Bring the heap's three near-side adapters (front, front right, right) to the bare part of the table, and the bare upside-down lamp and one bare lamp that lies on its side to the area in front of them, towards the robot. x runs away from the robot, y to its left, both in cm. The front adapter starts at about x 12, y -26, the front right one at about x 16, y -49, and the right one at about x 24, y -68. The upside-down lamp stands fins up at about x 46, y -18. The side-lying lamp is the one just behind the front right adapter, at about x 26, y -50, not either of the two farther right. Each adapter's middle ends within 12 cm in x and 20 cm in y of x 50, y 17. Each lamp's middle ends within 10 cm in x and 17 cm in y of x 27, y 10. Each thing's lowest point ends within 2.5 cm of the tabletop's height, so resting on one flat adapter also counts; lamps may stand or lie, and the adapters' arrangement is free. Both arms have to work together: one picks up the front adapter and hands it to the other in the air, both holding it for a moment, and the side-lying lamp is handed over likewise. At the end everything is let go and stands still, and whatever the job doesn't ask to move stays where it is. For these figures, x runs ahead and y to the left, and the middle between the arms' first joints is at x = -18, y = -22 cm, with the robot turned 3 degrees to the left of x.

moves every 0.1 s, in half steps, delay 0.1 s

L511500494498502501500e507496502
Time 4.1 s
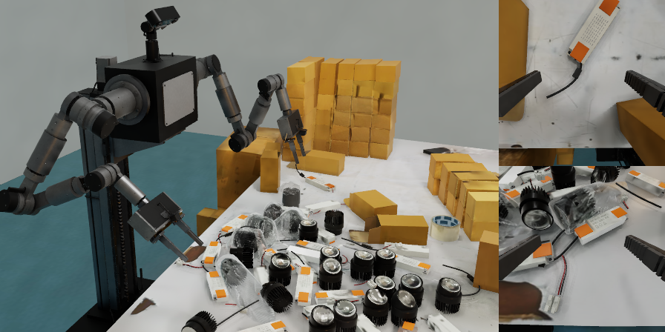C520 R467693604572563472466497406092e346669634 L556689782529595487466497406092e504673811

R502496499 L537500480494506502500e522484507
R502496499 L560498465489510504500e539472513
L568494460485510506500e545464517
L563490464483508506500e542464516
L542488476487504505500e527476509
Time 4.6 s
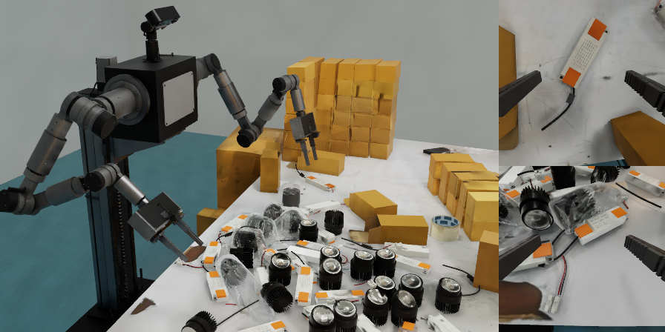C520 R467693604572563472466497406092e346669634 L568689775523595477459488409092e511668814

L518492491494500502500e512490504
L504496499
hold
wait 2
L504498488497502499500e501500497
L509498456495508498500e508494488
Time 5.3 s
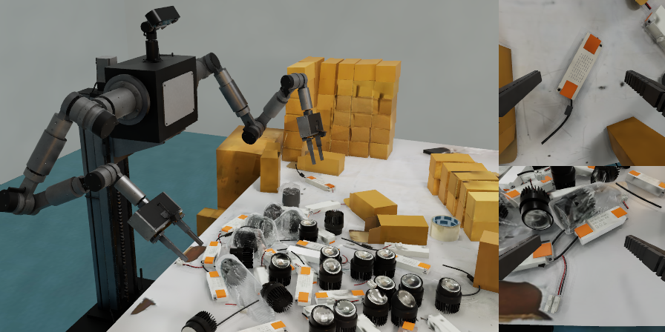C520 R467693604572563472466497406092e346669634 L572688773521594473458483411092e515665815

L514496416493516498500e517484477
L514492377492524496500e527474464
L509490347490530495500e533466456
L501488325490534495500e534458449
L489488316491534493500e536450442
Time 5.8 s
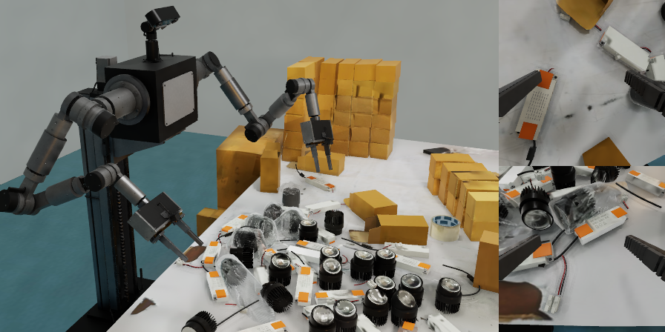C520 R467693604572563472466497406092e346669634 L574687738516591461439478424092e521657805

L482488315490534491500e533444439
L477492323492532490500e531436435
L475494336496528489500e529430434
L481496356497524486500e523426436
L495496376497520482500e516428441
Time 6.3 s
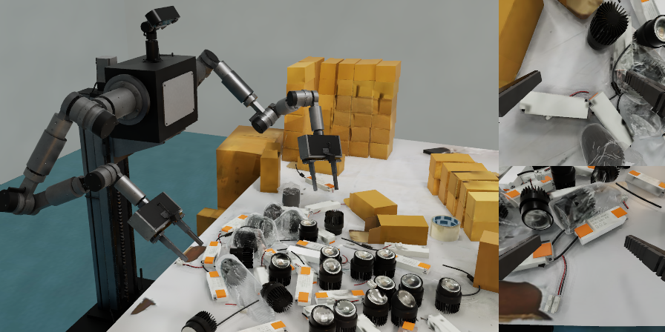C520 R467693604572563472466497406092e346669634 L569686696512588453420481444092e528643791

L505498400499514481500e510430445
L515494420499510481500e506434453
L524490438499508479500e502442459
L528488454499506481500e499452468
L525488469499504485500e497464475
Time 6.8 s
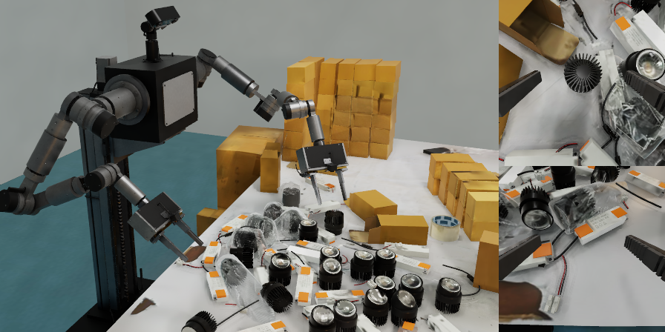C520 R467693604572563472466497406092e346669634 L573686673523584451411497454092e531626778

L515490482499502492500e497480486
L506496493e497492493
L501498497
hold
hold
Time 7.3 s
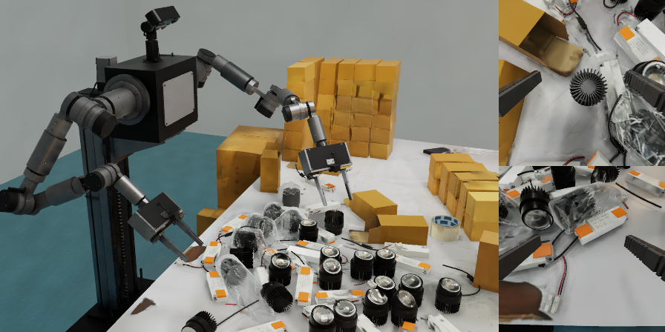C520 R467693604572563472466497406092e346669634 L576685671525583451411500454092e530624775

hold
L497532497e495518498
L489596498e483552495
L483608500e480558497
L487556500e489528498
L497510499
hold
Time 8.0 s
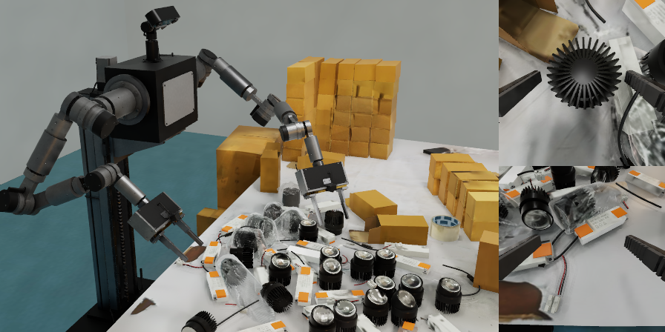C520 R467693604572563472466497406092e346669634 L573701670525583451411501455092e527631774

hold
hold
R500500500500500500468 L500500500500500500460
R500500500500500500467 L500500500500500500460
R500500500500500500478 L500500500500500500460
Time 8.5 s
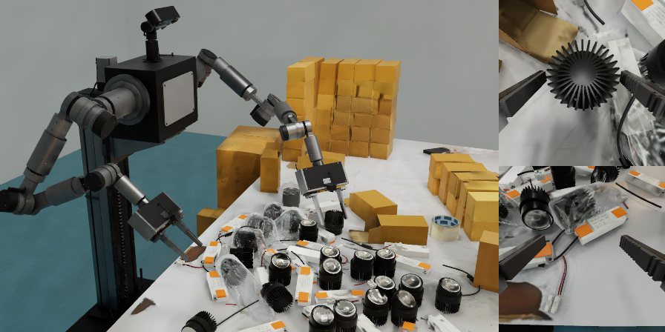C520 R467693604572563472466497406075e346669634 L573701670525583451411501455075e527630774

R500500500500500500491 L500500500500500500460
L500500500500500500460
L500500500500500500460
L500500500500500500460
hold
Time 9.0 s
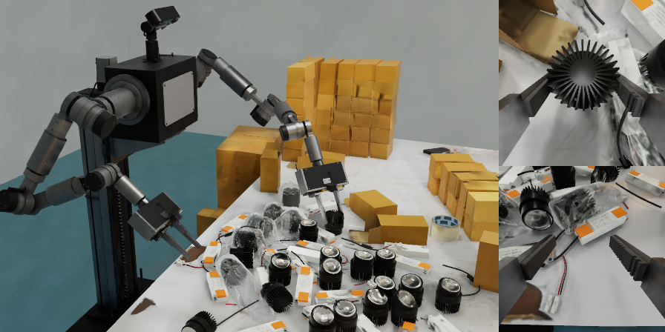C520 R467693604572563472466497406059e346669634 L573701670525583451411501455056e528628774

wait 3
L504480500500502500490e504490500
L511434502502508499490e513464500
L513382501502518499490e519436499
L502354499500526500490e519422499
L490358495498526501490e515426501
L486406497498518501490e506450500
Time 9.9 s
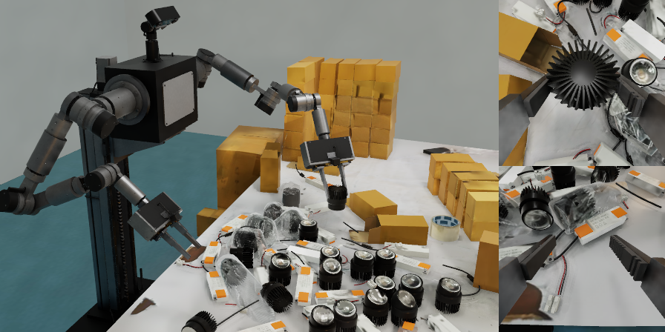C520 R467693604572563472466497406059e346669634 L574676670518584448405501469056e531618774

L493462498498506501490e503480503
L500494500
hold
hold
hold
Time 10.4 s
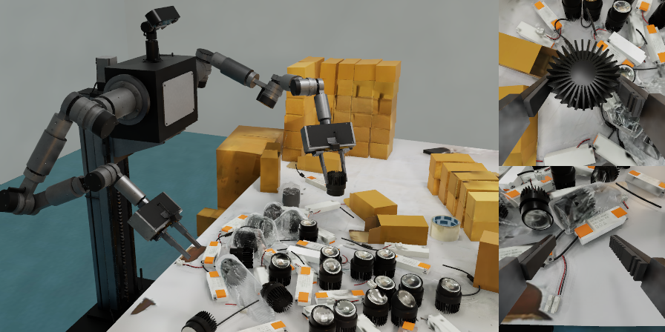C520 R467693604572563472466497406059e346669634 L573667670514583446403500474056e532612774

hold
hold
L500502506500502500490e501500504
L501508519503506501490e506504511
L502518535505512502490e510510520
L500526551507518502490e514514533
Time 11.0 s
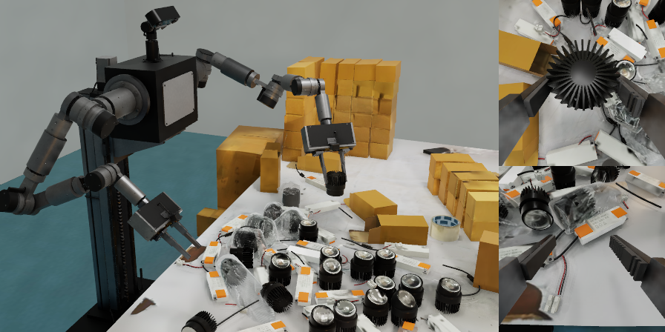C520 R467693604572563472466497406059e346669634 L573668672512584447403500478056e532613777

L497530567508522504490e519518544
L496532581508526504490e519522552
L492530588506530504490e519524561
L488528594504532505490e517522564
L486526599501534504490e515522569
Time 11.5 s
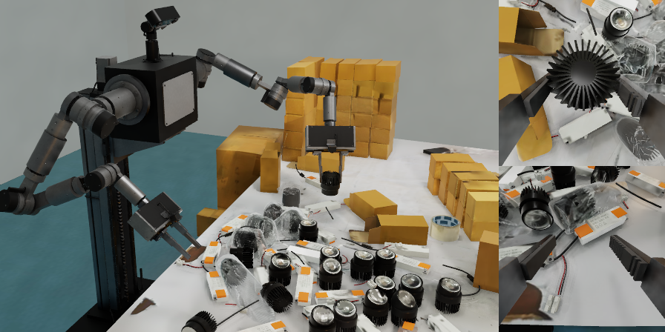C520 R467693604572563472466497406059e346669634 L571676693497587451400498503056e537618789

L482520601500536504490e511520570
L479514598497538503490e508518567
L475508594496538501490e505516566
L475504588494534502490e502514563
L474500580492532501490e500512558
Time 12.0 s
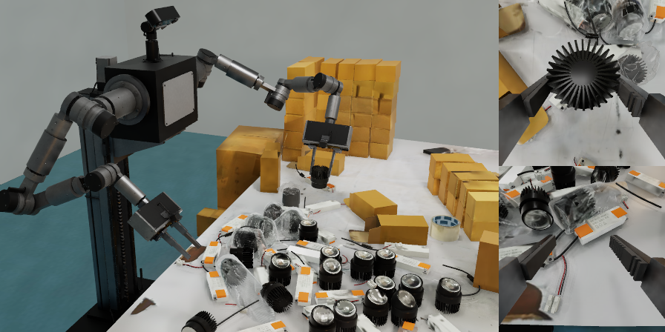C520 R467693604572563472466497406059e346669634 L564680721476586454409496542056e539623808

L477498570494528500490e498508552
L481498558494524500490e498506539
L486496543494518500490e497504531
L492498524497508499490e498502518
L496498508e500500506
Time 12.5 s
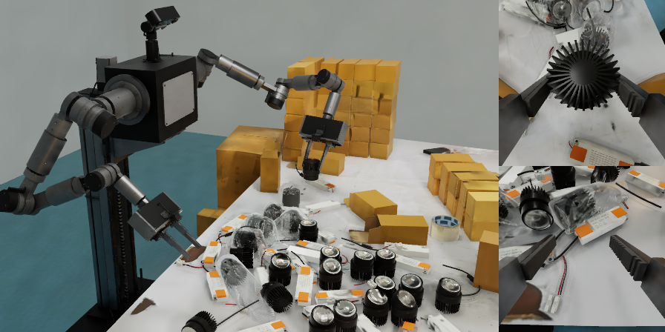C520 R467693604572563472466497406059e346669634 L560679734467583455419499558056e539625818

hold
hold
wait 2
L503544497e494526489
L504626499e477574479
L494642502e472584481
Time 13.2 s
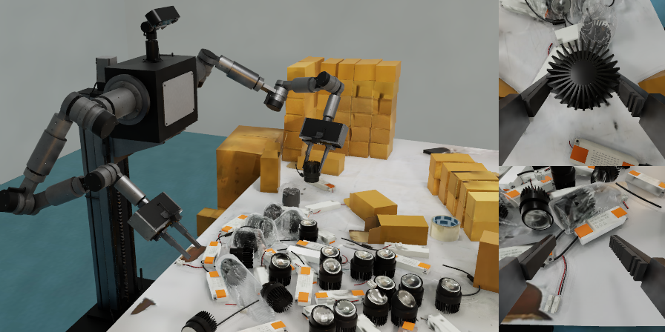C520 R467693604572563472466497406059e346669634 L561691735468583455419500559056e537629819

L491572503e483542489
L497514499
hold
hold
hold
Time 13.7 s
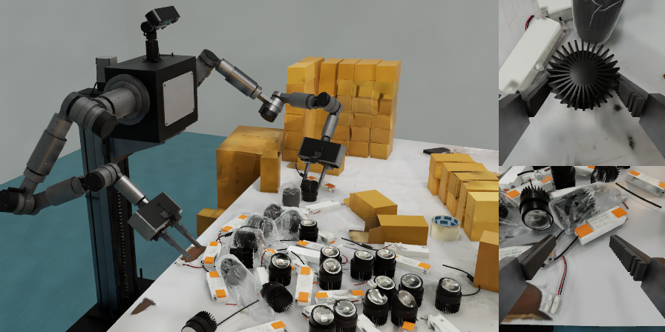C520 R467693604572563472466497406059e347670633 L559701735467583456419499559056e534638817

hold
R503500503498498501500e505504496
R514498508495488504500e522514483
R526496512493478509500e546528468
R533490515489468510500e565534452
R537482520485460512500e577532444
R538476522481454513500e591530436
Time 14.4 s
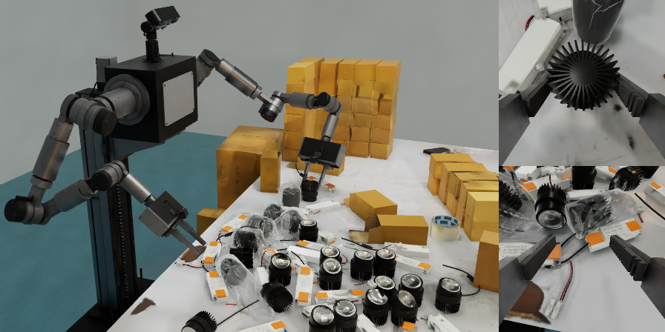C520 R474691608572567484491487401059e359675624 L559701735467583456419499559056e534638817

R534468522477450513500e597522434
R525464521474448512500e593512435
R514464516476450509500e583502442
R508464510477458506500e571496450
R502472506482468504500e554492461
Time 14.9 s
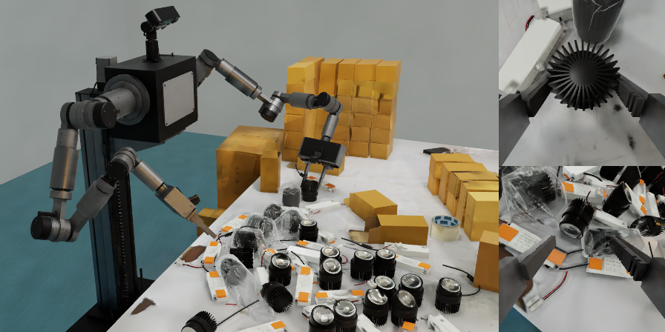C520 R479682613568573501537467413059e380679610 L559701735467583456419499559056e534638817

R499484503491480503500e530494478
R501494502496494501500e514498491
hold
hold
hold
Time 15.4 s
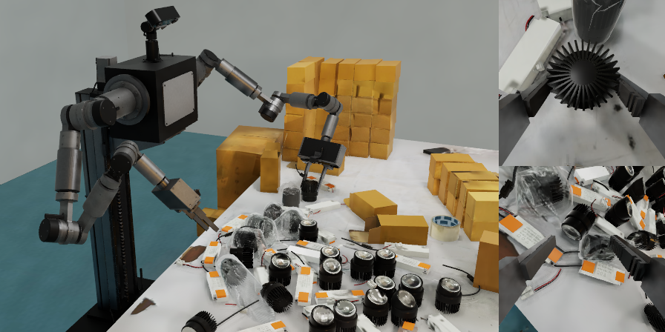C520 R479680613567574504545464419059e388678605 L559701735467583456419499559056e534638817

hold
R503506501500496504500e510500498
R507524508499484513500e539502496
R513542519496468525500e573502496
R514546531493452533500e606494493
R509538537492440537500e625482492
R501522536491434540500e633468491
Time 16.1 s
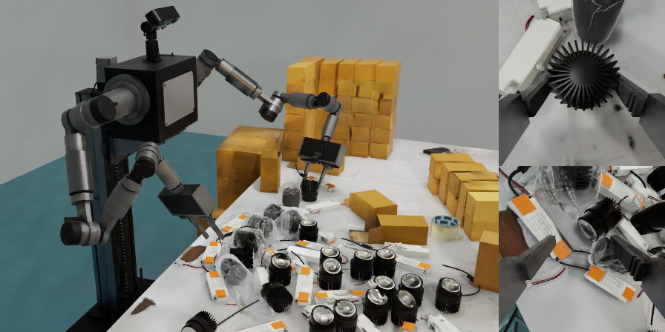C520 R481689618546587517574473438059e404676603 L559701735467583456419499559056e534638817

R491502529489432540500e629456491
R487486518490438536500e614450492
R486478509493452528500e582456497
R490480502495472517500e551470498
R497490499498490505500e519488499
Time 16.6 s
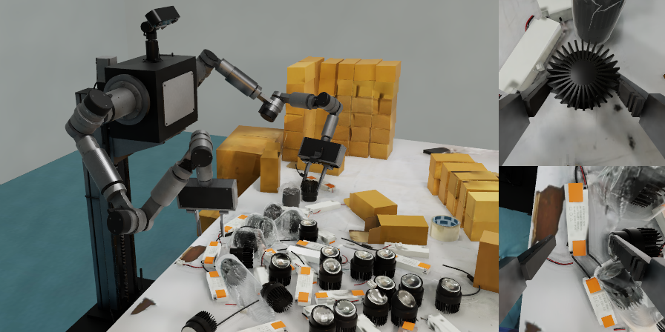C520 R478689623504597524599499487059e432667602 L559701735467583456419499559056e534638817

hold
hold
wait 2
R501526502e484512502
R501584504503498501500e446534505
R496624501503496501500e420546508
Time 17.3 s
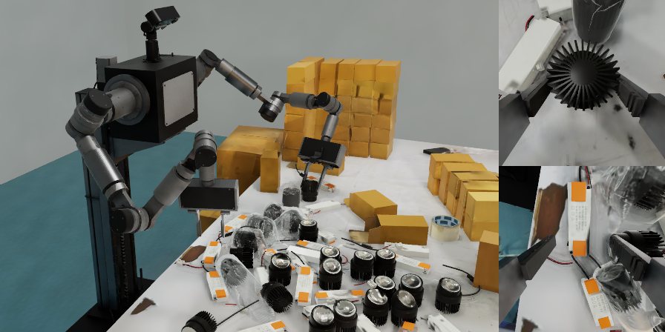C520 R479693624502597524600500491059e431667602 L559701735467583456419499559056e534638817

R487602499e433536508
R491544499e469514503
R497508499
hold
hold
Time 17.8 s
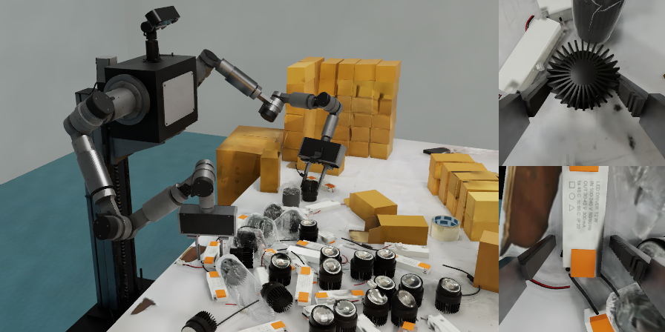C520 R477709624501597524600501492059e420674603 L559701735467583456419499559056e534638817

hold
R500500500499500498460 L501500502500500500518
R501500502500500500460 L500500500501500502518
R500502500500500500460 L500500500500500500515
R500500500500500500463
R500500500500500500463
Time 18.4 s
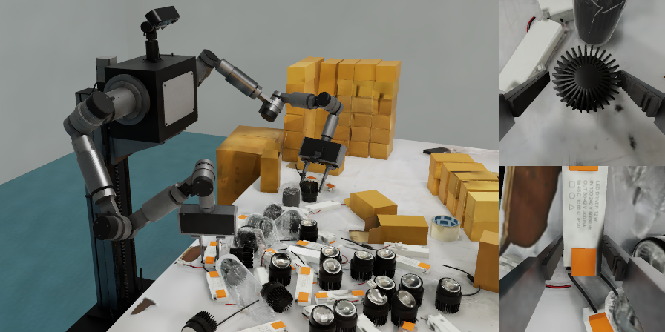C520 R477709624501597524600500492038e420673603 L560700735467583455419500559074e535638817

R500500500500500500463
hold
R500488500 L500488500
R500476500 L500476500
R500472500 L500472500
R500472500 L500472500
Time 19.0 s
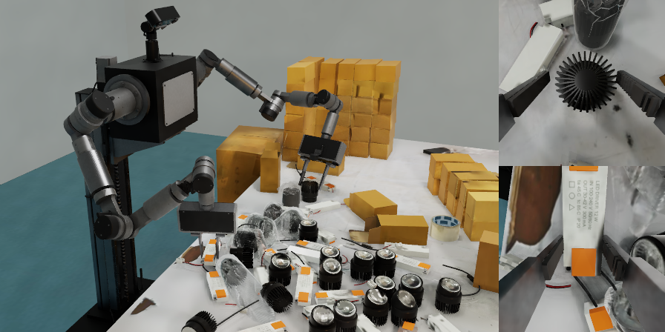C520 R477706623501597524600501492038e422673603 L559697735467583455419500559074e535637817

R501472502 L500472500
R501472502 L500472500
R500472500 L500472500
R500484500 L500484500
R500484500e505488485 L502484499
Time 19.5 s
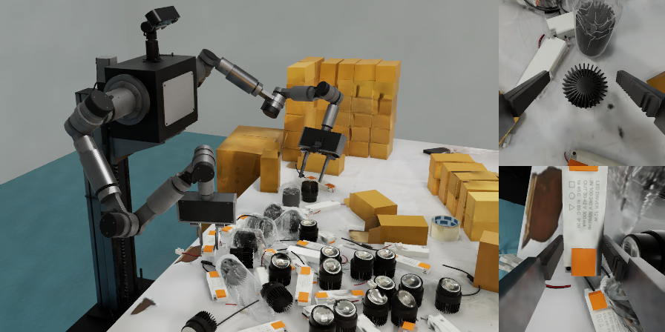C520 R477699623501597524600501492038e426670602 L560690734467583455419500559074e536634818

R500476500e510484481 L500476500
R500474500 L500472500
R502472499 L500472500
R502472499 L500472500
R500472500 L500472500
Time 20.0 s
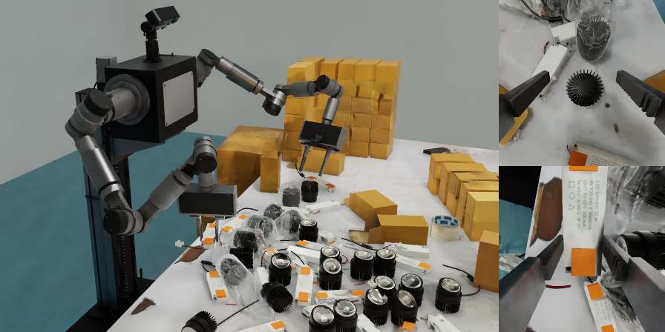C520 R477692623501597524600501492038e430667599 L560683734467583455419500559074e537631818

R501472502e512480481 L500472500
R501484502e504482475 L500484500
L502496499
hold
hold
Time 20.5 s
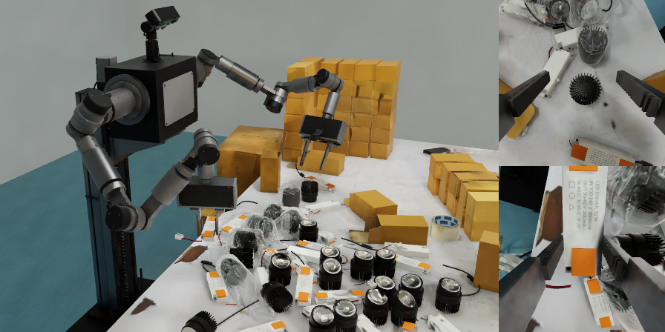C520 R477688624501597524600501493038e432664597 L560679734467583455419500559074e538629818

hold
R518498508499504496490e509500507
R564494536500512489490e533500531
R619484573503524480490e559498561
R657468606504532471490e578494588
R673446628504536464490e583484608
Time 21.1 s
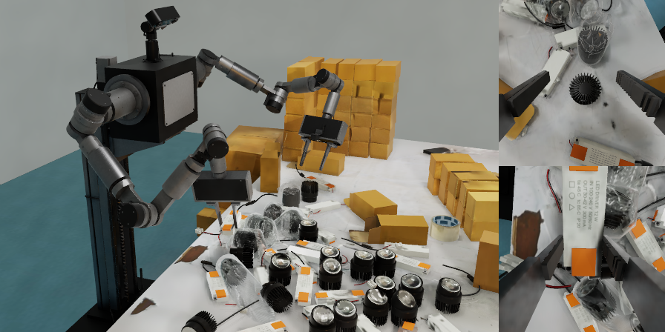C520 R500685637519595523596487475038e442662609 L560679734467583455419500559074e538629818

R672426641507536461490e581476619
R653412642509530462490e566470621
R622406627511526466490e551466609
R585418607509518471490e533472588
R545448569505510483490e516482554
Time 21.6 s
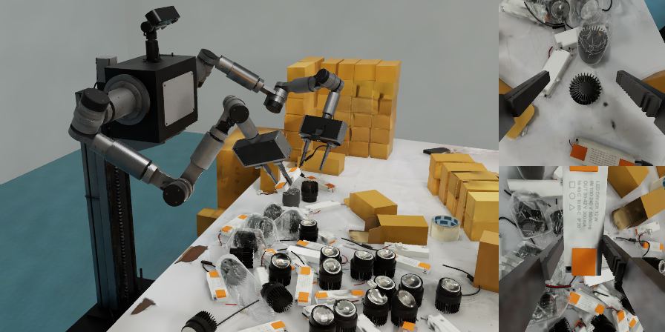C520 R535665668552583520578463449038e457657633 L560679734467583455419500559074e538629818

R516480526502504493490e506492521
R503496503
hold
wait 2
L497490493499502498500e502496493
L490464467501502491500e503490480
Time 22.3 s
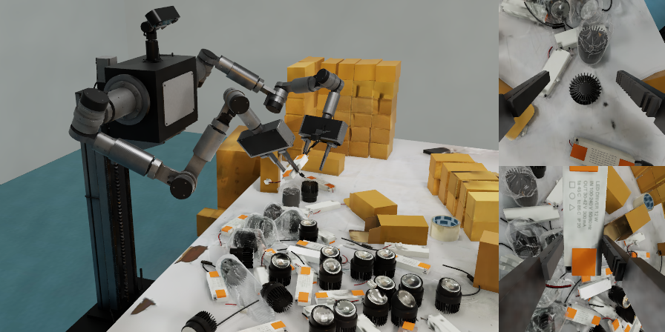C520 R538661675557580519574460447037e459655640 L560679734467583455420500559074e538628816

L480430441502502482500e506482464
L471402421498502473500e507474450
L461382412496500467500e506468442
L451366409491500465500e504462437
L447366420486498467500e500462442
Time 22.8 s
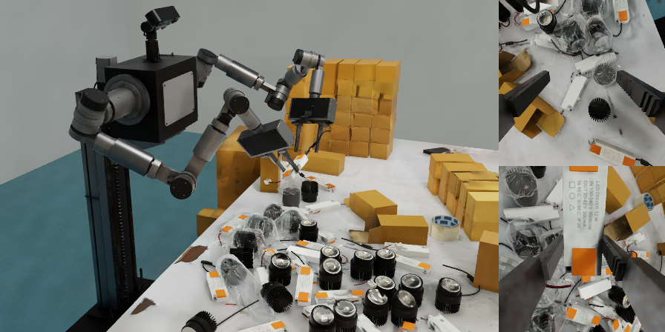C520 R538661675557580519574460447037e459655640 L551651713489588453422522559074e539622805

L446380435483496470500e498468449
L452402452483496477500e496474461
L469440473489498487500e498482477
L488478490496500495500e499492492
L499496498
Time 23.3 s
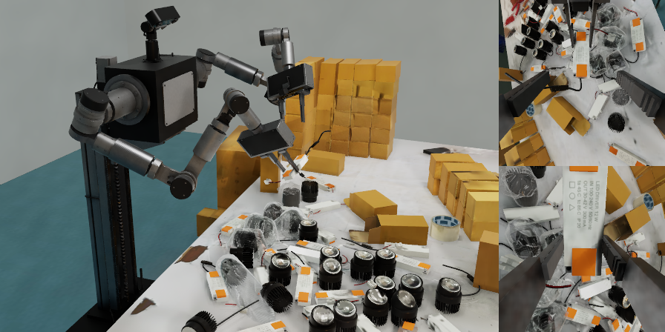C520 R538661675557580519574460447037e459655640 L541630703505582443426541553074e539616795

hold
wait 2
L506532476502496499500e495516487
L520602433507492497500e483548459
L522652409511492494500e470568443
L510626428508496493500e473556455
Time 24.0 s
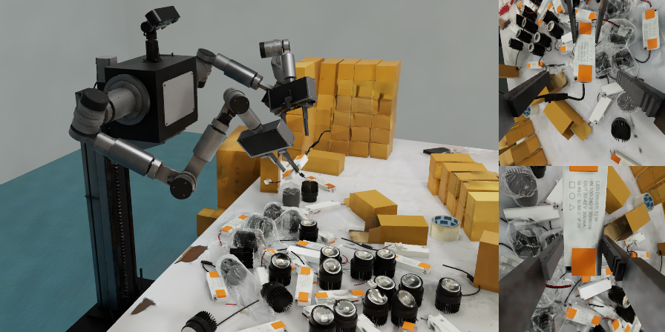C520 R538661675557580519574460447037e459655640 L544645693509584447424541551074e537620791

L498558471e486524480
L500510496
hold
hold
hold
L500500500500500500460
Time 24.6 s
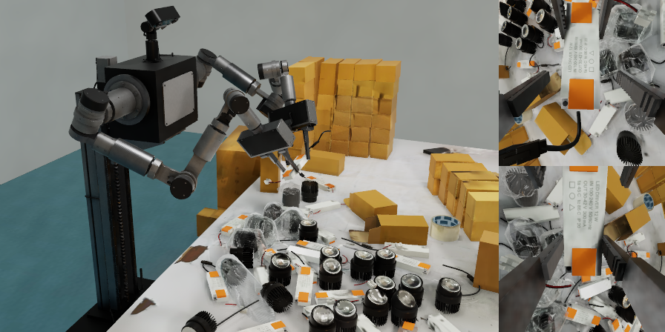C520 R538661675557580519574460447037e459655640 L544657687511586450425541552074e534627786

L500500500500500500460
L500500500500500500460
L500500500500502500460
L500500500500502500462
L500500500500500500462
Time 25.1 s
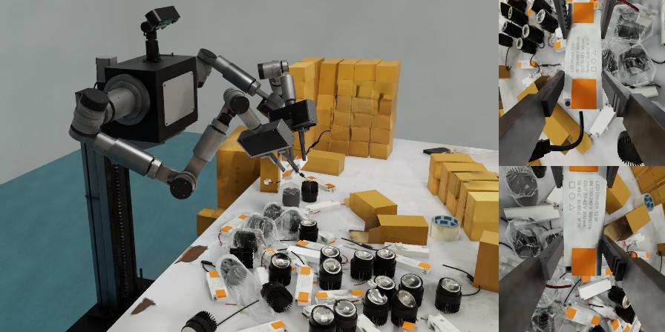C520 R538661675557580519575459447037e459655640 L545657687511585449425541552038e534627786

L498500501500500500462
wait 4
R500500500500500500519
R500500500500500500519
R500500500500500500516
hold
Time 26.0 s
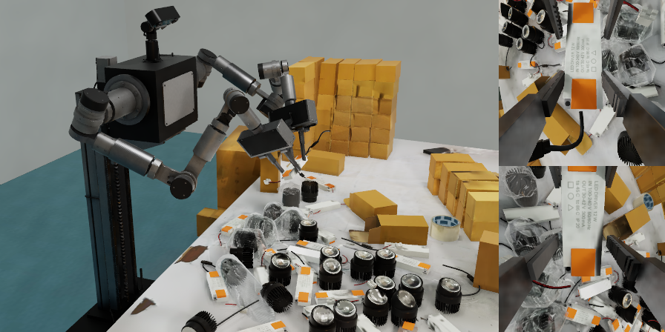C520 R539661675557580519574460447054e459655640 L545657687511585449425541552038e534627786

hold
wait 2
R493490498
R486480497
R483478495
R485478495
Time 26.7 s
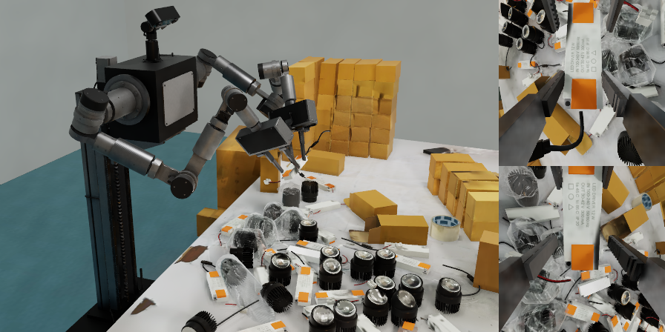C520 R536658674557580519574459447056e460654640 L545657687511585449425541552038e534627786

R485478495e504494518
R488484496e501496521
R494494500
hold
hold
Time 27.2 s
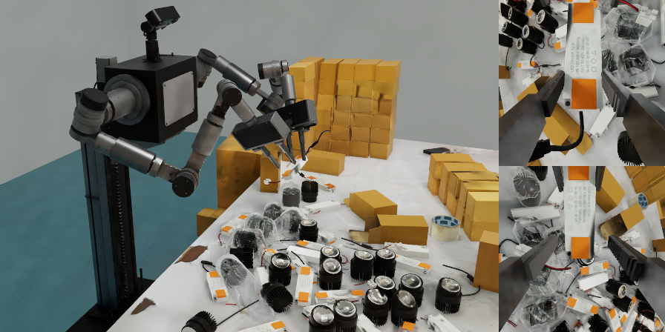C520 R534654673558580519574459446056e461653641 L545657687511585449425541552038e534627786

hold
L511498500498496501490e501502502
L542494504493484505490e498510507
L583490512486468509490e497522516
L621490528481454513490e496532525
L654498552477444517490e495540532
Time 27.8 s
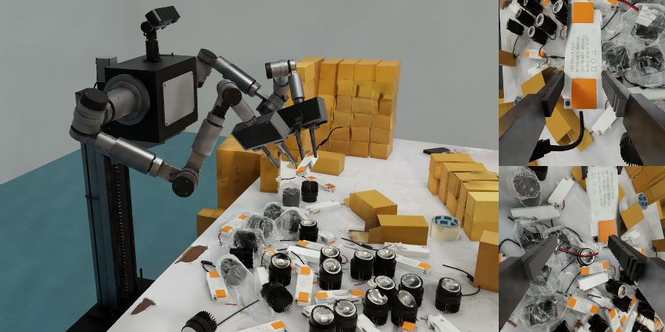C520 R534654673558580519574459446056e461653641 L561654690518581444414540531038e533631789

L676516584475434520490e493546539
L688536620477426524490e489548540
L686558655481422524490e485548540
L669578685483422523490e481550541
L644596709485422523490e478550544
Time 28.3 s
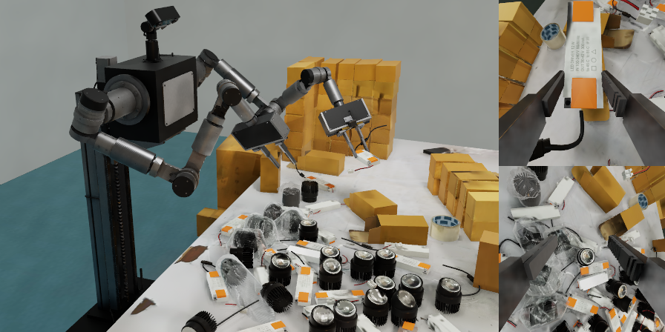C520 R534654673558580519574459446056e461653642 L610665725541575448411520459038e530643799

L610608717489426521490e477546541
L577614714491432521490e475542537
L547606696494442519490e478534532
L523592664497452516490e482526526
L509568621498466511490e485520518
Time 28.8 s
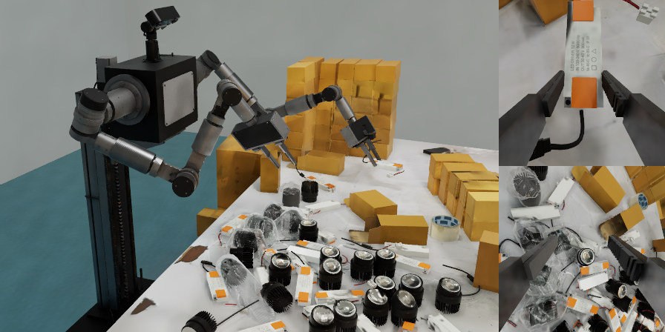C520 R534654673558580519574459446056e461653642 L629693778551581471449502414038e524653808

L501540572498480507490e492510512
L499514526501494502490e495504504
L500502504
hold
hold
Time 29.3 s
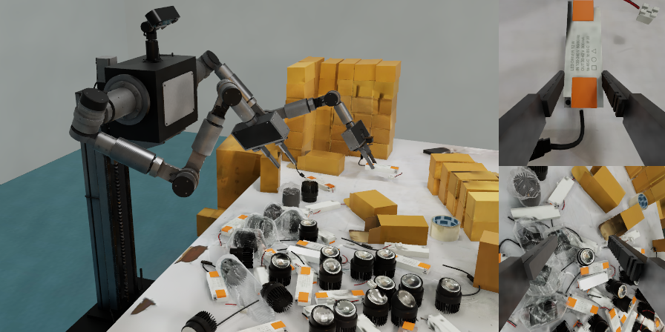C520 R534654673558580519574459446056e461653642 L629698788551582475457500410038e523656810

hold
L503518501e497504491
L501554502e487512477
L497558499e485514476
L495532498e491508488
L499506498
hold
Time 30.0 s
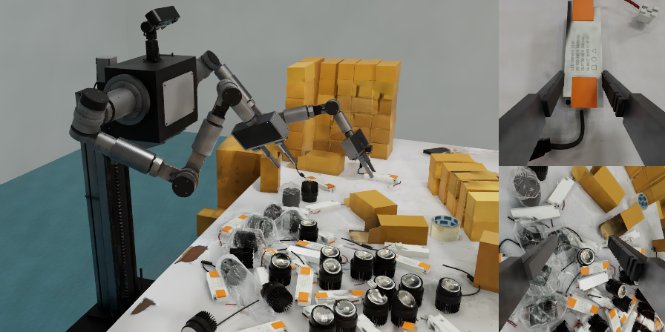C520 R534654673558580519574459446056e461653641 L629707788551582475457500410038e521658806

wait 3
R500504494498498501500e500500496
R499514479495496504500e501500485
R497528458488492509500e500500472
R496542437483488513500e499500458
R491552418480484516500e496502444
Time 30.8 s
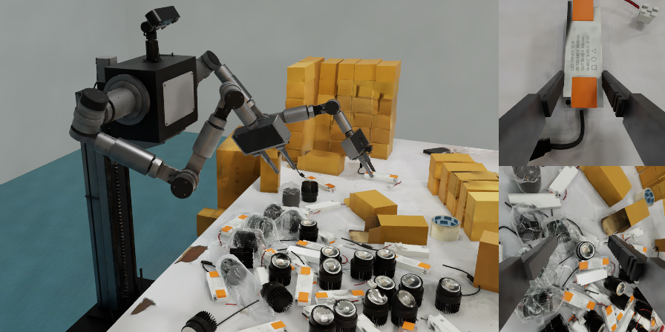C520 R534660665552584516579460454056e460653635 L629707788551582475457500410038e521658806

R484558399479480518500e493502434
R475560388481478522500e488500428
R467560376481478524500e483496419
R457556367484476525500e477494415
R447552362488474526500e472492414
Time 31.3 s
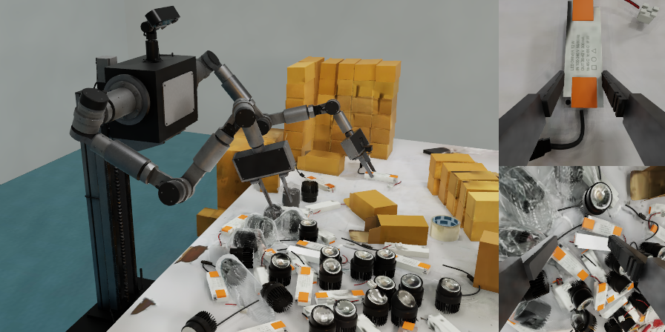C520 R526676634530595509594472481056e456652616 L629707788551582475457500410038e521658806

R437546364493474526500e466490414
R428538369498476524500e462488416
R424528377502478523500e460486421
R421520384505480519500e458482426
R422512399510480515500e456484433
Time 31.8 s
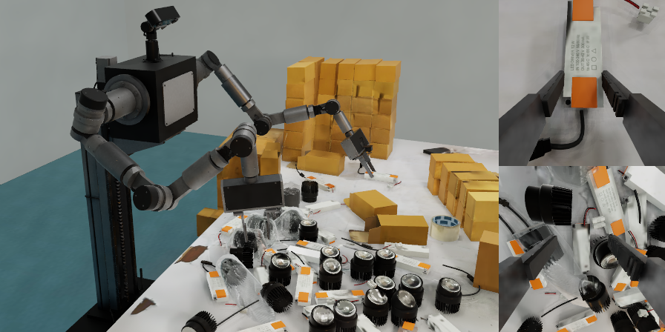C520 R507685600506599512600493506056e447649595 L629707788551582475457500410038e521658806

R424508411511482513500e456482439
R428504422510484511500e457484448
R438500436511488507500e463486458
R450498450510490503500e467488468
R463496465507494502500e476490477
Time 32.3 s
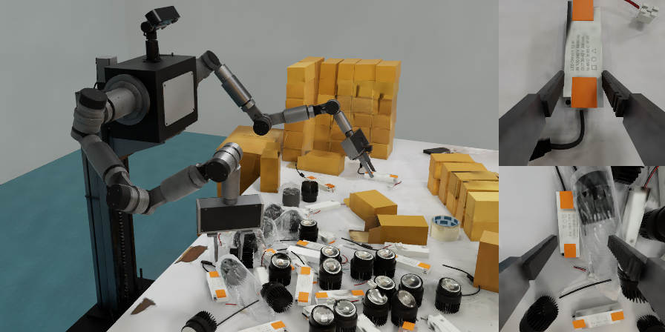C520 R490686582495598522598500520056e438646583 L629707788551582475457500410038e521658806

R480498480e487494488
R493500494e496498495
hold
hold
hold
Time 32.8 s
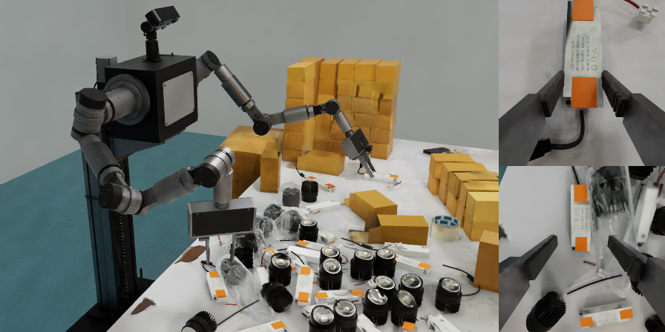C520 R486686578495597524598500521056e433646581 L629707788551582475457500410038e521658806

hold
R502528499502498499500e495510504
R503594501e479536512
R496640501501498502500e466554519
R491618503e472544517
R494550502e486520509
R498510501
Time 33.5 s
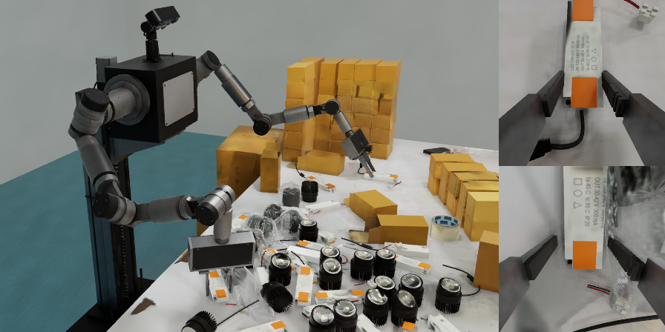C520 R485709578493597525597501523056e429653583 L629707788551582475457500410038e521658806

hold
hold
hold
R500500500500498500460 L500500500500500500520
R500500500500498500460 L500500500500500500520
R500500500500500500460 L500500500500500500518
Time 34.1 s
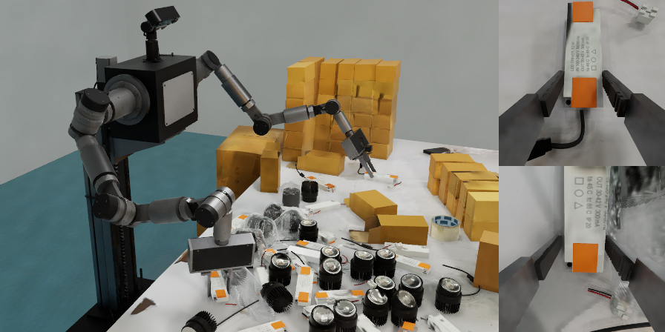C520 R485710579493597525597501524041e429654583 L629707788551582475457500410046e521658806

R500500500500500500463 L500502500500500500505
R500500500500500500463
R500500500500500500463
hold
R494488500 L498490501
R490478497 L498482501
R490476497 L500480500
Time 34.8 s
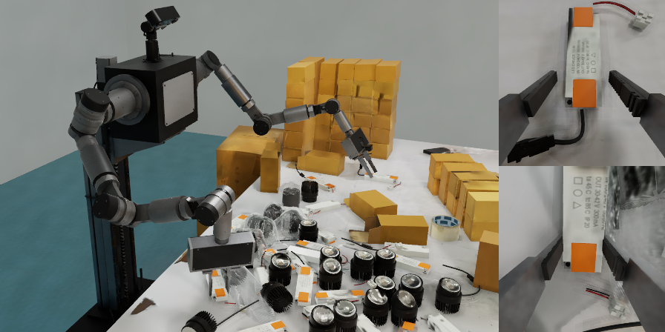C520 R485708579493597525597501525038e428654583 L629706788551582475457500410057e521657806

R489474498 L500480500
R489474498 L500480500
R489474498 L500480500
R490476497 L500480500
R493474498 L500480500
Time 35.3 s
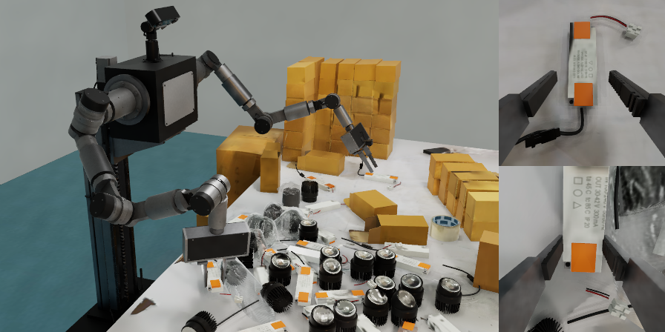C520 R482701578493597525597501525038e428652581 L629700788551582475456500410057e522656806

R496474500 L500480500
R497472499e510496505 L500480500
R497472499e510496505 L502480499
R496474500 L500480500
R496474500 L500480500
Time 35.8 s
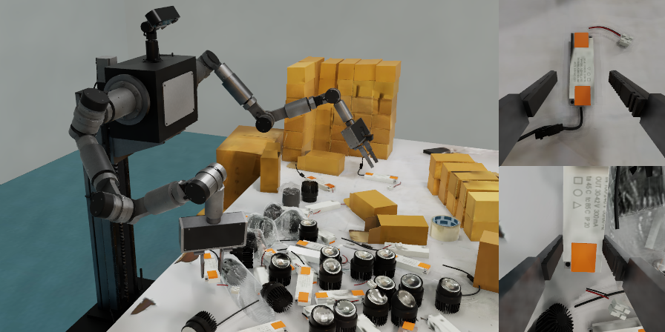C520 R480694577493597525597501524038e429650581 L629695788551582475456500410057e523654806

R497474499 L500482500
R497474499 L500480500
R498472501 L500480500
R500472500 L500480500
R500472500 L500480500
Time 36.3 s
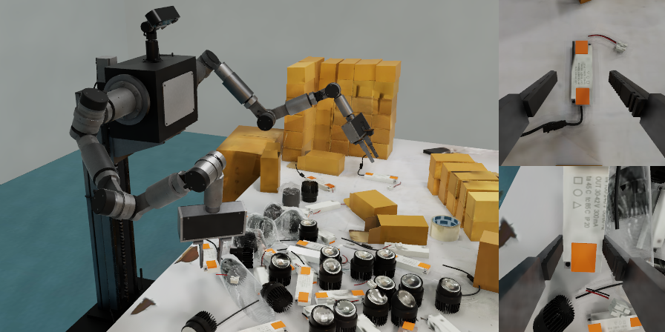C520 R480687578493597525597501525038e431647580 L629690788551582475456500410057e525652805

R497472499 L500480500
R497472499 L500480500
R500474500 L500480500
R500486500 L501488502
hold
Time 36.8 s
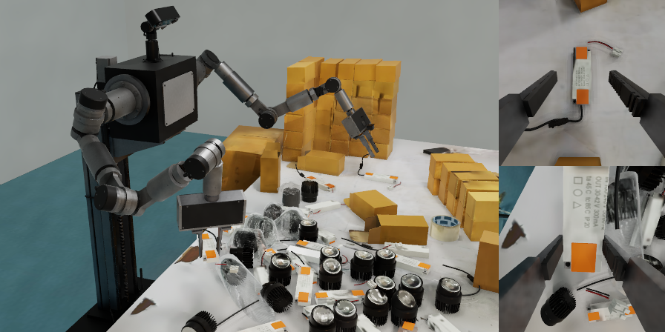C520 R480680578493597525597501525038e433644579 L629685788551582475456500410057e526650805

hold
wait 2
R505502502498502501490e503502503
R518504513496504500490e510504509
R532508524493508498490e518508519
R550512537492512496490e528512528
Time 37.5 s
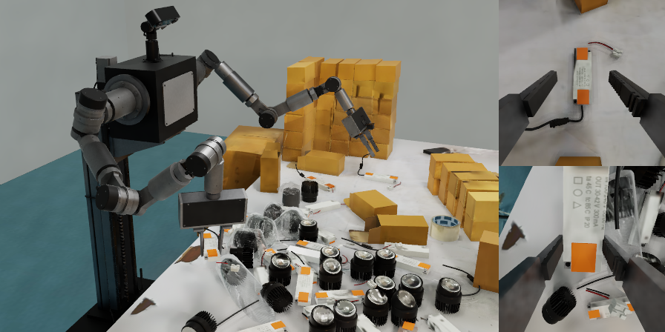C520 R482680579494597523598501521038e434645580 L629685788551582475456500410057e526650805

R566514550489514493490e535516536
R576514566488516492490e541518547
R582510578490518489490e544518554
R590506593491520486490e545518562
R592502604493522481490e545520569
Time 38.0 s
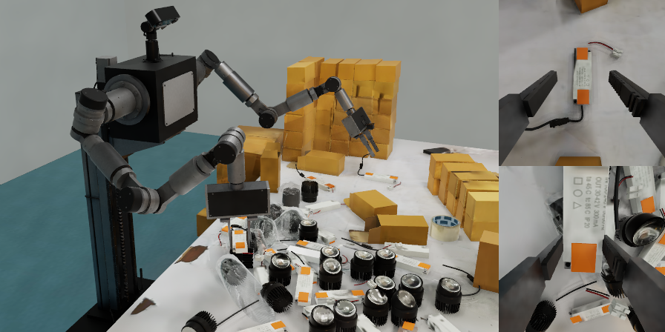C520 R501683595505599513600494505038e444649592 L629685788551582475456500410057e526650805

R591494618496524478490e540520575
R586486628500524477490e538518580
R582476636505524475490e535514583
R573468639510524475490e531512582
R563460641514522474490e525510585
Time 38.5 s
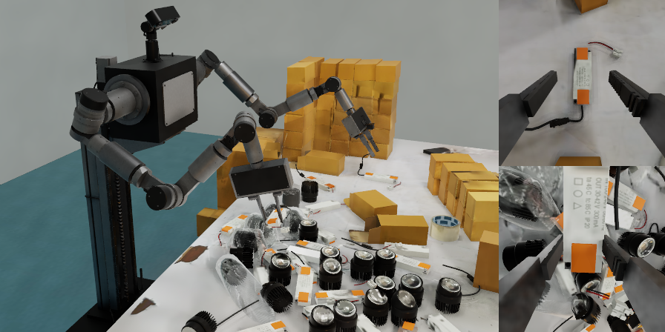C520 R525679628528595508594474480038e454653612 L629685788551582475456500410057e526650805

R553454636516520475490e518508578
R541450628519518476490e515504574
R531448619520516480490e511504569
R521454603520514484490e507500559
R514460582516512486490e504502545
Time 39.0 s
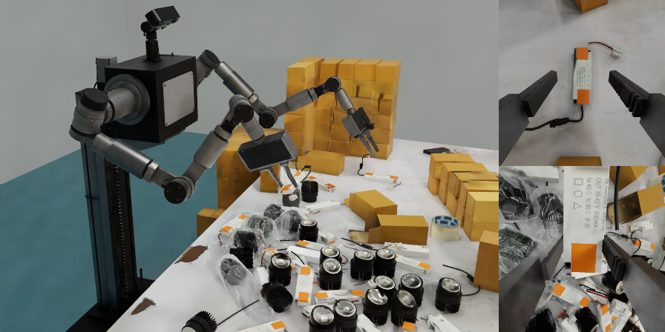C520 R537665664552584517580460455038e459655632 L629685788551582475456500410057e526650805

R507468559513506489490e502500533
R504480533509502495490e501500519
R502494512e501498508
hold
hold
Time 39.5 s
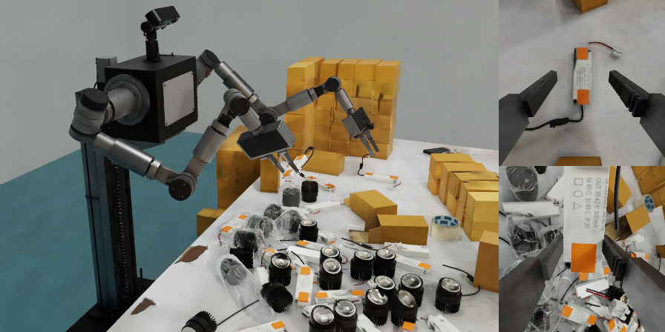C520 R538661673557580520576458451038e459655638 L629685788551582475456500410057e526650805

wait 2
L500492487499504498500e502498499
L502472459500512496500e505492496
L500446419501522491500e511484490
L490420382501534485500e513478484
L475404353502546482500e516472481
L454394331504554482500e520464480
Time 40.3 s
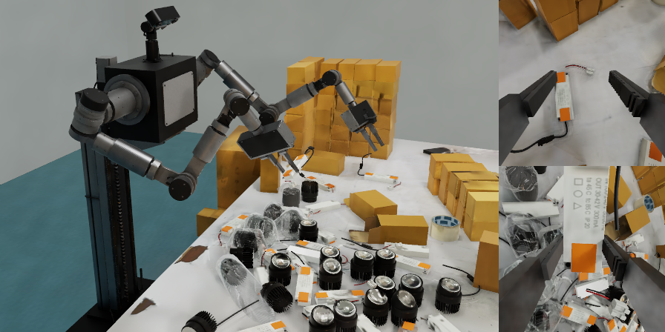C520 R538661673557580520576458451038e459655638 L628671768552578465439505421057e528646803

L429386315507560478500e521458475
L398394312511566477500e518456474
L371408320513568478500e517454472
L347426335517570477500e515452471
L332448358519572478500e513452472
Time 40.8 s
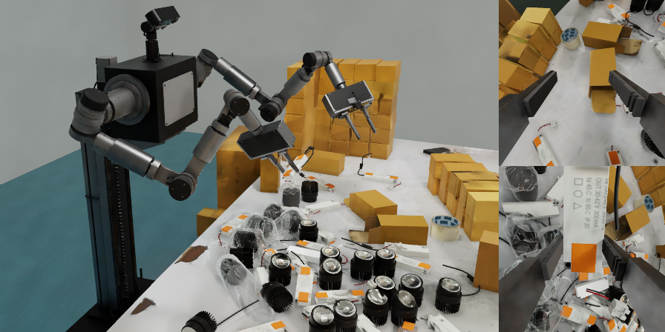C520 R538661673557580520576458451038e459655638 L602644719539573444408526471057e533635796

L323470384523568481500e511452472
L330490416525562482500e507454474
L341506444526558484500e506458476
L362516466523550487500e504464482
L392520485519540489500e503472486
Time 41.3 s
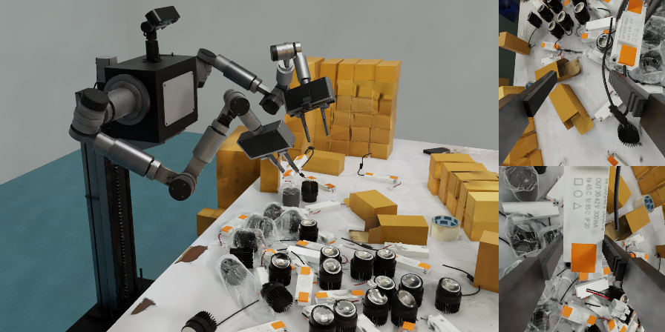C520 R538661673557580520576458451038e459655638 L557640695517581444415540533057e536623789

L421518495516530492500e500480489
L458512501509516495500e500488494
L485504501501506497500e499498498
hold
hold
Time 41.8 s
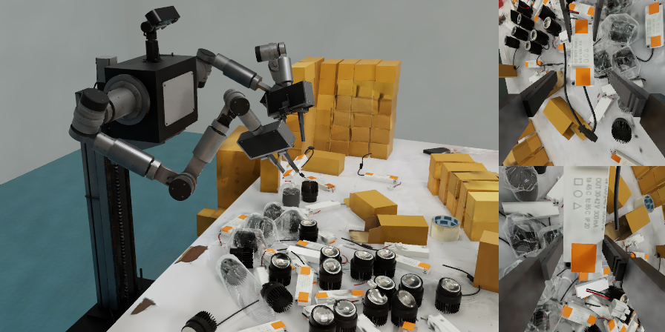C520 R538661673557580520576458451038e459655638 L542643693511586449425541553057e536620787

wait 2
L505526483500498500500e495514493
L512578457498496501500e484544487
L510590453e482554487
L502544478e491526493
L500508496
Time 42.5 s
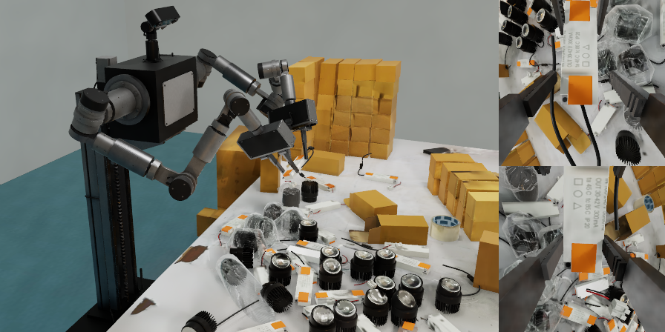C520 R538661673557580520576458451038e459655638 L544657687511586450424540551057e534627785

L500500500
hold
hold
L500500500500498500460
L500500500500498500460
L500500500500500500460
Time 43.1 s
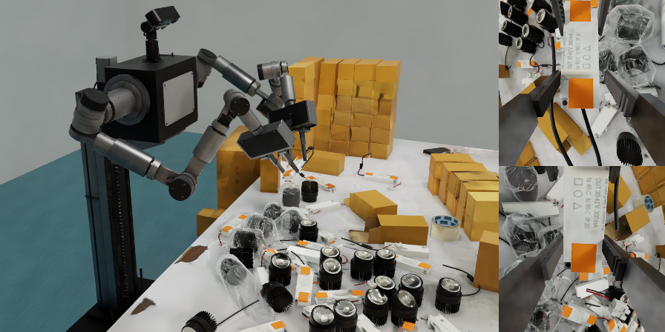C520 R538661673557580520577458451038e459655638 L545657686512585449424541551038e533627785

L500500500500500500463
L500500500500500500463
L500500500500500500463
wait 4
R500500500500502500523
R500500500500502500523
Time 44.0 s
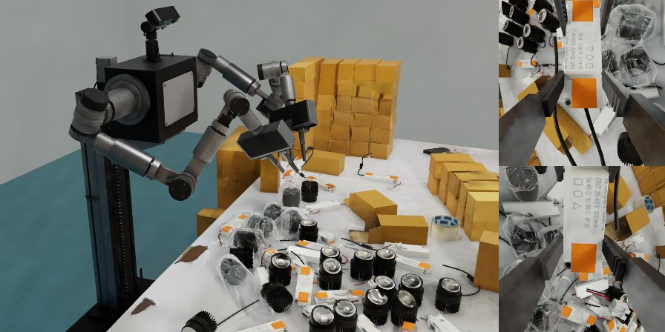C520 R538661673557580520576458450039e459655638 L545657686512585449424541551038e533627785

R500500500498498501519
R500500500497498499506
hold
hold
hold
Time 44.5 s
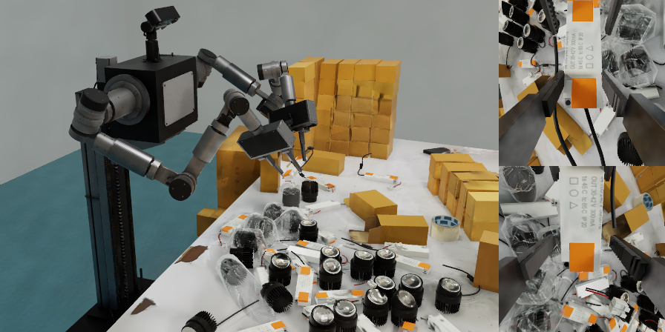C520 R539661673557580519575459449060e459655638 L545657686512585449424541551038e533627785

R491490499
R486482497
R485480495
R485478495
R483476495e504492518
R488482496e504494522
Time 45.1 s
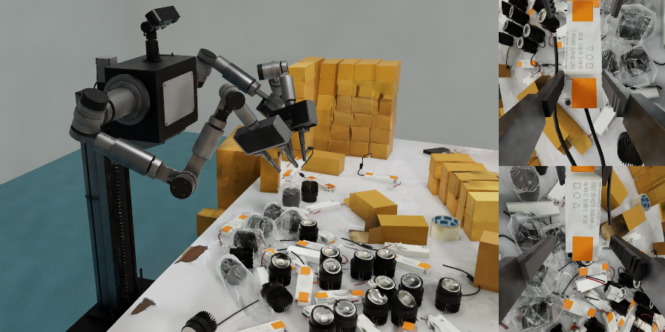C520 R535655671557580519575458449060e460653638 L545657686512585449424541551038e533627785

R494492500
hold
hold
hold
L521504505495490504490e501510508
L579516522488464515490e500530530
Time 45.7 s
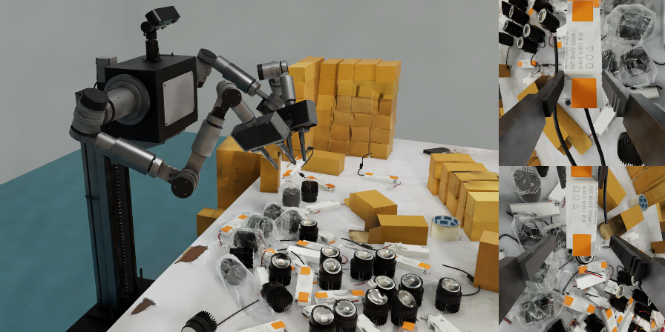C520 R534654671557580519575458449060e461653640 L545657686512585448423541549038e533630788

L651538555481430528490e498554552
L706566607475404537490e490574576
L734600669474388539490e481582592
L730628728477380536490e471582600
L619580643490434519490e481544558
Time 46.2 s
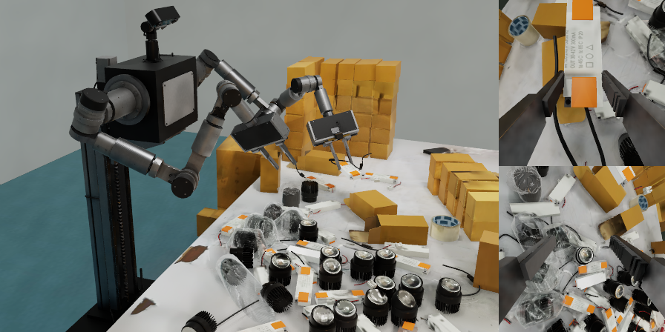C520 R534654671557580519575458450060e461653640 L599677722535580451410513458038e530644804

L596580661492440514490e478538555
L622602732487414518490e467548572
L593604739495422515490e467538568
L546558647498454507490e479522542
L515522556501484502490e493508515
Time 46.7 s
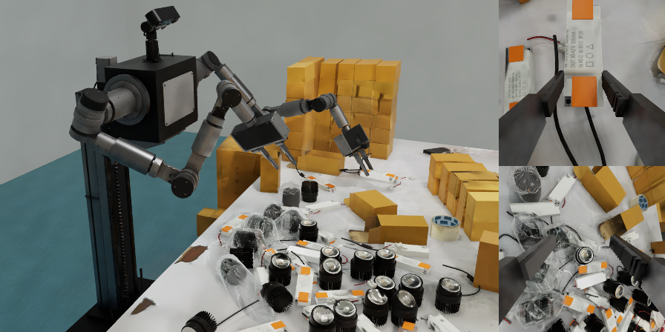C520 R534654671557580519575458450060e461653640 L621697767548582470446501416038e524655819

L503504507
hold
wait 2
L500516500e495508491
L500552500e479526473
L496560501e476528470
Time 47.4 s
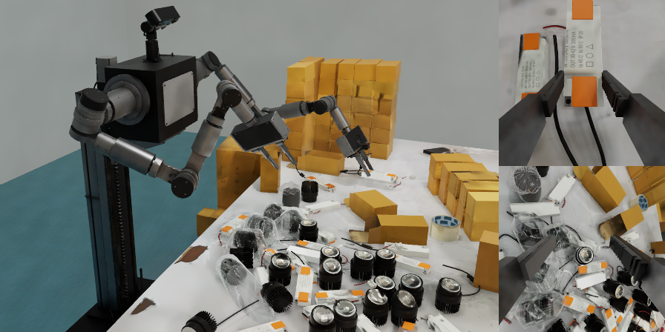C520 R534654671557580519575458450060e461653640 L623703771550582471450501414038e522657820

L494532502e488514485
L498506501
hold
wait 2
R479526501502500510500e494510500
R424586503505500530500e472536500
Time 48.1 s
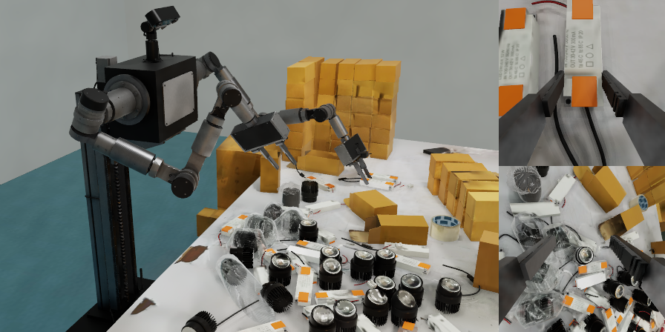C520 R533655671556580519576459450060e459654640 L621708771549582472450500414038e519660817

R359638505505500549500e448564502
R319650507503500561500e432572506
R325624505502500557500e434562507
R377574503501500536500e453540505
R451528501501500515500e480516503
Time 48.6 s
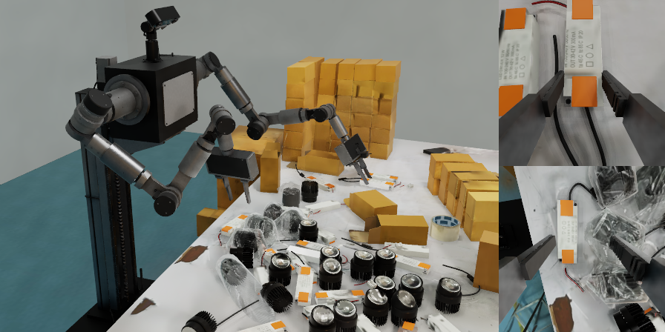C520 R495686673516596522586497449060e447667642 L622708771549582472450500414038e519660817

R492506501
hold
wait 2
R502526499e484512497
R504584499e445540489
R495626498e413556485
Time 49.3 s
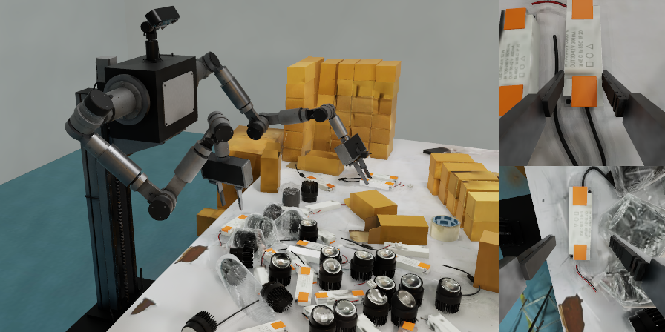C520 R492696673513596523586500449060e441672641 L622708771549582472450500414038e519660817

R486606497e425544487
R490548497e466518494
R497510499
hold
hold
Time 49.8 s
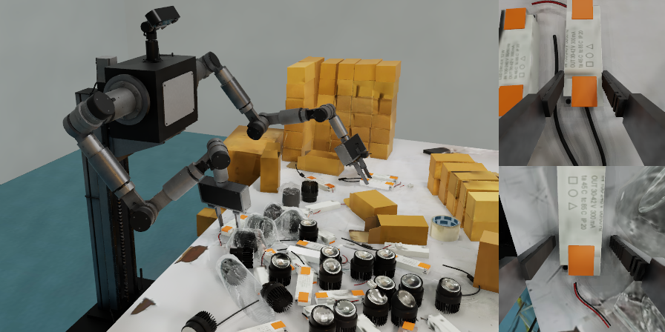C520 R490710672512597522586501448060e430679639 L622708771549582472450500414038e519660817

hold
R500500500499498498460 L500500500500500500525
R500500500499500498460 L500500500500500500525
R500500500500500500460 L500500500500500500521
R500500500500500500463 L500500500500500500508
R500500500500500500463
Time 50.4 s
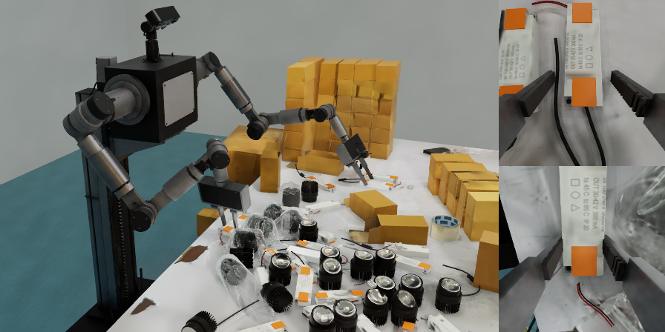C520 R491710672513597522586500449038e430679639 L622708771549582472450500414061e519660817

R500500500500500500463
hold
R496488501 L500488500
R495478504 L502476499
R493474505 L502472499
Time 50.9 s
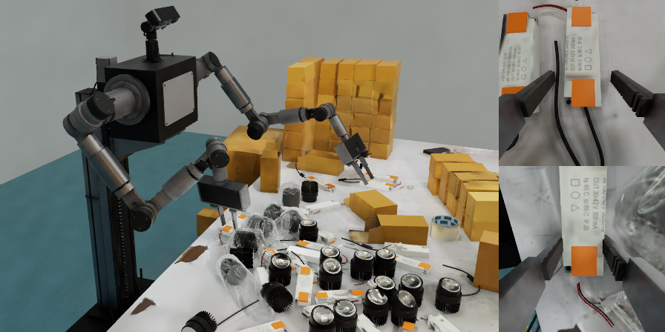C520 R489708673513597522586500449038e431678640 L622705771549582471449500414061e520660817

R493474505 L500474500
R495474504 L500474500
R493472505 L500472500
R493472505 L500472500
R495478504 L500476500
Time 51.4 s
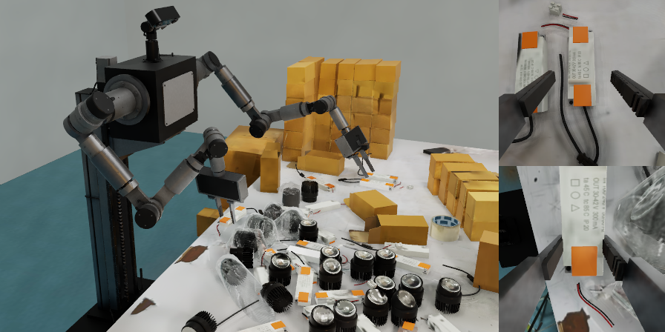C520 R488702674513597522586500449038e434677641 L622699770549582471449501414061e521658816

R499478503 L500478500
R498474501 L500474500
R498472501 L500472500
R501472502 L500474500
R500472500 L502474499
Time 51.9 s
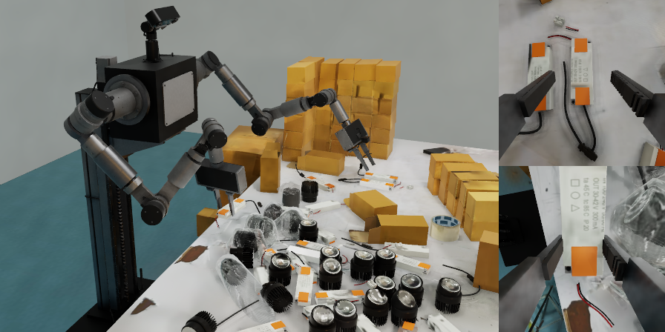C520 R487695674513597522586500449038e438674642 L622692770549582471449501414061e523655816

R498472501 L502472499
R499472503 L500472500
R500476500 L500476500
R500488500e514490491 L500488500
Re507496489
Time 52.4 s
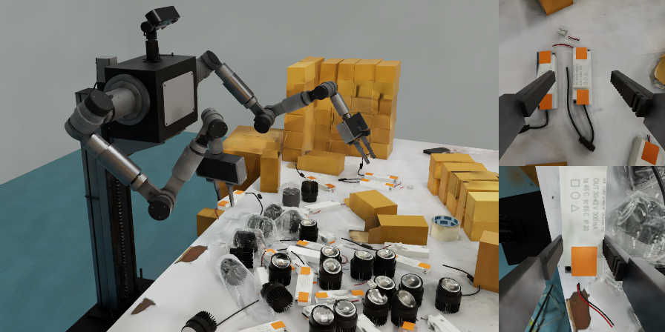C520 R487688675513597522586500449038e443671643 L622685770550582471449501414061e525653816

hold
hold
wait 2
R524492502500500496490e510492498
R586470502501502480490e528478496
R652440501501504461490e546460491
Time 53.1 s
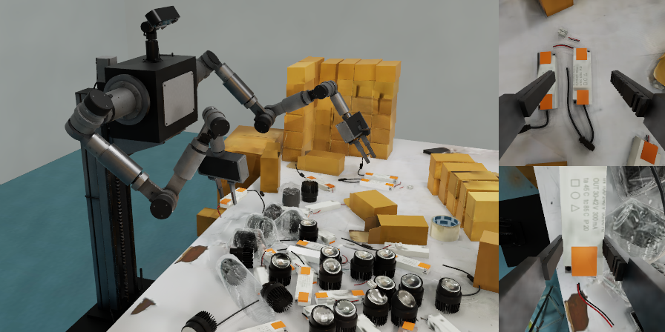C520 R492686675517596523586497449038e446668642 L622685770550582471449501414061e525653816

R687412499498506449490e556448490
R688392494496506448490e557442492
R655398492496504455490e547448493
R593430493496502472490e528466494
R535470498498500490490e512486498
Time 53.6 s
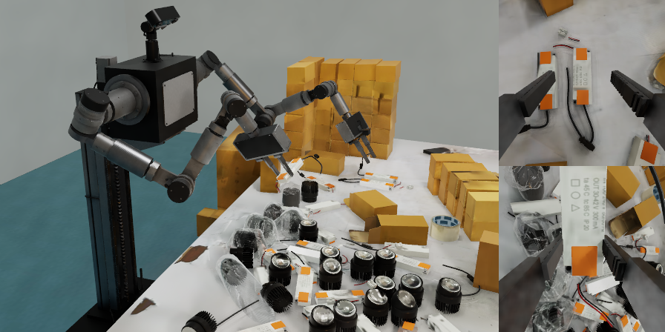C520 R536663673555581519575462445038e458657639 L622685770550582471449501414061e526652816

R506494500
hold
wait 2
L493484470500510500500e506492493
L468440390500536494500e518474474
L425386304503568484500e531452452
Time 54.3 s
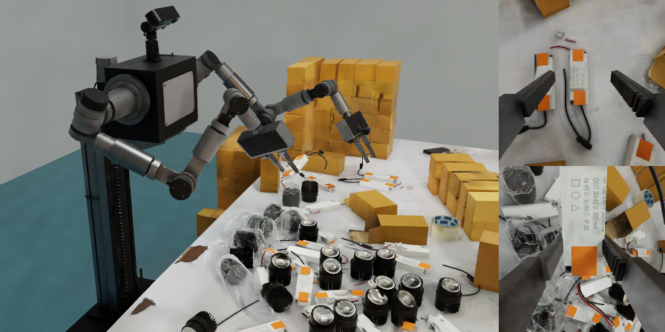C520 R538661673557580519574460446037e459655639 L620682765548582468444501417061e527650814

L369352250506596476500e540428434
L312340248514614469500e540410423
L382408365510566481500e523442453
L361420390515568477500e517436453
L282410372527602464500e519408435
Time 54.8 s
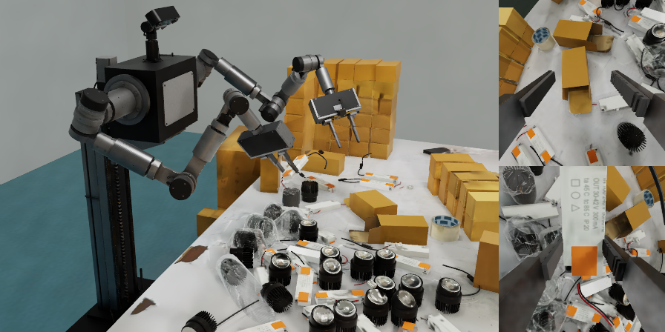C520 R538661673557580519574460446037e459655639 L581649710525579445403524491061e535631798

L270420398530606461500e512402434
L324460452528580466500e503422452
L396482483518546479500e500452472
L464494496506516493500e498482490
L494498500
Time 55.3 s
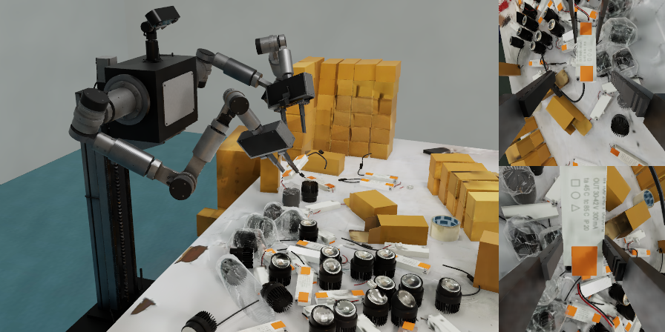C520 R538661673557580519574460446037e459655639 L542637695511585449425541552061e536617787

hold
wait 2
L506540476e493526494
L516618439498498501500e481572484
L511632436e477582485
L500568472e486542492
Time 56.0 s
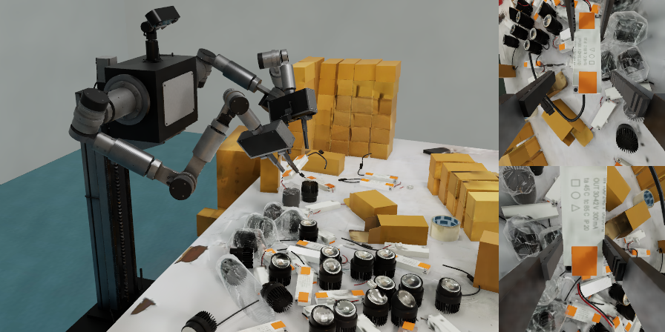C520 R538661673557580519574460446038e459655639 L544652688511585449425541552061e535622786

L498514494
hold
hold
hold
L500500500500500500460
L501500502500500500460
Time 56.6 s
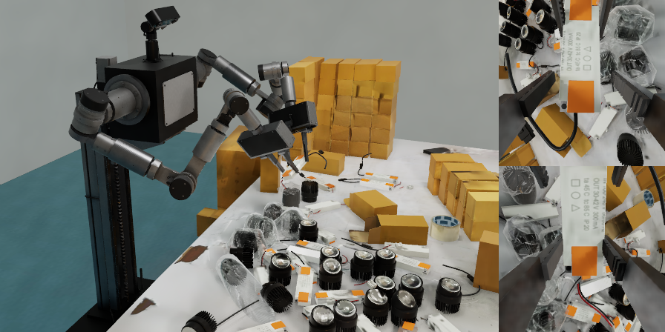C520 R538661673557580519574460446038e459655639 L544658686511586449424540552051e533627785

L500500500500500500460
L500500500500500500462
L500500500500500500463
L500500500500500500463
hold
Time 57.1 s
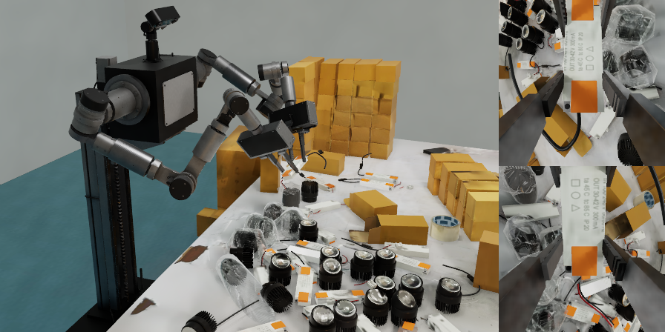C520 R538661673557580519575460447038e459655639 L545657686511585449425541552038e533627785

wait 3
R500500500500500500540
R500500500500500500540
R500500500500498500540
R500500500500498500535
R500500500497498499521
R498500501497498499508
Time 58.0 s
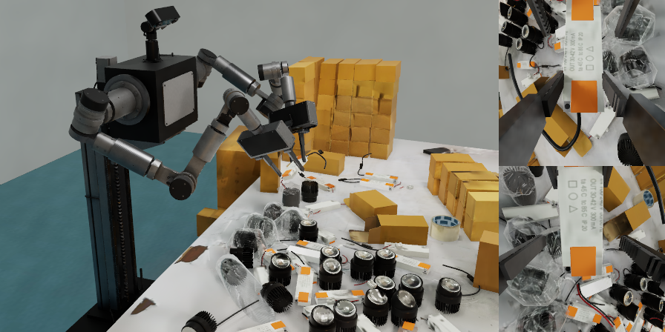C520 R538661673557580519574460445085e459655639 L544657686511585449425541552038e533627785

hold
hold
hold
R493492498
R488482496
R485478495
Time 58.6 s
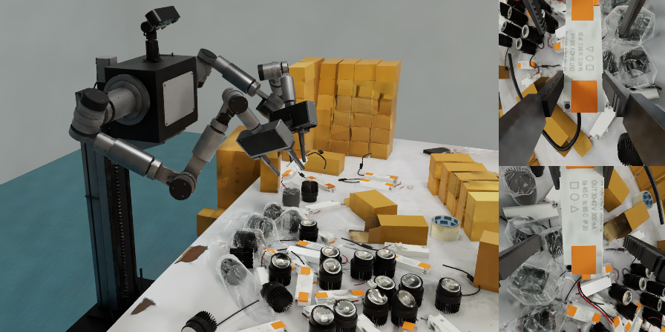C520 R537659673557580519574460446089e459655639 L544657686511585449425541552038e533627785

R483478495
R483478495e504492518
R488482496e502496523
R494492500
hold
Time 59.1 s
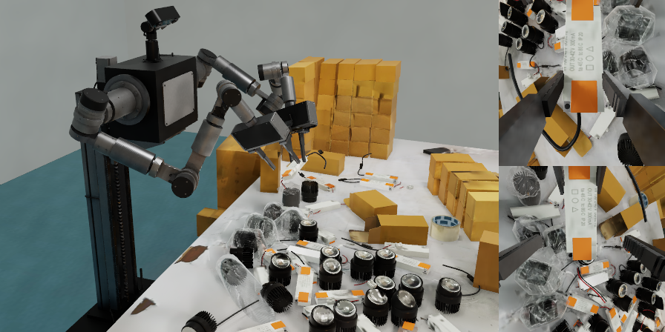C520 R534654672558580519574459446089e461653641 L544657686511585449425541552038e533627785

hold
hold
L512504504499494503490e500506506
L542512514495478508490e501518519
L576526532489458517490e502532535
L610542555488438524490e500542551
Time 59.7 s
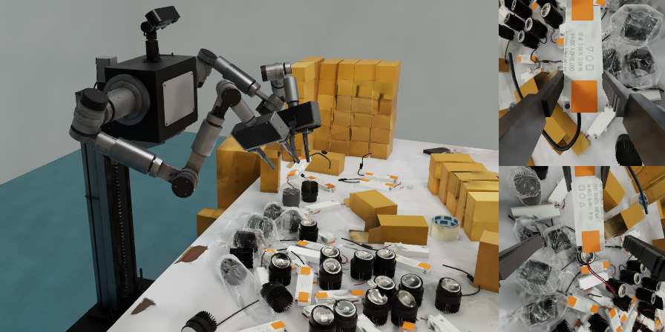C520 R534654672557580519574459446089e461653641 L550659688513584448418539541038e533630788

L636556580485424529490e498548563
L648568605483418530490e492554571
L654578633484412527490e488554577
L644582653486412525490e484548578
L629580663486416520490e481544575
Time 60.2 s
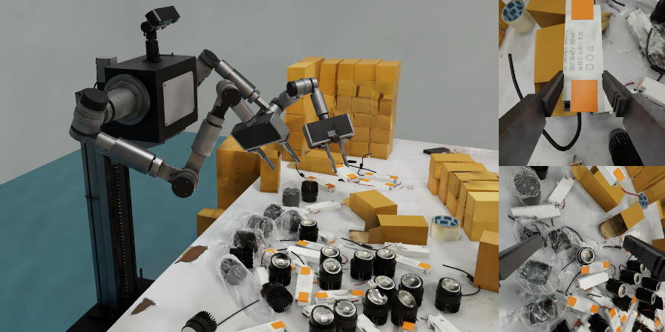C520 R534654672557580519574459446089e461653641 L592677719533582453410512458038e531643807

L607574663489424517490e478536568
L582560647492438512490e481526558
L558542615494454507490e484520544
L533524571497472503490e488512526
L510510526498490501490e495504510
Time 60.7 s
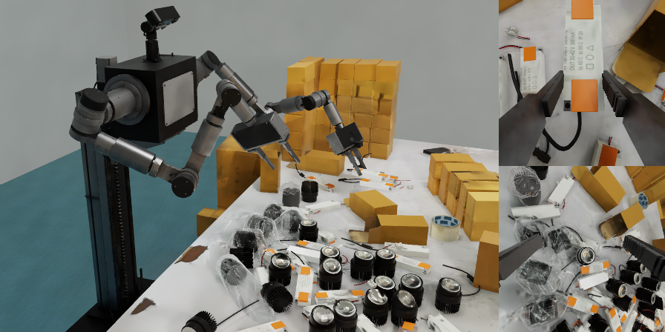C520 R534654672557580519574459446089e461653641 L612692753546583469443500418038e527651820

L501502504
hold
hold
hold
L502532499e488516492
L502596499e464548479
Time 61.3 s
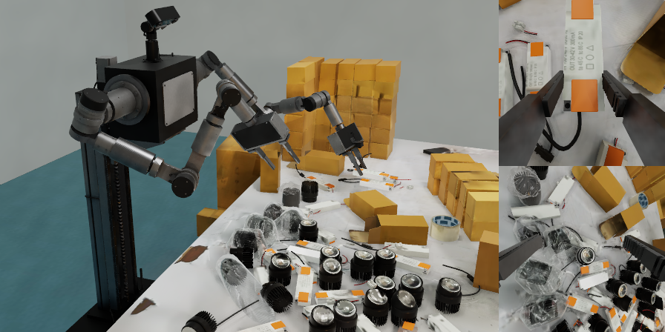C520 R534654672557580519574459446089e461653641 L613692753547582468444500417038e526652821

L496610501e459554477
L493558503e478526487
L497510499
hold
hold
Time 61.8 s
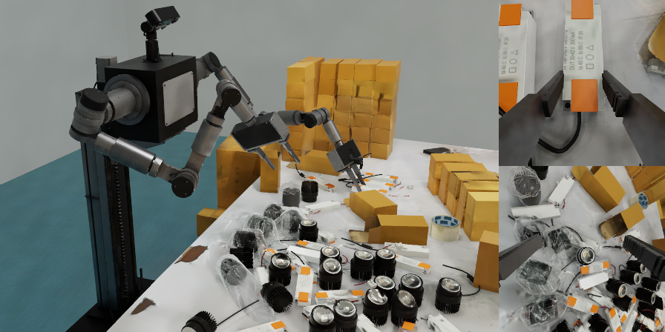C520 R534654672557580519574459446089e461653641 L612708754546583468444499417038e520660818

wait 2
R497514486498498505500e498502490
R486546452493490515500e495508463
R471582410488482526500e486514433
R450604378490476536500e475518409
R427608354494472541500e464518392
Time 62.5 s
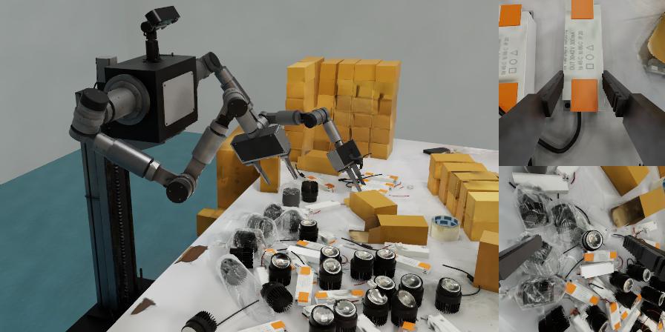C520 R529666659543588519585468458089e458655631 L612708754546583468444499417038e520660818

R409596352501470538500e454516387
R402576362508472533500e446512394
R405554382512476526500e447506409
R421532414513482517500e455502429
R451514448510490509500e471498457
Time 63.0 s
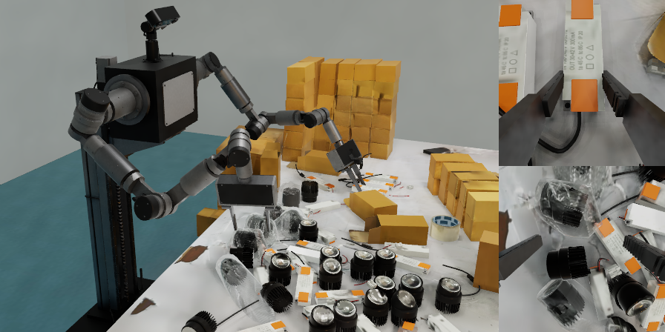C520 R503688622507595531599498484089e447658605 L612708754546583468444500417038e520660818

R482504479504498505500e490498485
R496502495
hold
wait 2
R501532502500492500500e490510502
R497596503500478500500e470530505
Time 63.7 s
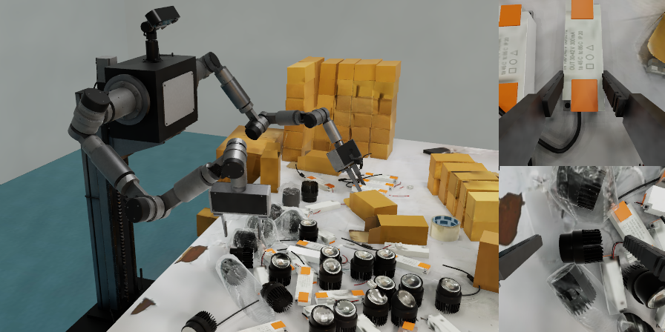C520 R501690619504594534599500486089e443658601 L612708754546583468444500417038e520660818

R492608501500478500500e466534506
R492554501500490500500e482516504
R498510501
hold
hold
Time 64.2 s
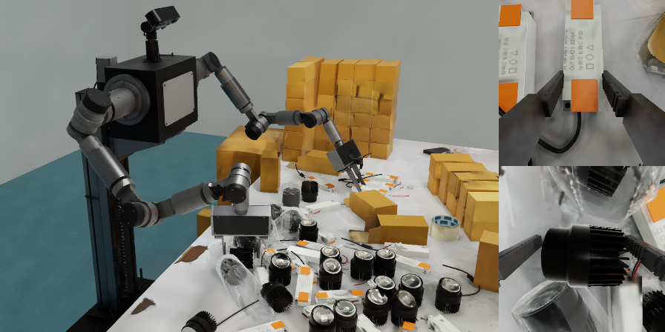C520 R499705620500594534600501498089e439663602 L612708754546583468444500417038e520660818

hold
R500500500500500500460 L500500500500502500540
R499500498500500500460 L500500500500502500540
R500500500500500500460 L500500500500500500540
R500500500500500500460 L500502500500500500529
R500500500500500500460 L500500500500500500515
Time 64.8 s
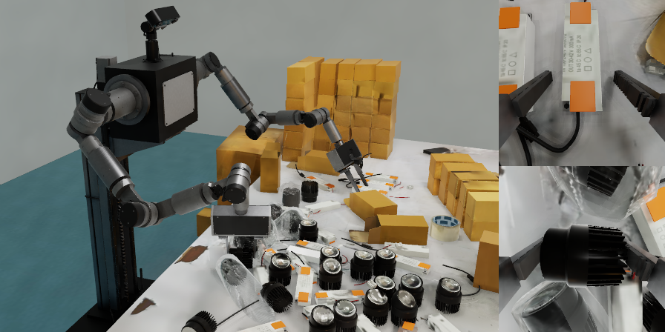C520 R499705620500594534600501498066e439663602 L612708753546583468443500418075e520659818

R500500500500500500460
hold
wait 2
R500488500 L500490500
R500476500 L500478500
R500472500 L502472499
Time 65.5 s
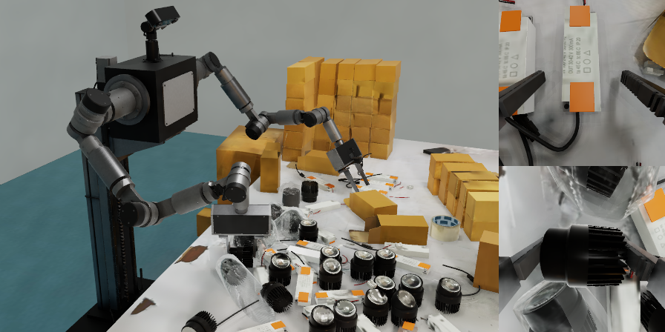C520 R500703620500594534600500498066e439662602 L612706753546582468443500418084e521659818

R500472500 L501472502
R502472499 L501472502
R502472499 L500472500
R500472500 L500472500
R500478500 L500478500
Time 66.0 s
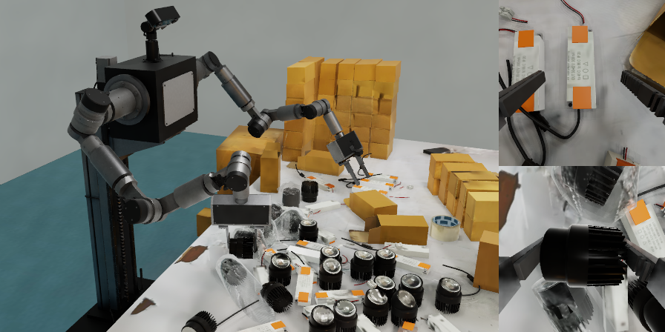C520 R500696620500594534600500498066e442659601 L612698753546583468443500418084e523656818

R500478500 L500478500
R500474500 L502474499
R500472500 L502472499
R500470500 L500470500
R503472501 L500472500
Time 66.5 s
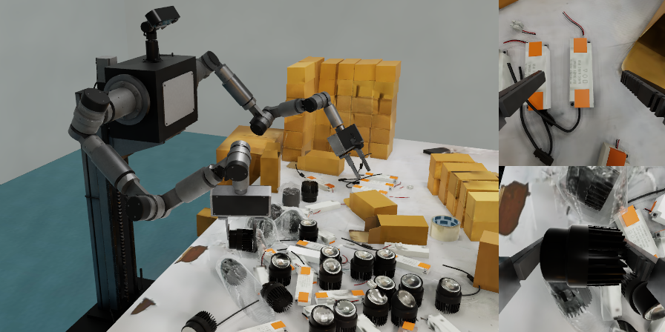C520 R499689619500594534600501498066e444656600 L612692753546583468443500418084e525654818

R503472501 L500474500
R500472500 L500472500
R500478500 L500478500
R500490500 L502490499
hold
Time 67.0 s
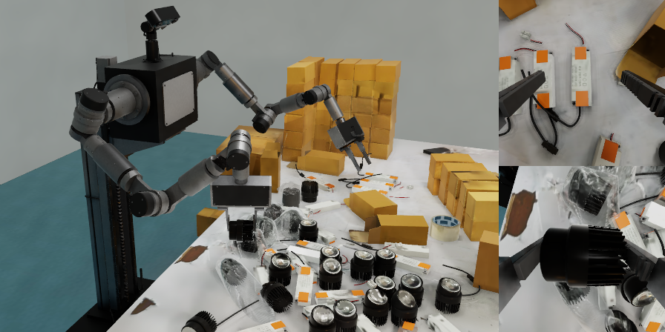C520 R500683619500594534600500498066e447653600 L612685753547582468443500418084e527651818

hold
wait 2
R507500506500502500490e504500505
R521500522499508496490e509502514
R541498542497512493490e515506529
R558494564498518488490e520508542
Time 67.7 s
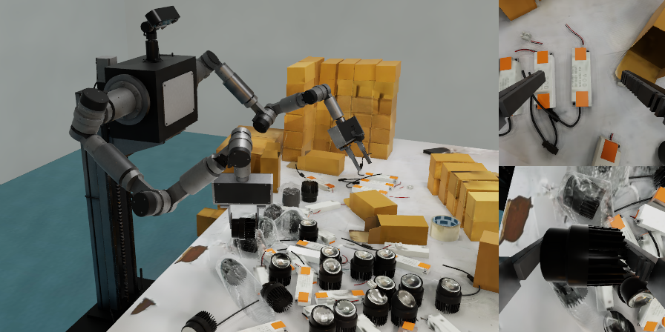C520 R503682623503594533600499494066e448654603 L612685753547582468443500418084e527651818

R568486586501522485490e522510554
R575478604506524481490e524510564
R578466618509528478490e522510571
R575454626513528478490e521508573
R566442631519526478490e518506577
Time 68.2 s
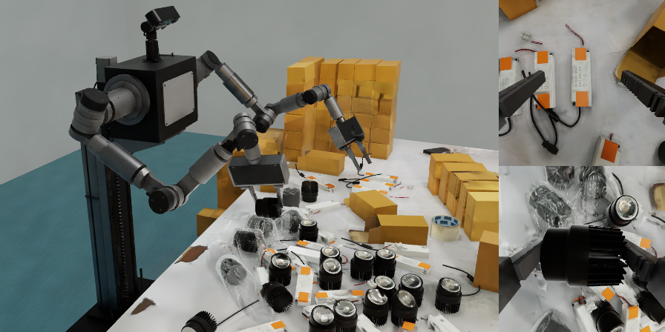C520 R525674652530589534592482466066e455656620 L612685753547582468443500418084e527651818

R555434631524526478490e513506574
R544428624525524480490e509502571
R532428610525520482490e507500564
R521436590522516485490e502500552
R512450568517510489490e502498540
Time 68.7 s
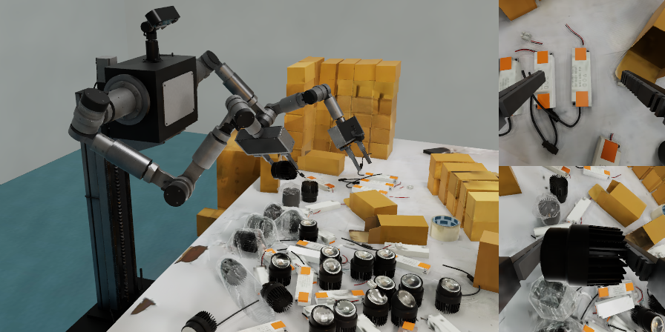C520 R536656683553573543578477442066e458657636 L612685753547582468443500418084e527651818

R508470538511504494490e500500523
R503490514e501500508
hold
hold
hold
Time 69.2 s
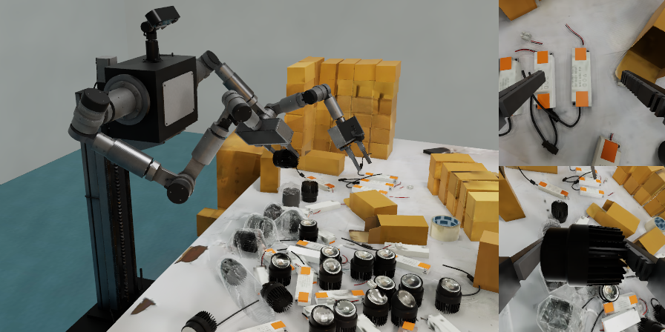C520 R537653688556570545577478440066e458657641 L612685753547582468443500418084e527651817

hold
L495496491499500503500e503496497
L480490465492504507500e507492491
L460482432484508514500e510486486
L439470403480510520500e513480478
L418456383475514524500e518474474
L399444371473518529500e519468472
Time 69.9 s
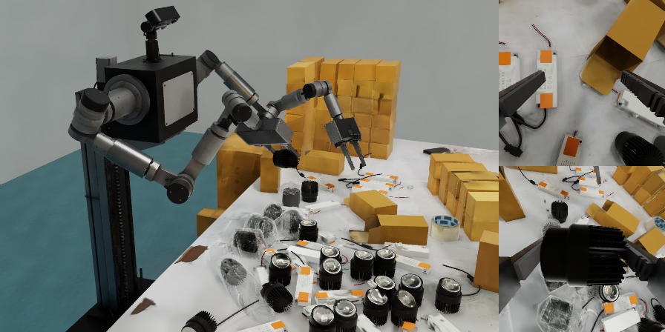C520 R537653688556570545577478440066e458657641 L602680737534582455440482422084e529647814

L383436375474520533500e520464467
L369426382476522534500e517462466
L358420395479524536500e517460466
L358418410483526536500e515458467
L364424431489524534500e514458469
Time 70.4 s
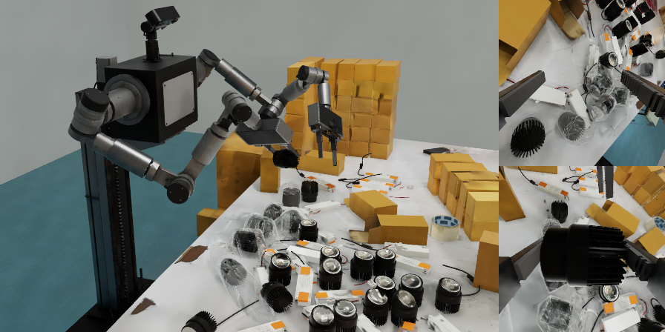C520 R537653688556570545577478440066e458657641 L567662705496575434438446443084e534638806

L376428448491520529500e510464475
L395440464494518524500e508470480
L422456480498514518500e505476483
L456474491499508509500e502484489
L483490495e500494496
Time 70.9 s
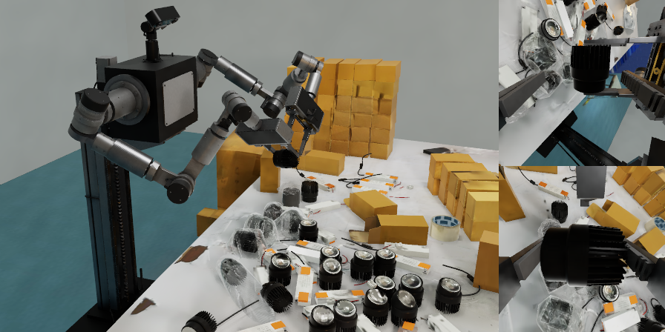C520 R537653688556570545577478440066e458657641 L540646694469567432445429456084e536630800

hold
hold
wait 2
L490520480e494510485
L470556441e482528462
L463560435e480530458
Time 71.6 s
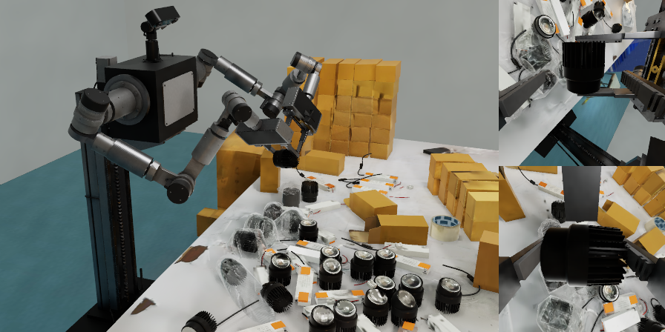C520 R537653688556570545577478440066e458657641 L537649690468567433444429457084e536630798

L479530467e490514478
L495506493
hold
hold
hold
L500500500500500500460
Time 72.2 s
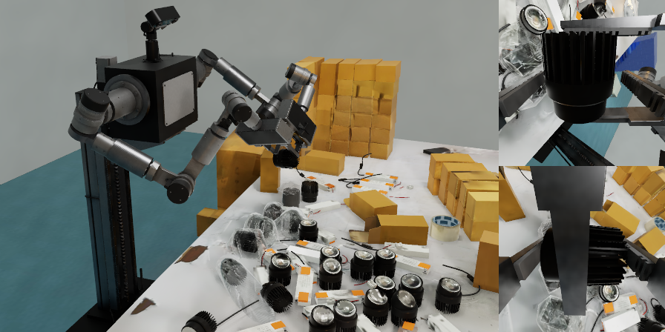C520 R537653688556570545577478440066e458657641 L532655684467567433444429457084e533634793

L500500500500500500460
L500500500500500500460
L500500500500500500460
L500498500500500500460
L500498500500500500460
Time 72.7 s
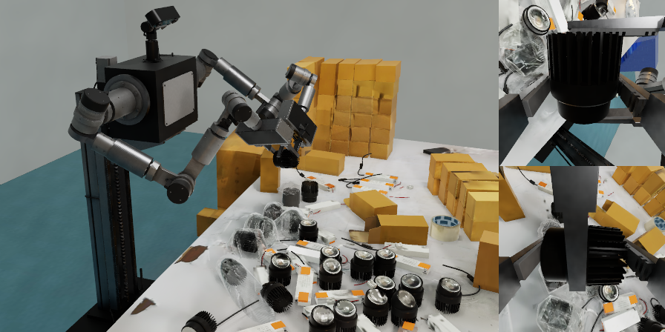C520 R537653688556569545577477440066e458657641 L533656684468567433444429456058e533634793

L500500500501500502460
hold
hold
hold
hold
R500500500500500500524
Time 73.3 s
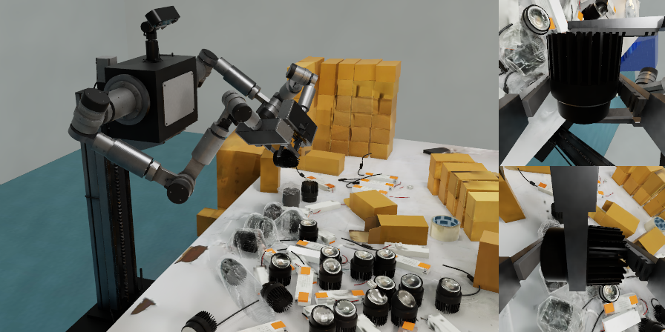C520 R537652688556569545576478439066e458657641 L533655684467567433445429456058e534634793

R500500500500500500524
R500500500500500500521
R500500500500500500508
hold
hold
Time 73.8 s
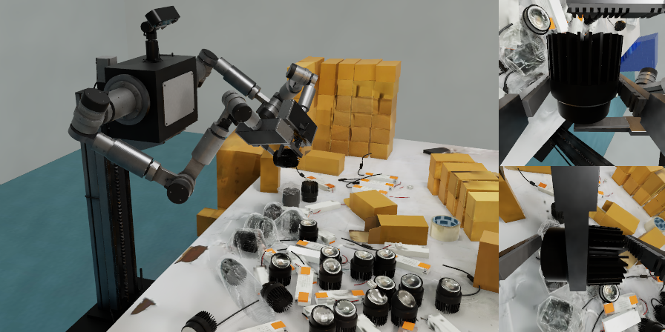C520 R537652688556569545577478440090e458656641 L533655684467567433445429456058e534634793

hold
R492492495
R486484490
R485480488
R484480487
R484482487
R486482486e504494511
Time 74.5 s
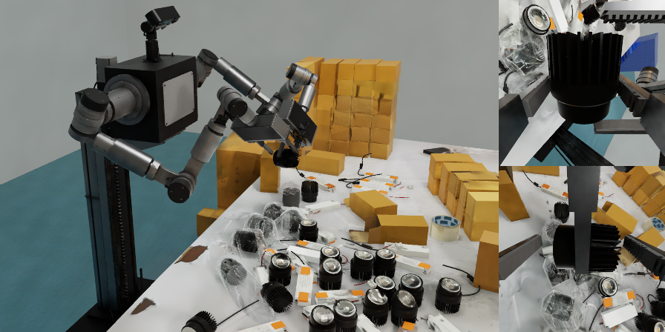C520 R533648686556569546577478440090e459655640 L533655684467567433445429456058e534634793

R485480488e505492513
R488484492
R494492496
hold
hold
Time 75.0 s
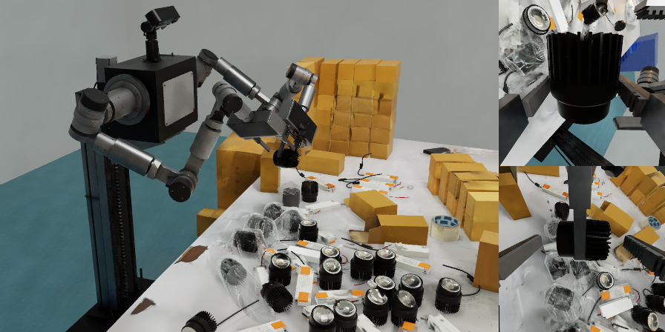C520 R530645683556569545577477440090e460654640 L533655684467567433445429456058e534635794

hold
L508512516504498499490e501504508
L531546565518490497490e501518532
L559584623535480498490e498530558
L576606675545470496490e495538579
L579612712554460495490e490542593
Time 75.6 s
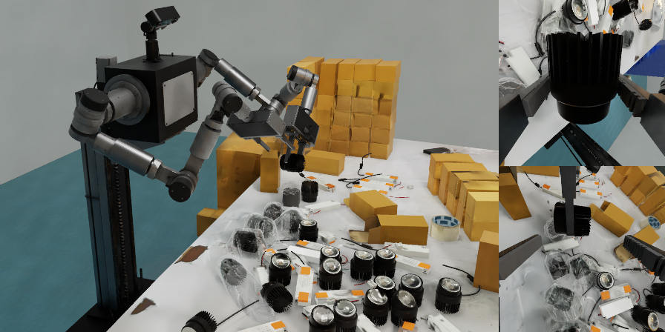C520 R530645683556569545577477440090e460654640 L542667703475579443450440438058e533638802

L572602729557456494490e485536593
L560576719552460491490e483528585
L539550680542466493490e485518568
L520526612526478497490e490510542
L507510542510492498490e495504517
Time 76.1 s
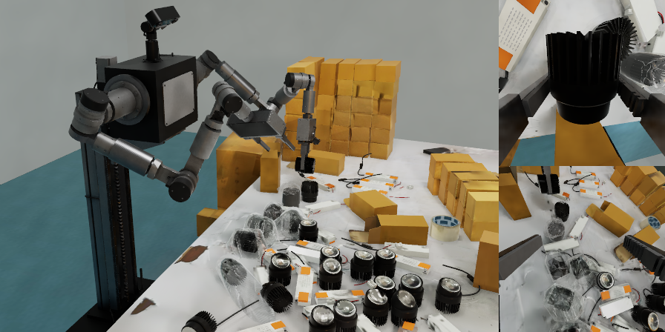C520 R530645683556569545577477440090e460654640 L556687756494598479475478406058e530646822

L503502507
hold
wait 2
L501538497e486522503
L501610497e460560506
L496626501e452566509
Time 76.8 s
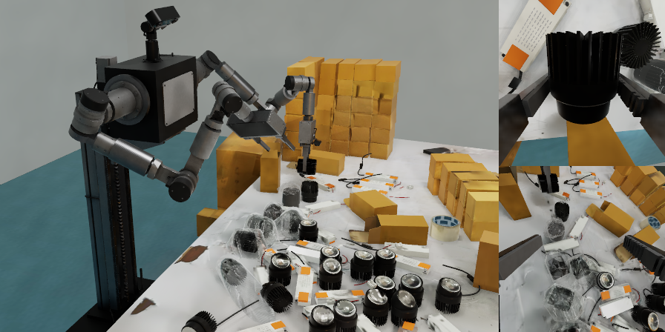C520 R530645683556569545577477440090e460654640 L558694758496598480478480405058e528648824

L493566503e474534505
L496512501
hold
hold
hold
L500500500500500500516
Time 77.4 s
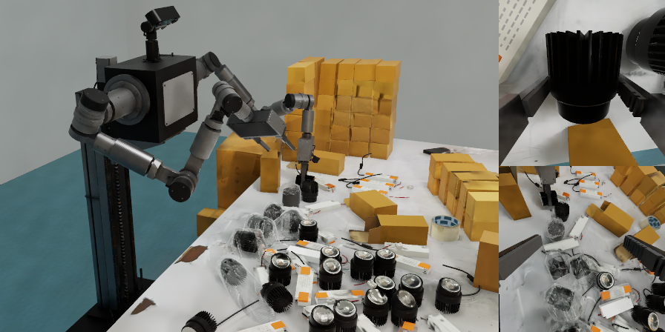C520 R530645683556569545577477440090e460654640 L557707759495598481478480404058e523656825

L500500500500500500517
L500500500500500500514
hold
hold
hold
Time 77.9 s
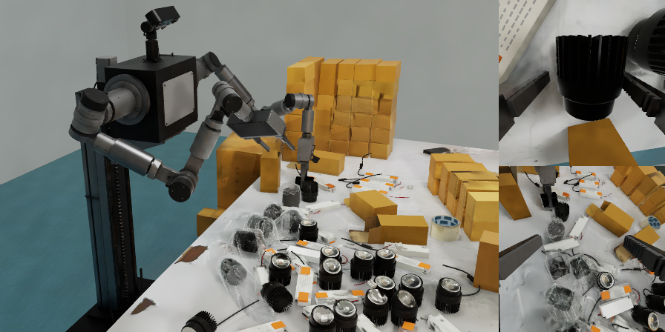C520 R530645683556569545577477440090e460654640 L557707759495598481478480404074e523655825

hold
L500488500
L500476500
L500472500
L500472500
L500472500
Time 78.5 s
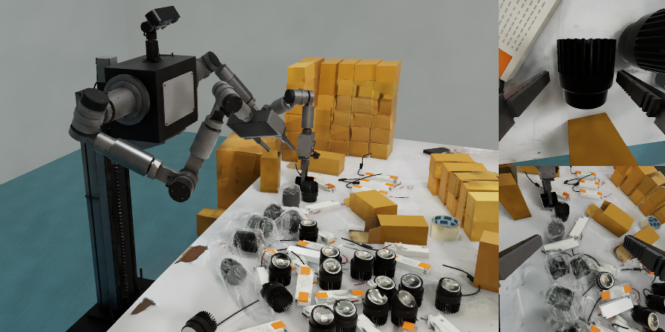C520 R530645683556569545577477440090e460654640 L557702759496598481477480405074e524654825

L502476499
L502478499
L500474500
L500472500
L500472500
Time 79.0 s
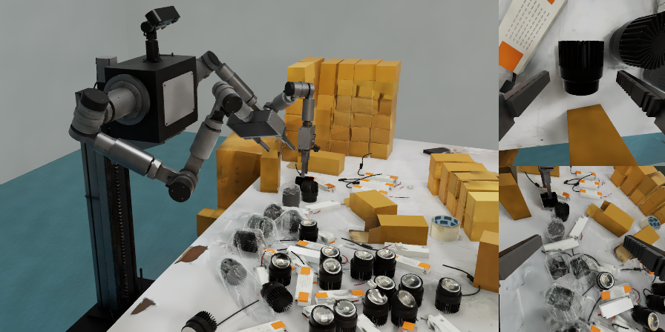C520 R530645683556569545577477440090e460654640 L557695759496598481477480405074e526651824

L500472500
L500476500
L500488500
hold
hold
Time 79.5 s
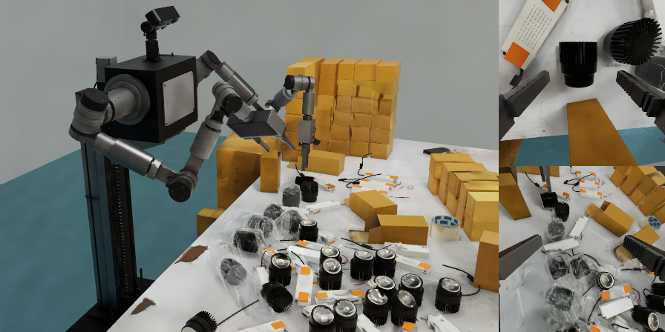C520 R530645683556569545577477440090e460654640 L557690759496598481477480405074e528649823

hold
hold
hold
hold
hold
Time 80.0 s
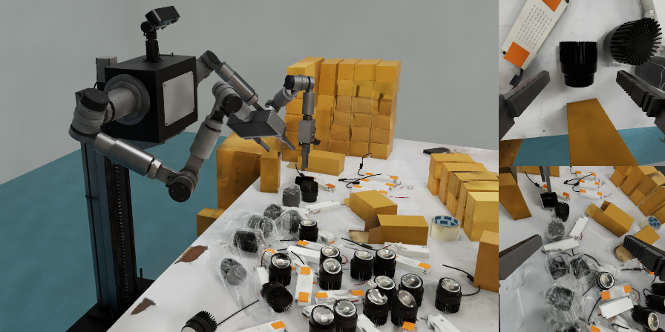C520 R530645683556569545577477440090e460654640 L557690759496598481477480405074e528649823

hold
hold
hold
hold
hold
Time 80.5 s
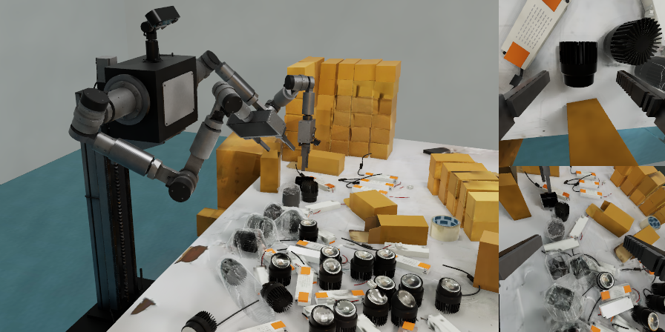C520 R530645683556569545577477440090e460654640 L557690759496598481477480405074e528649823

hold
hold
hold
hold
hold
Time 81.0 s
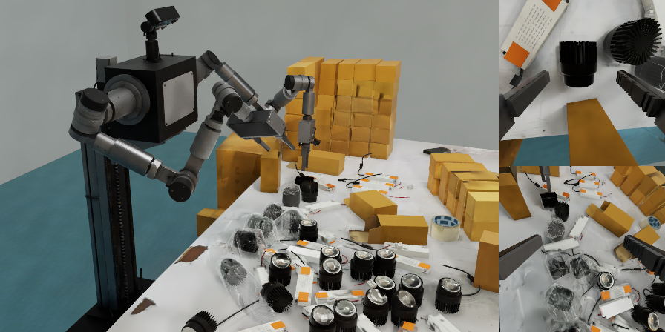C520 R530645683556569545577477440090e460654640 L557690759496598481477480405074e528649823

done
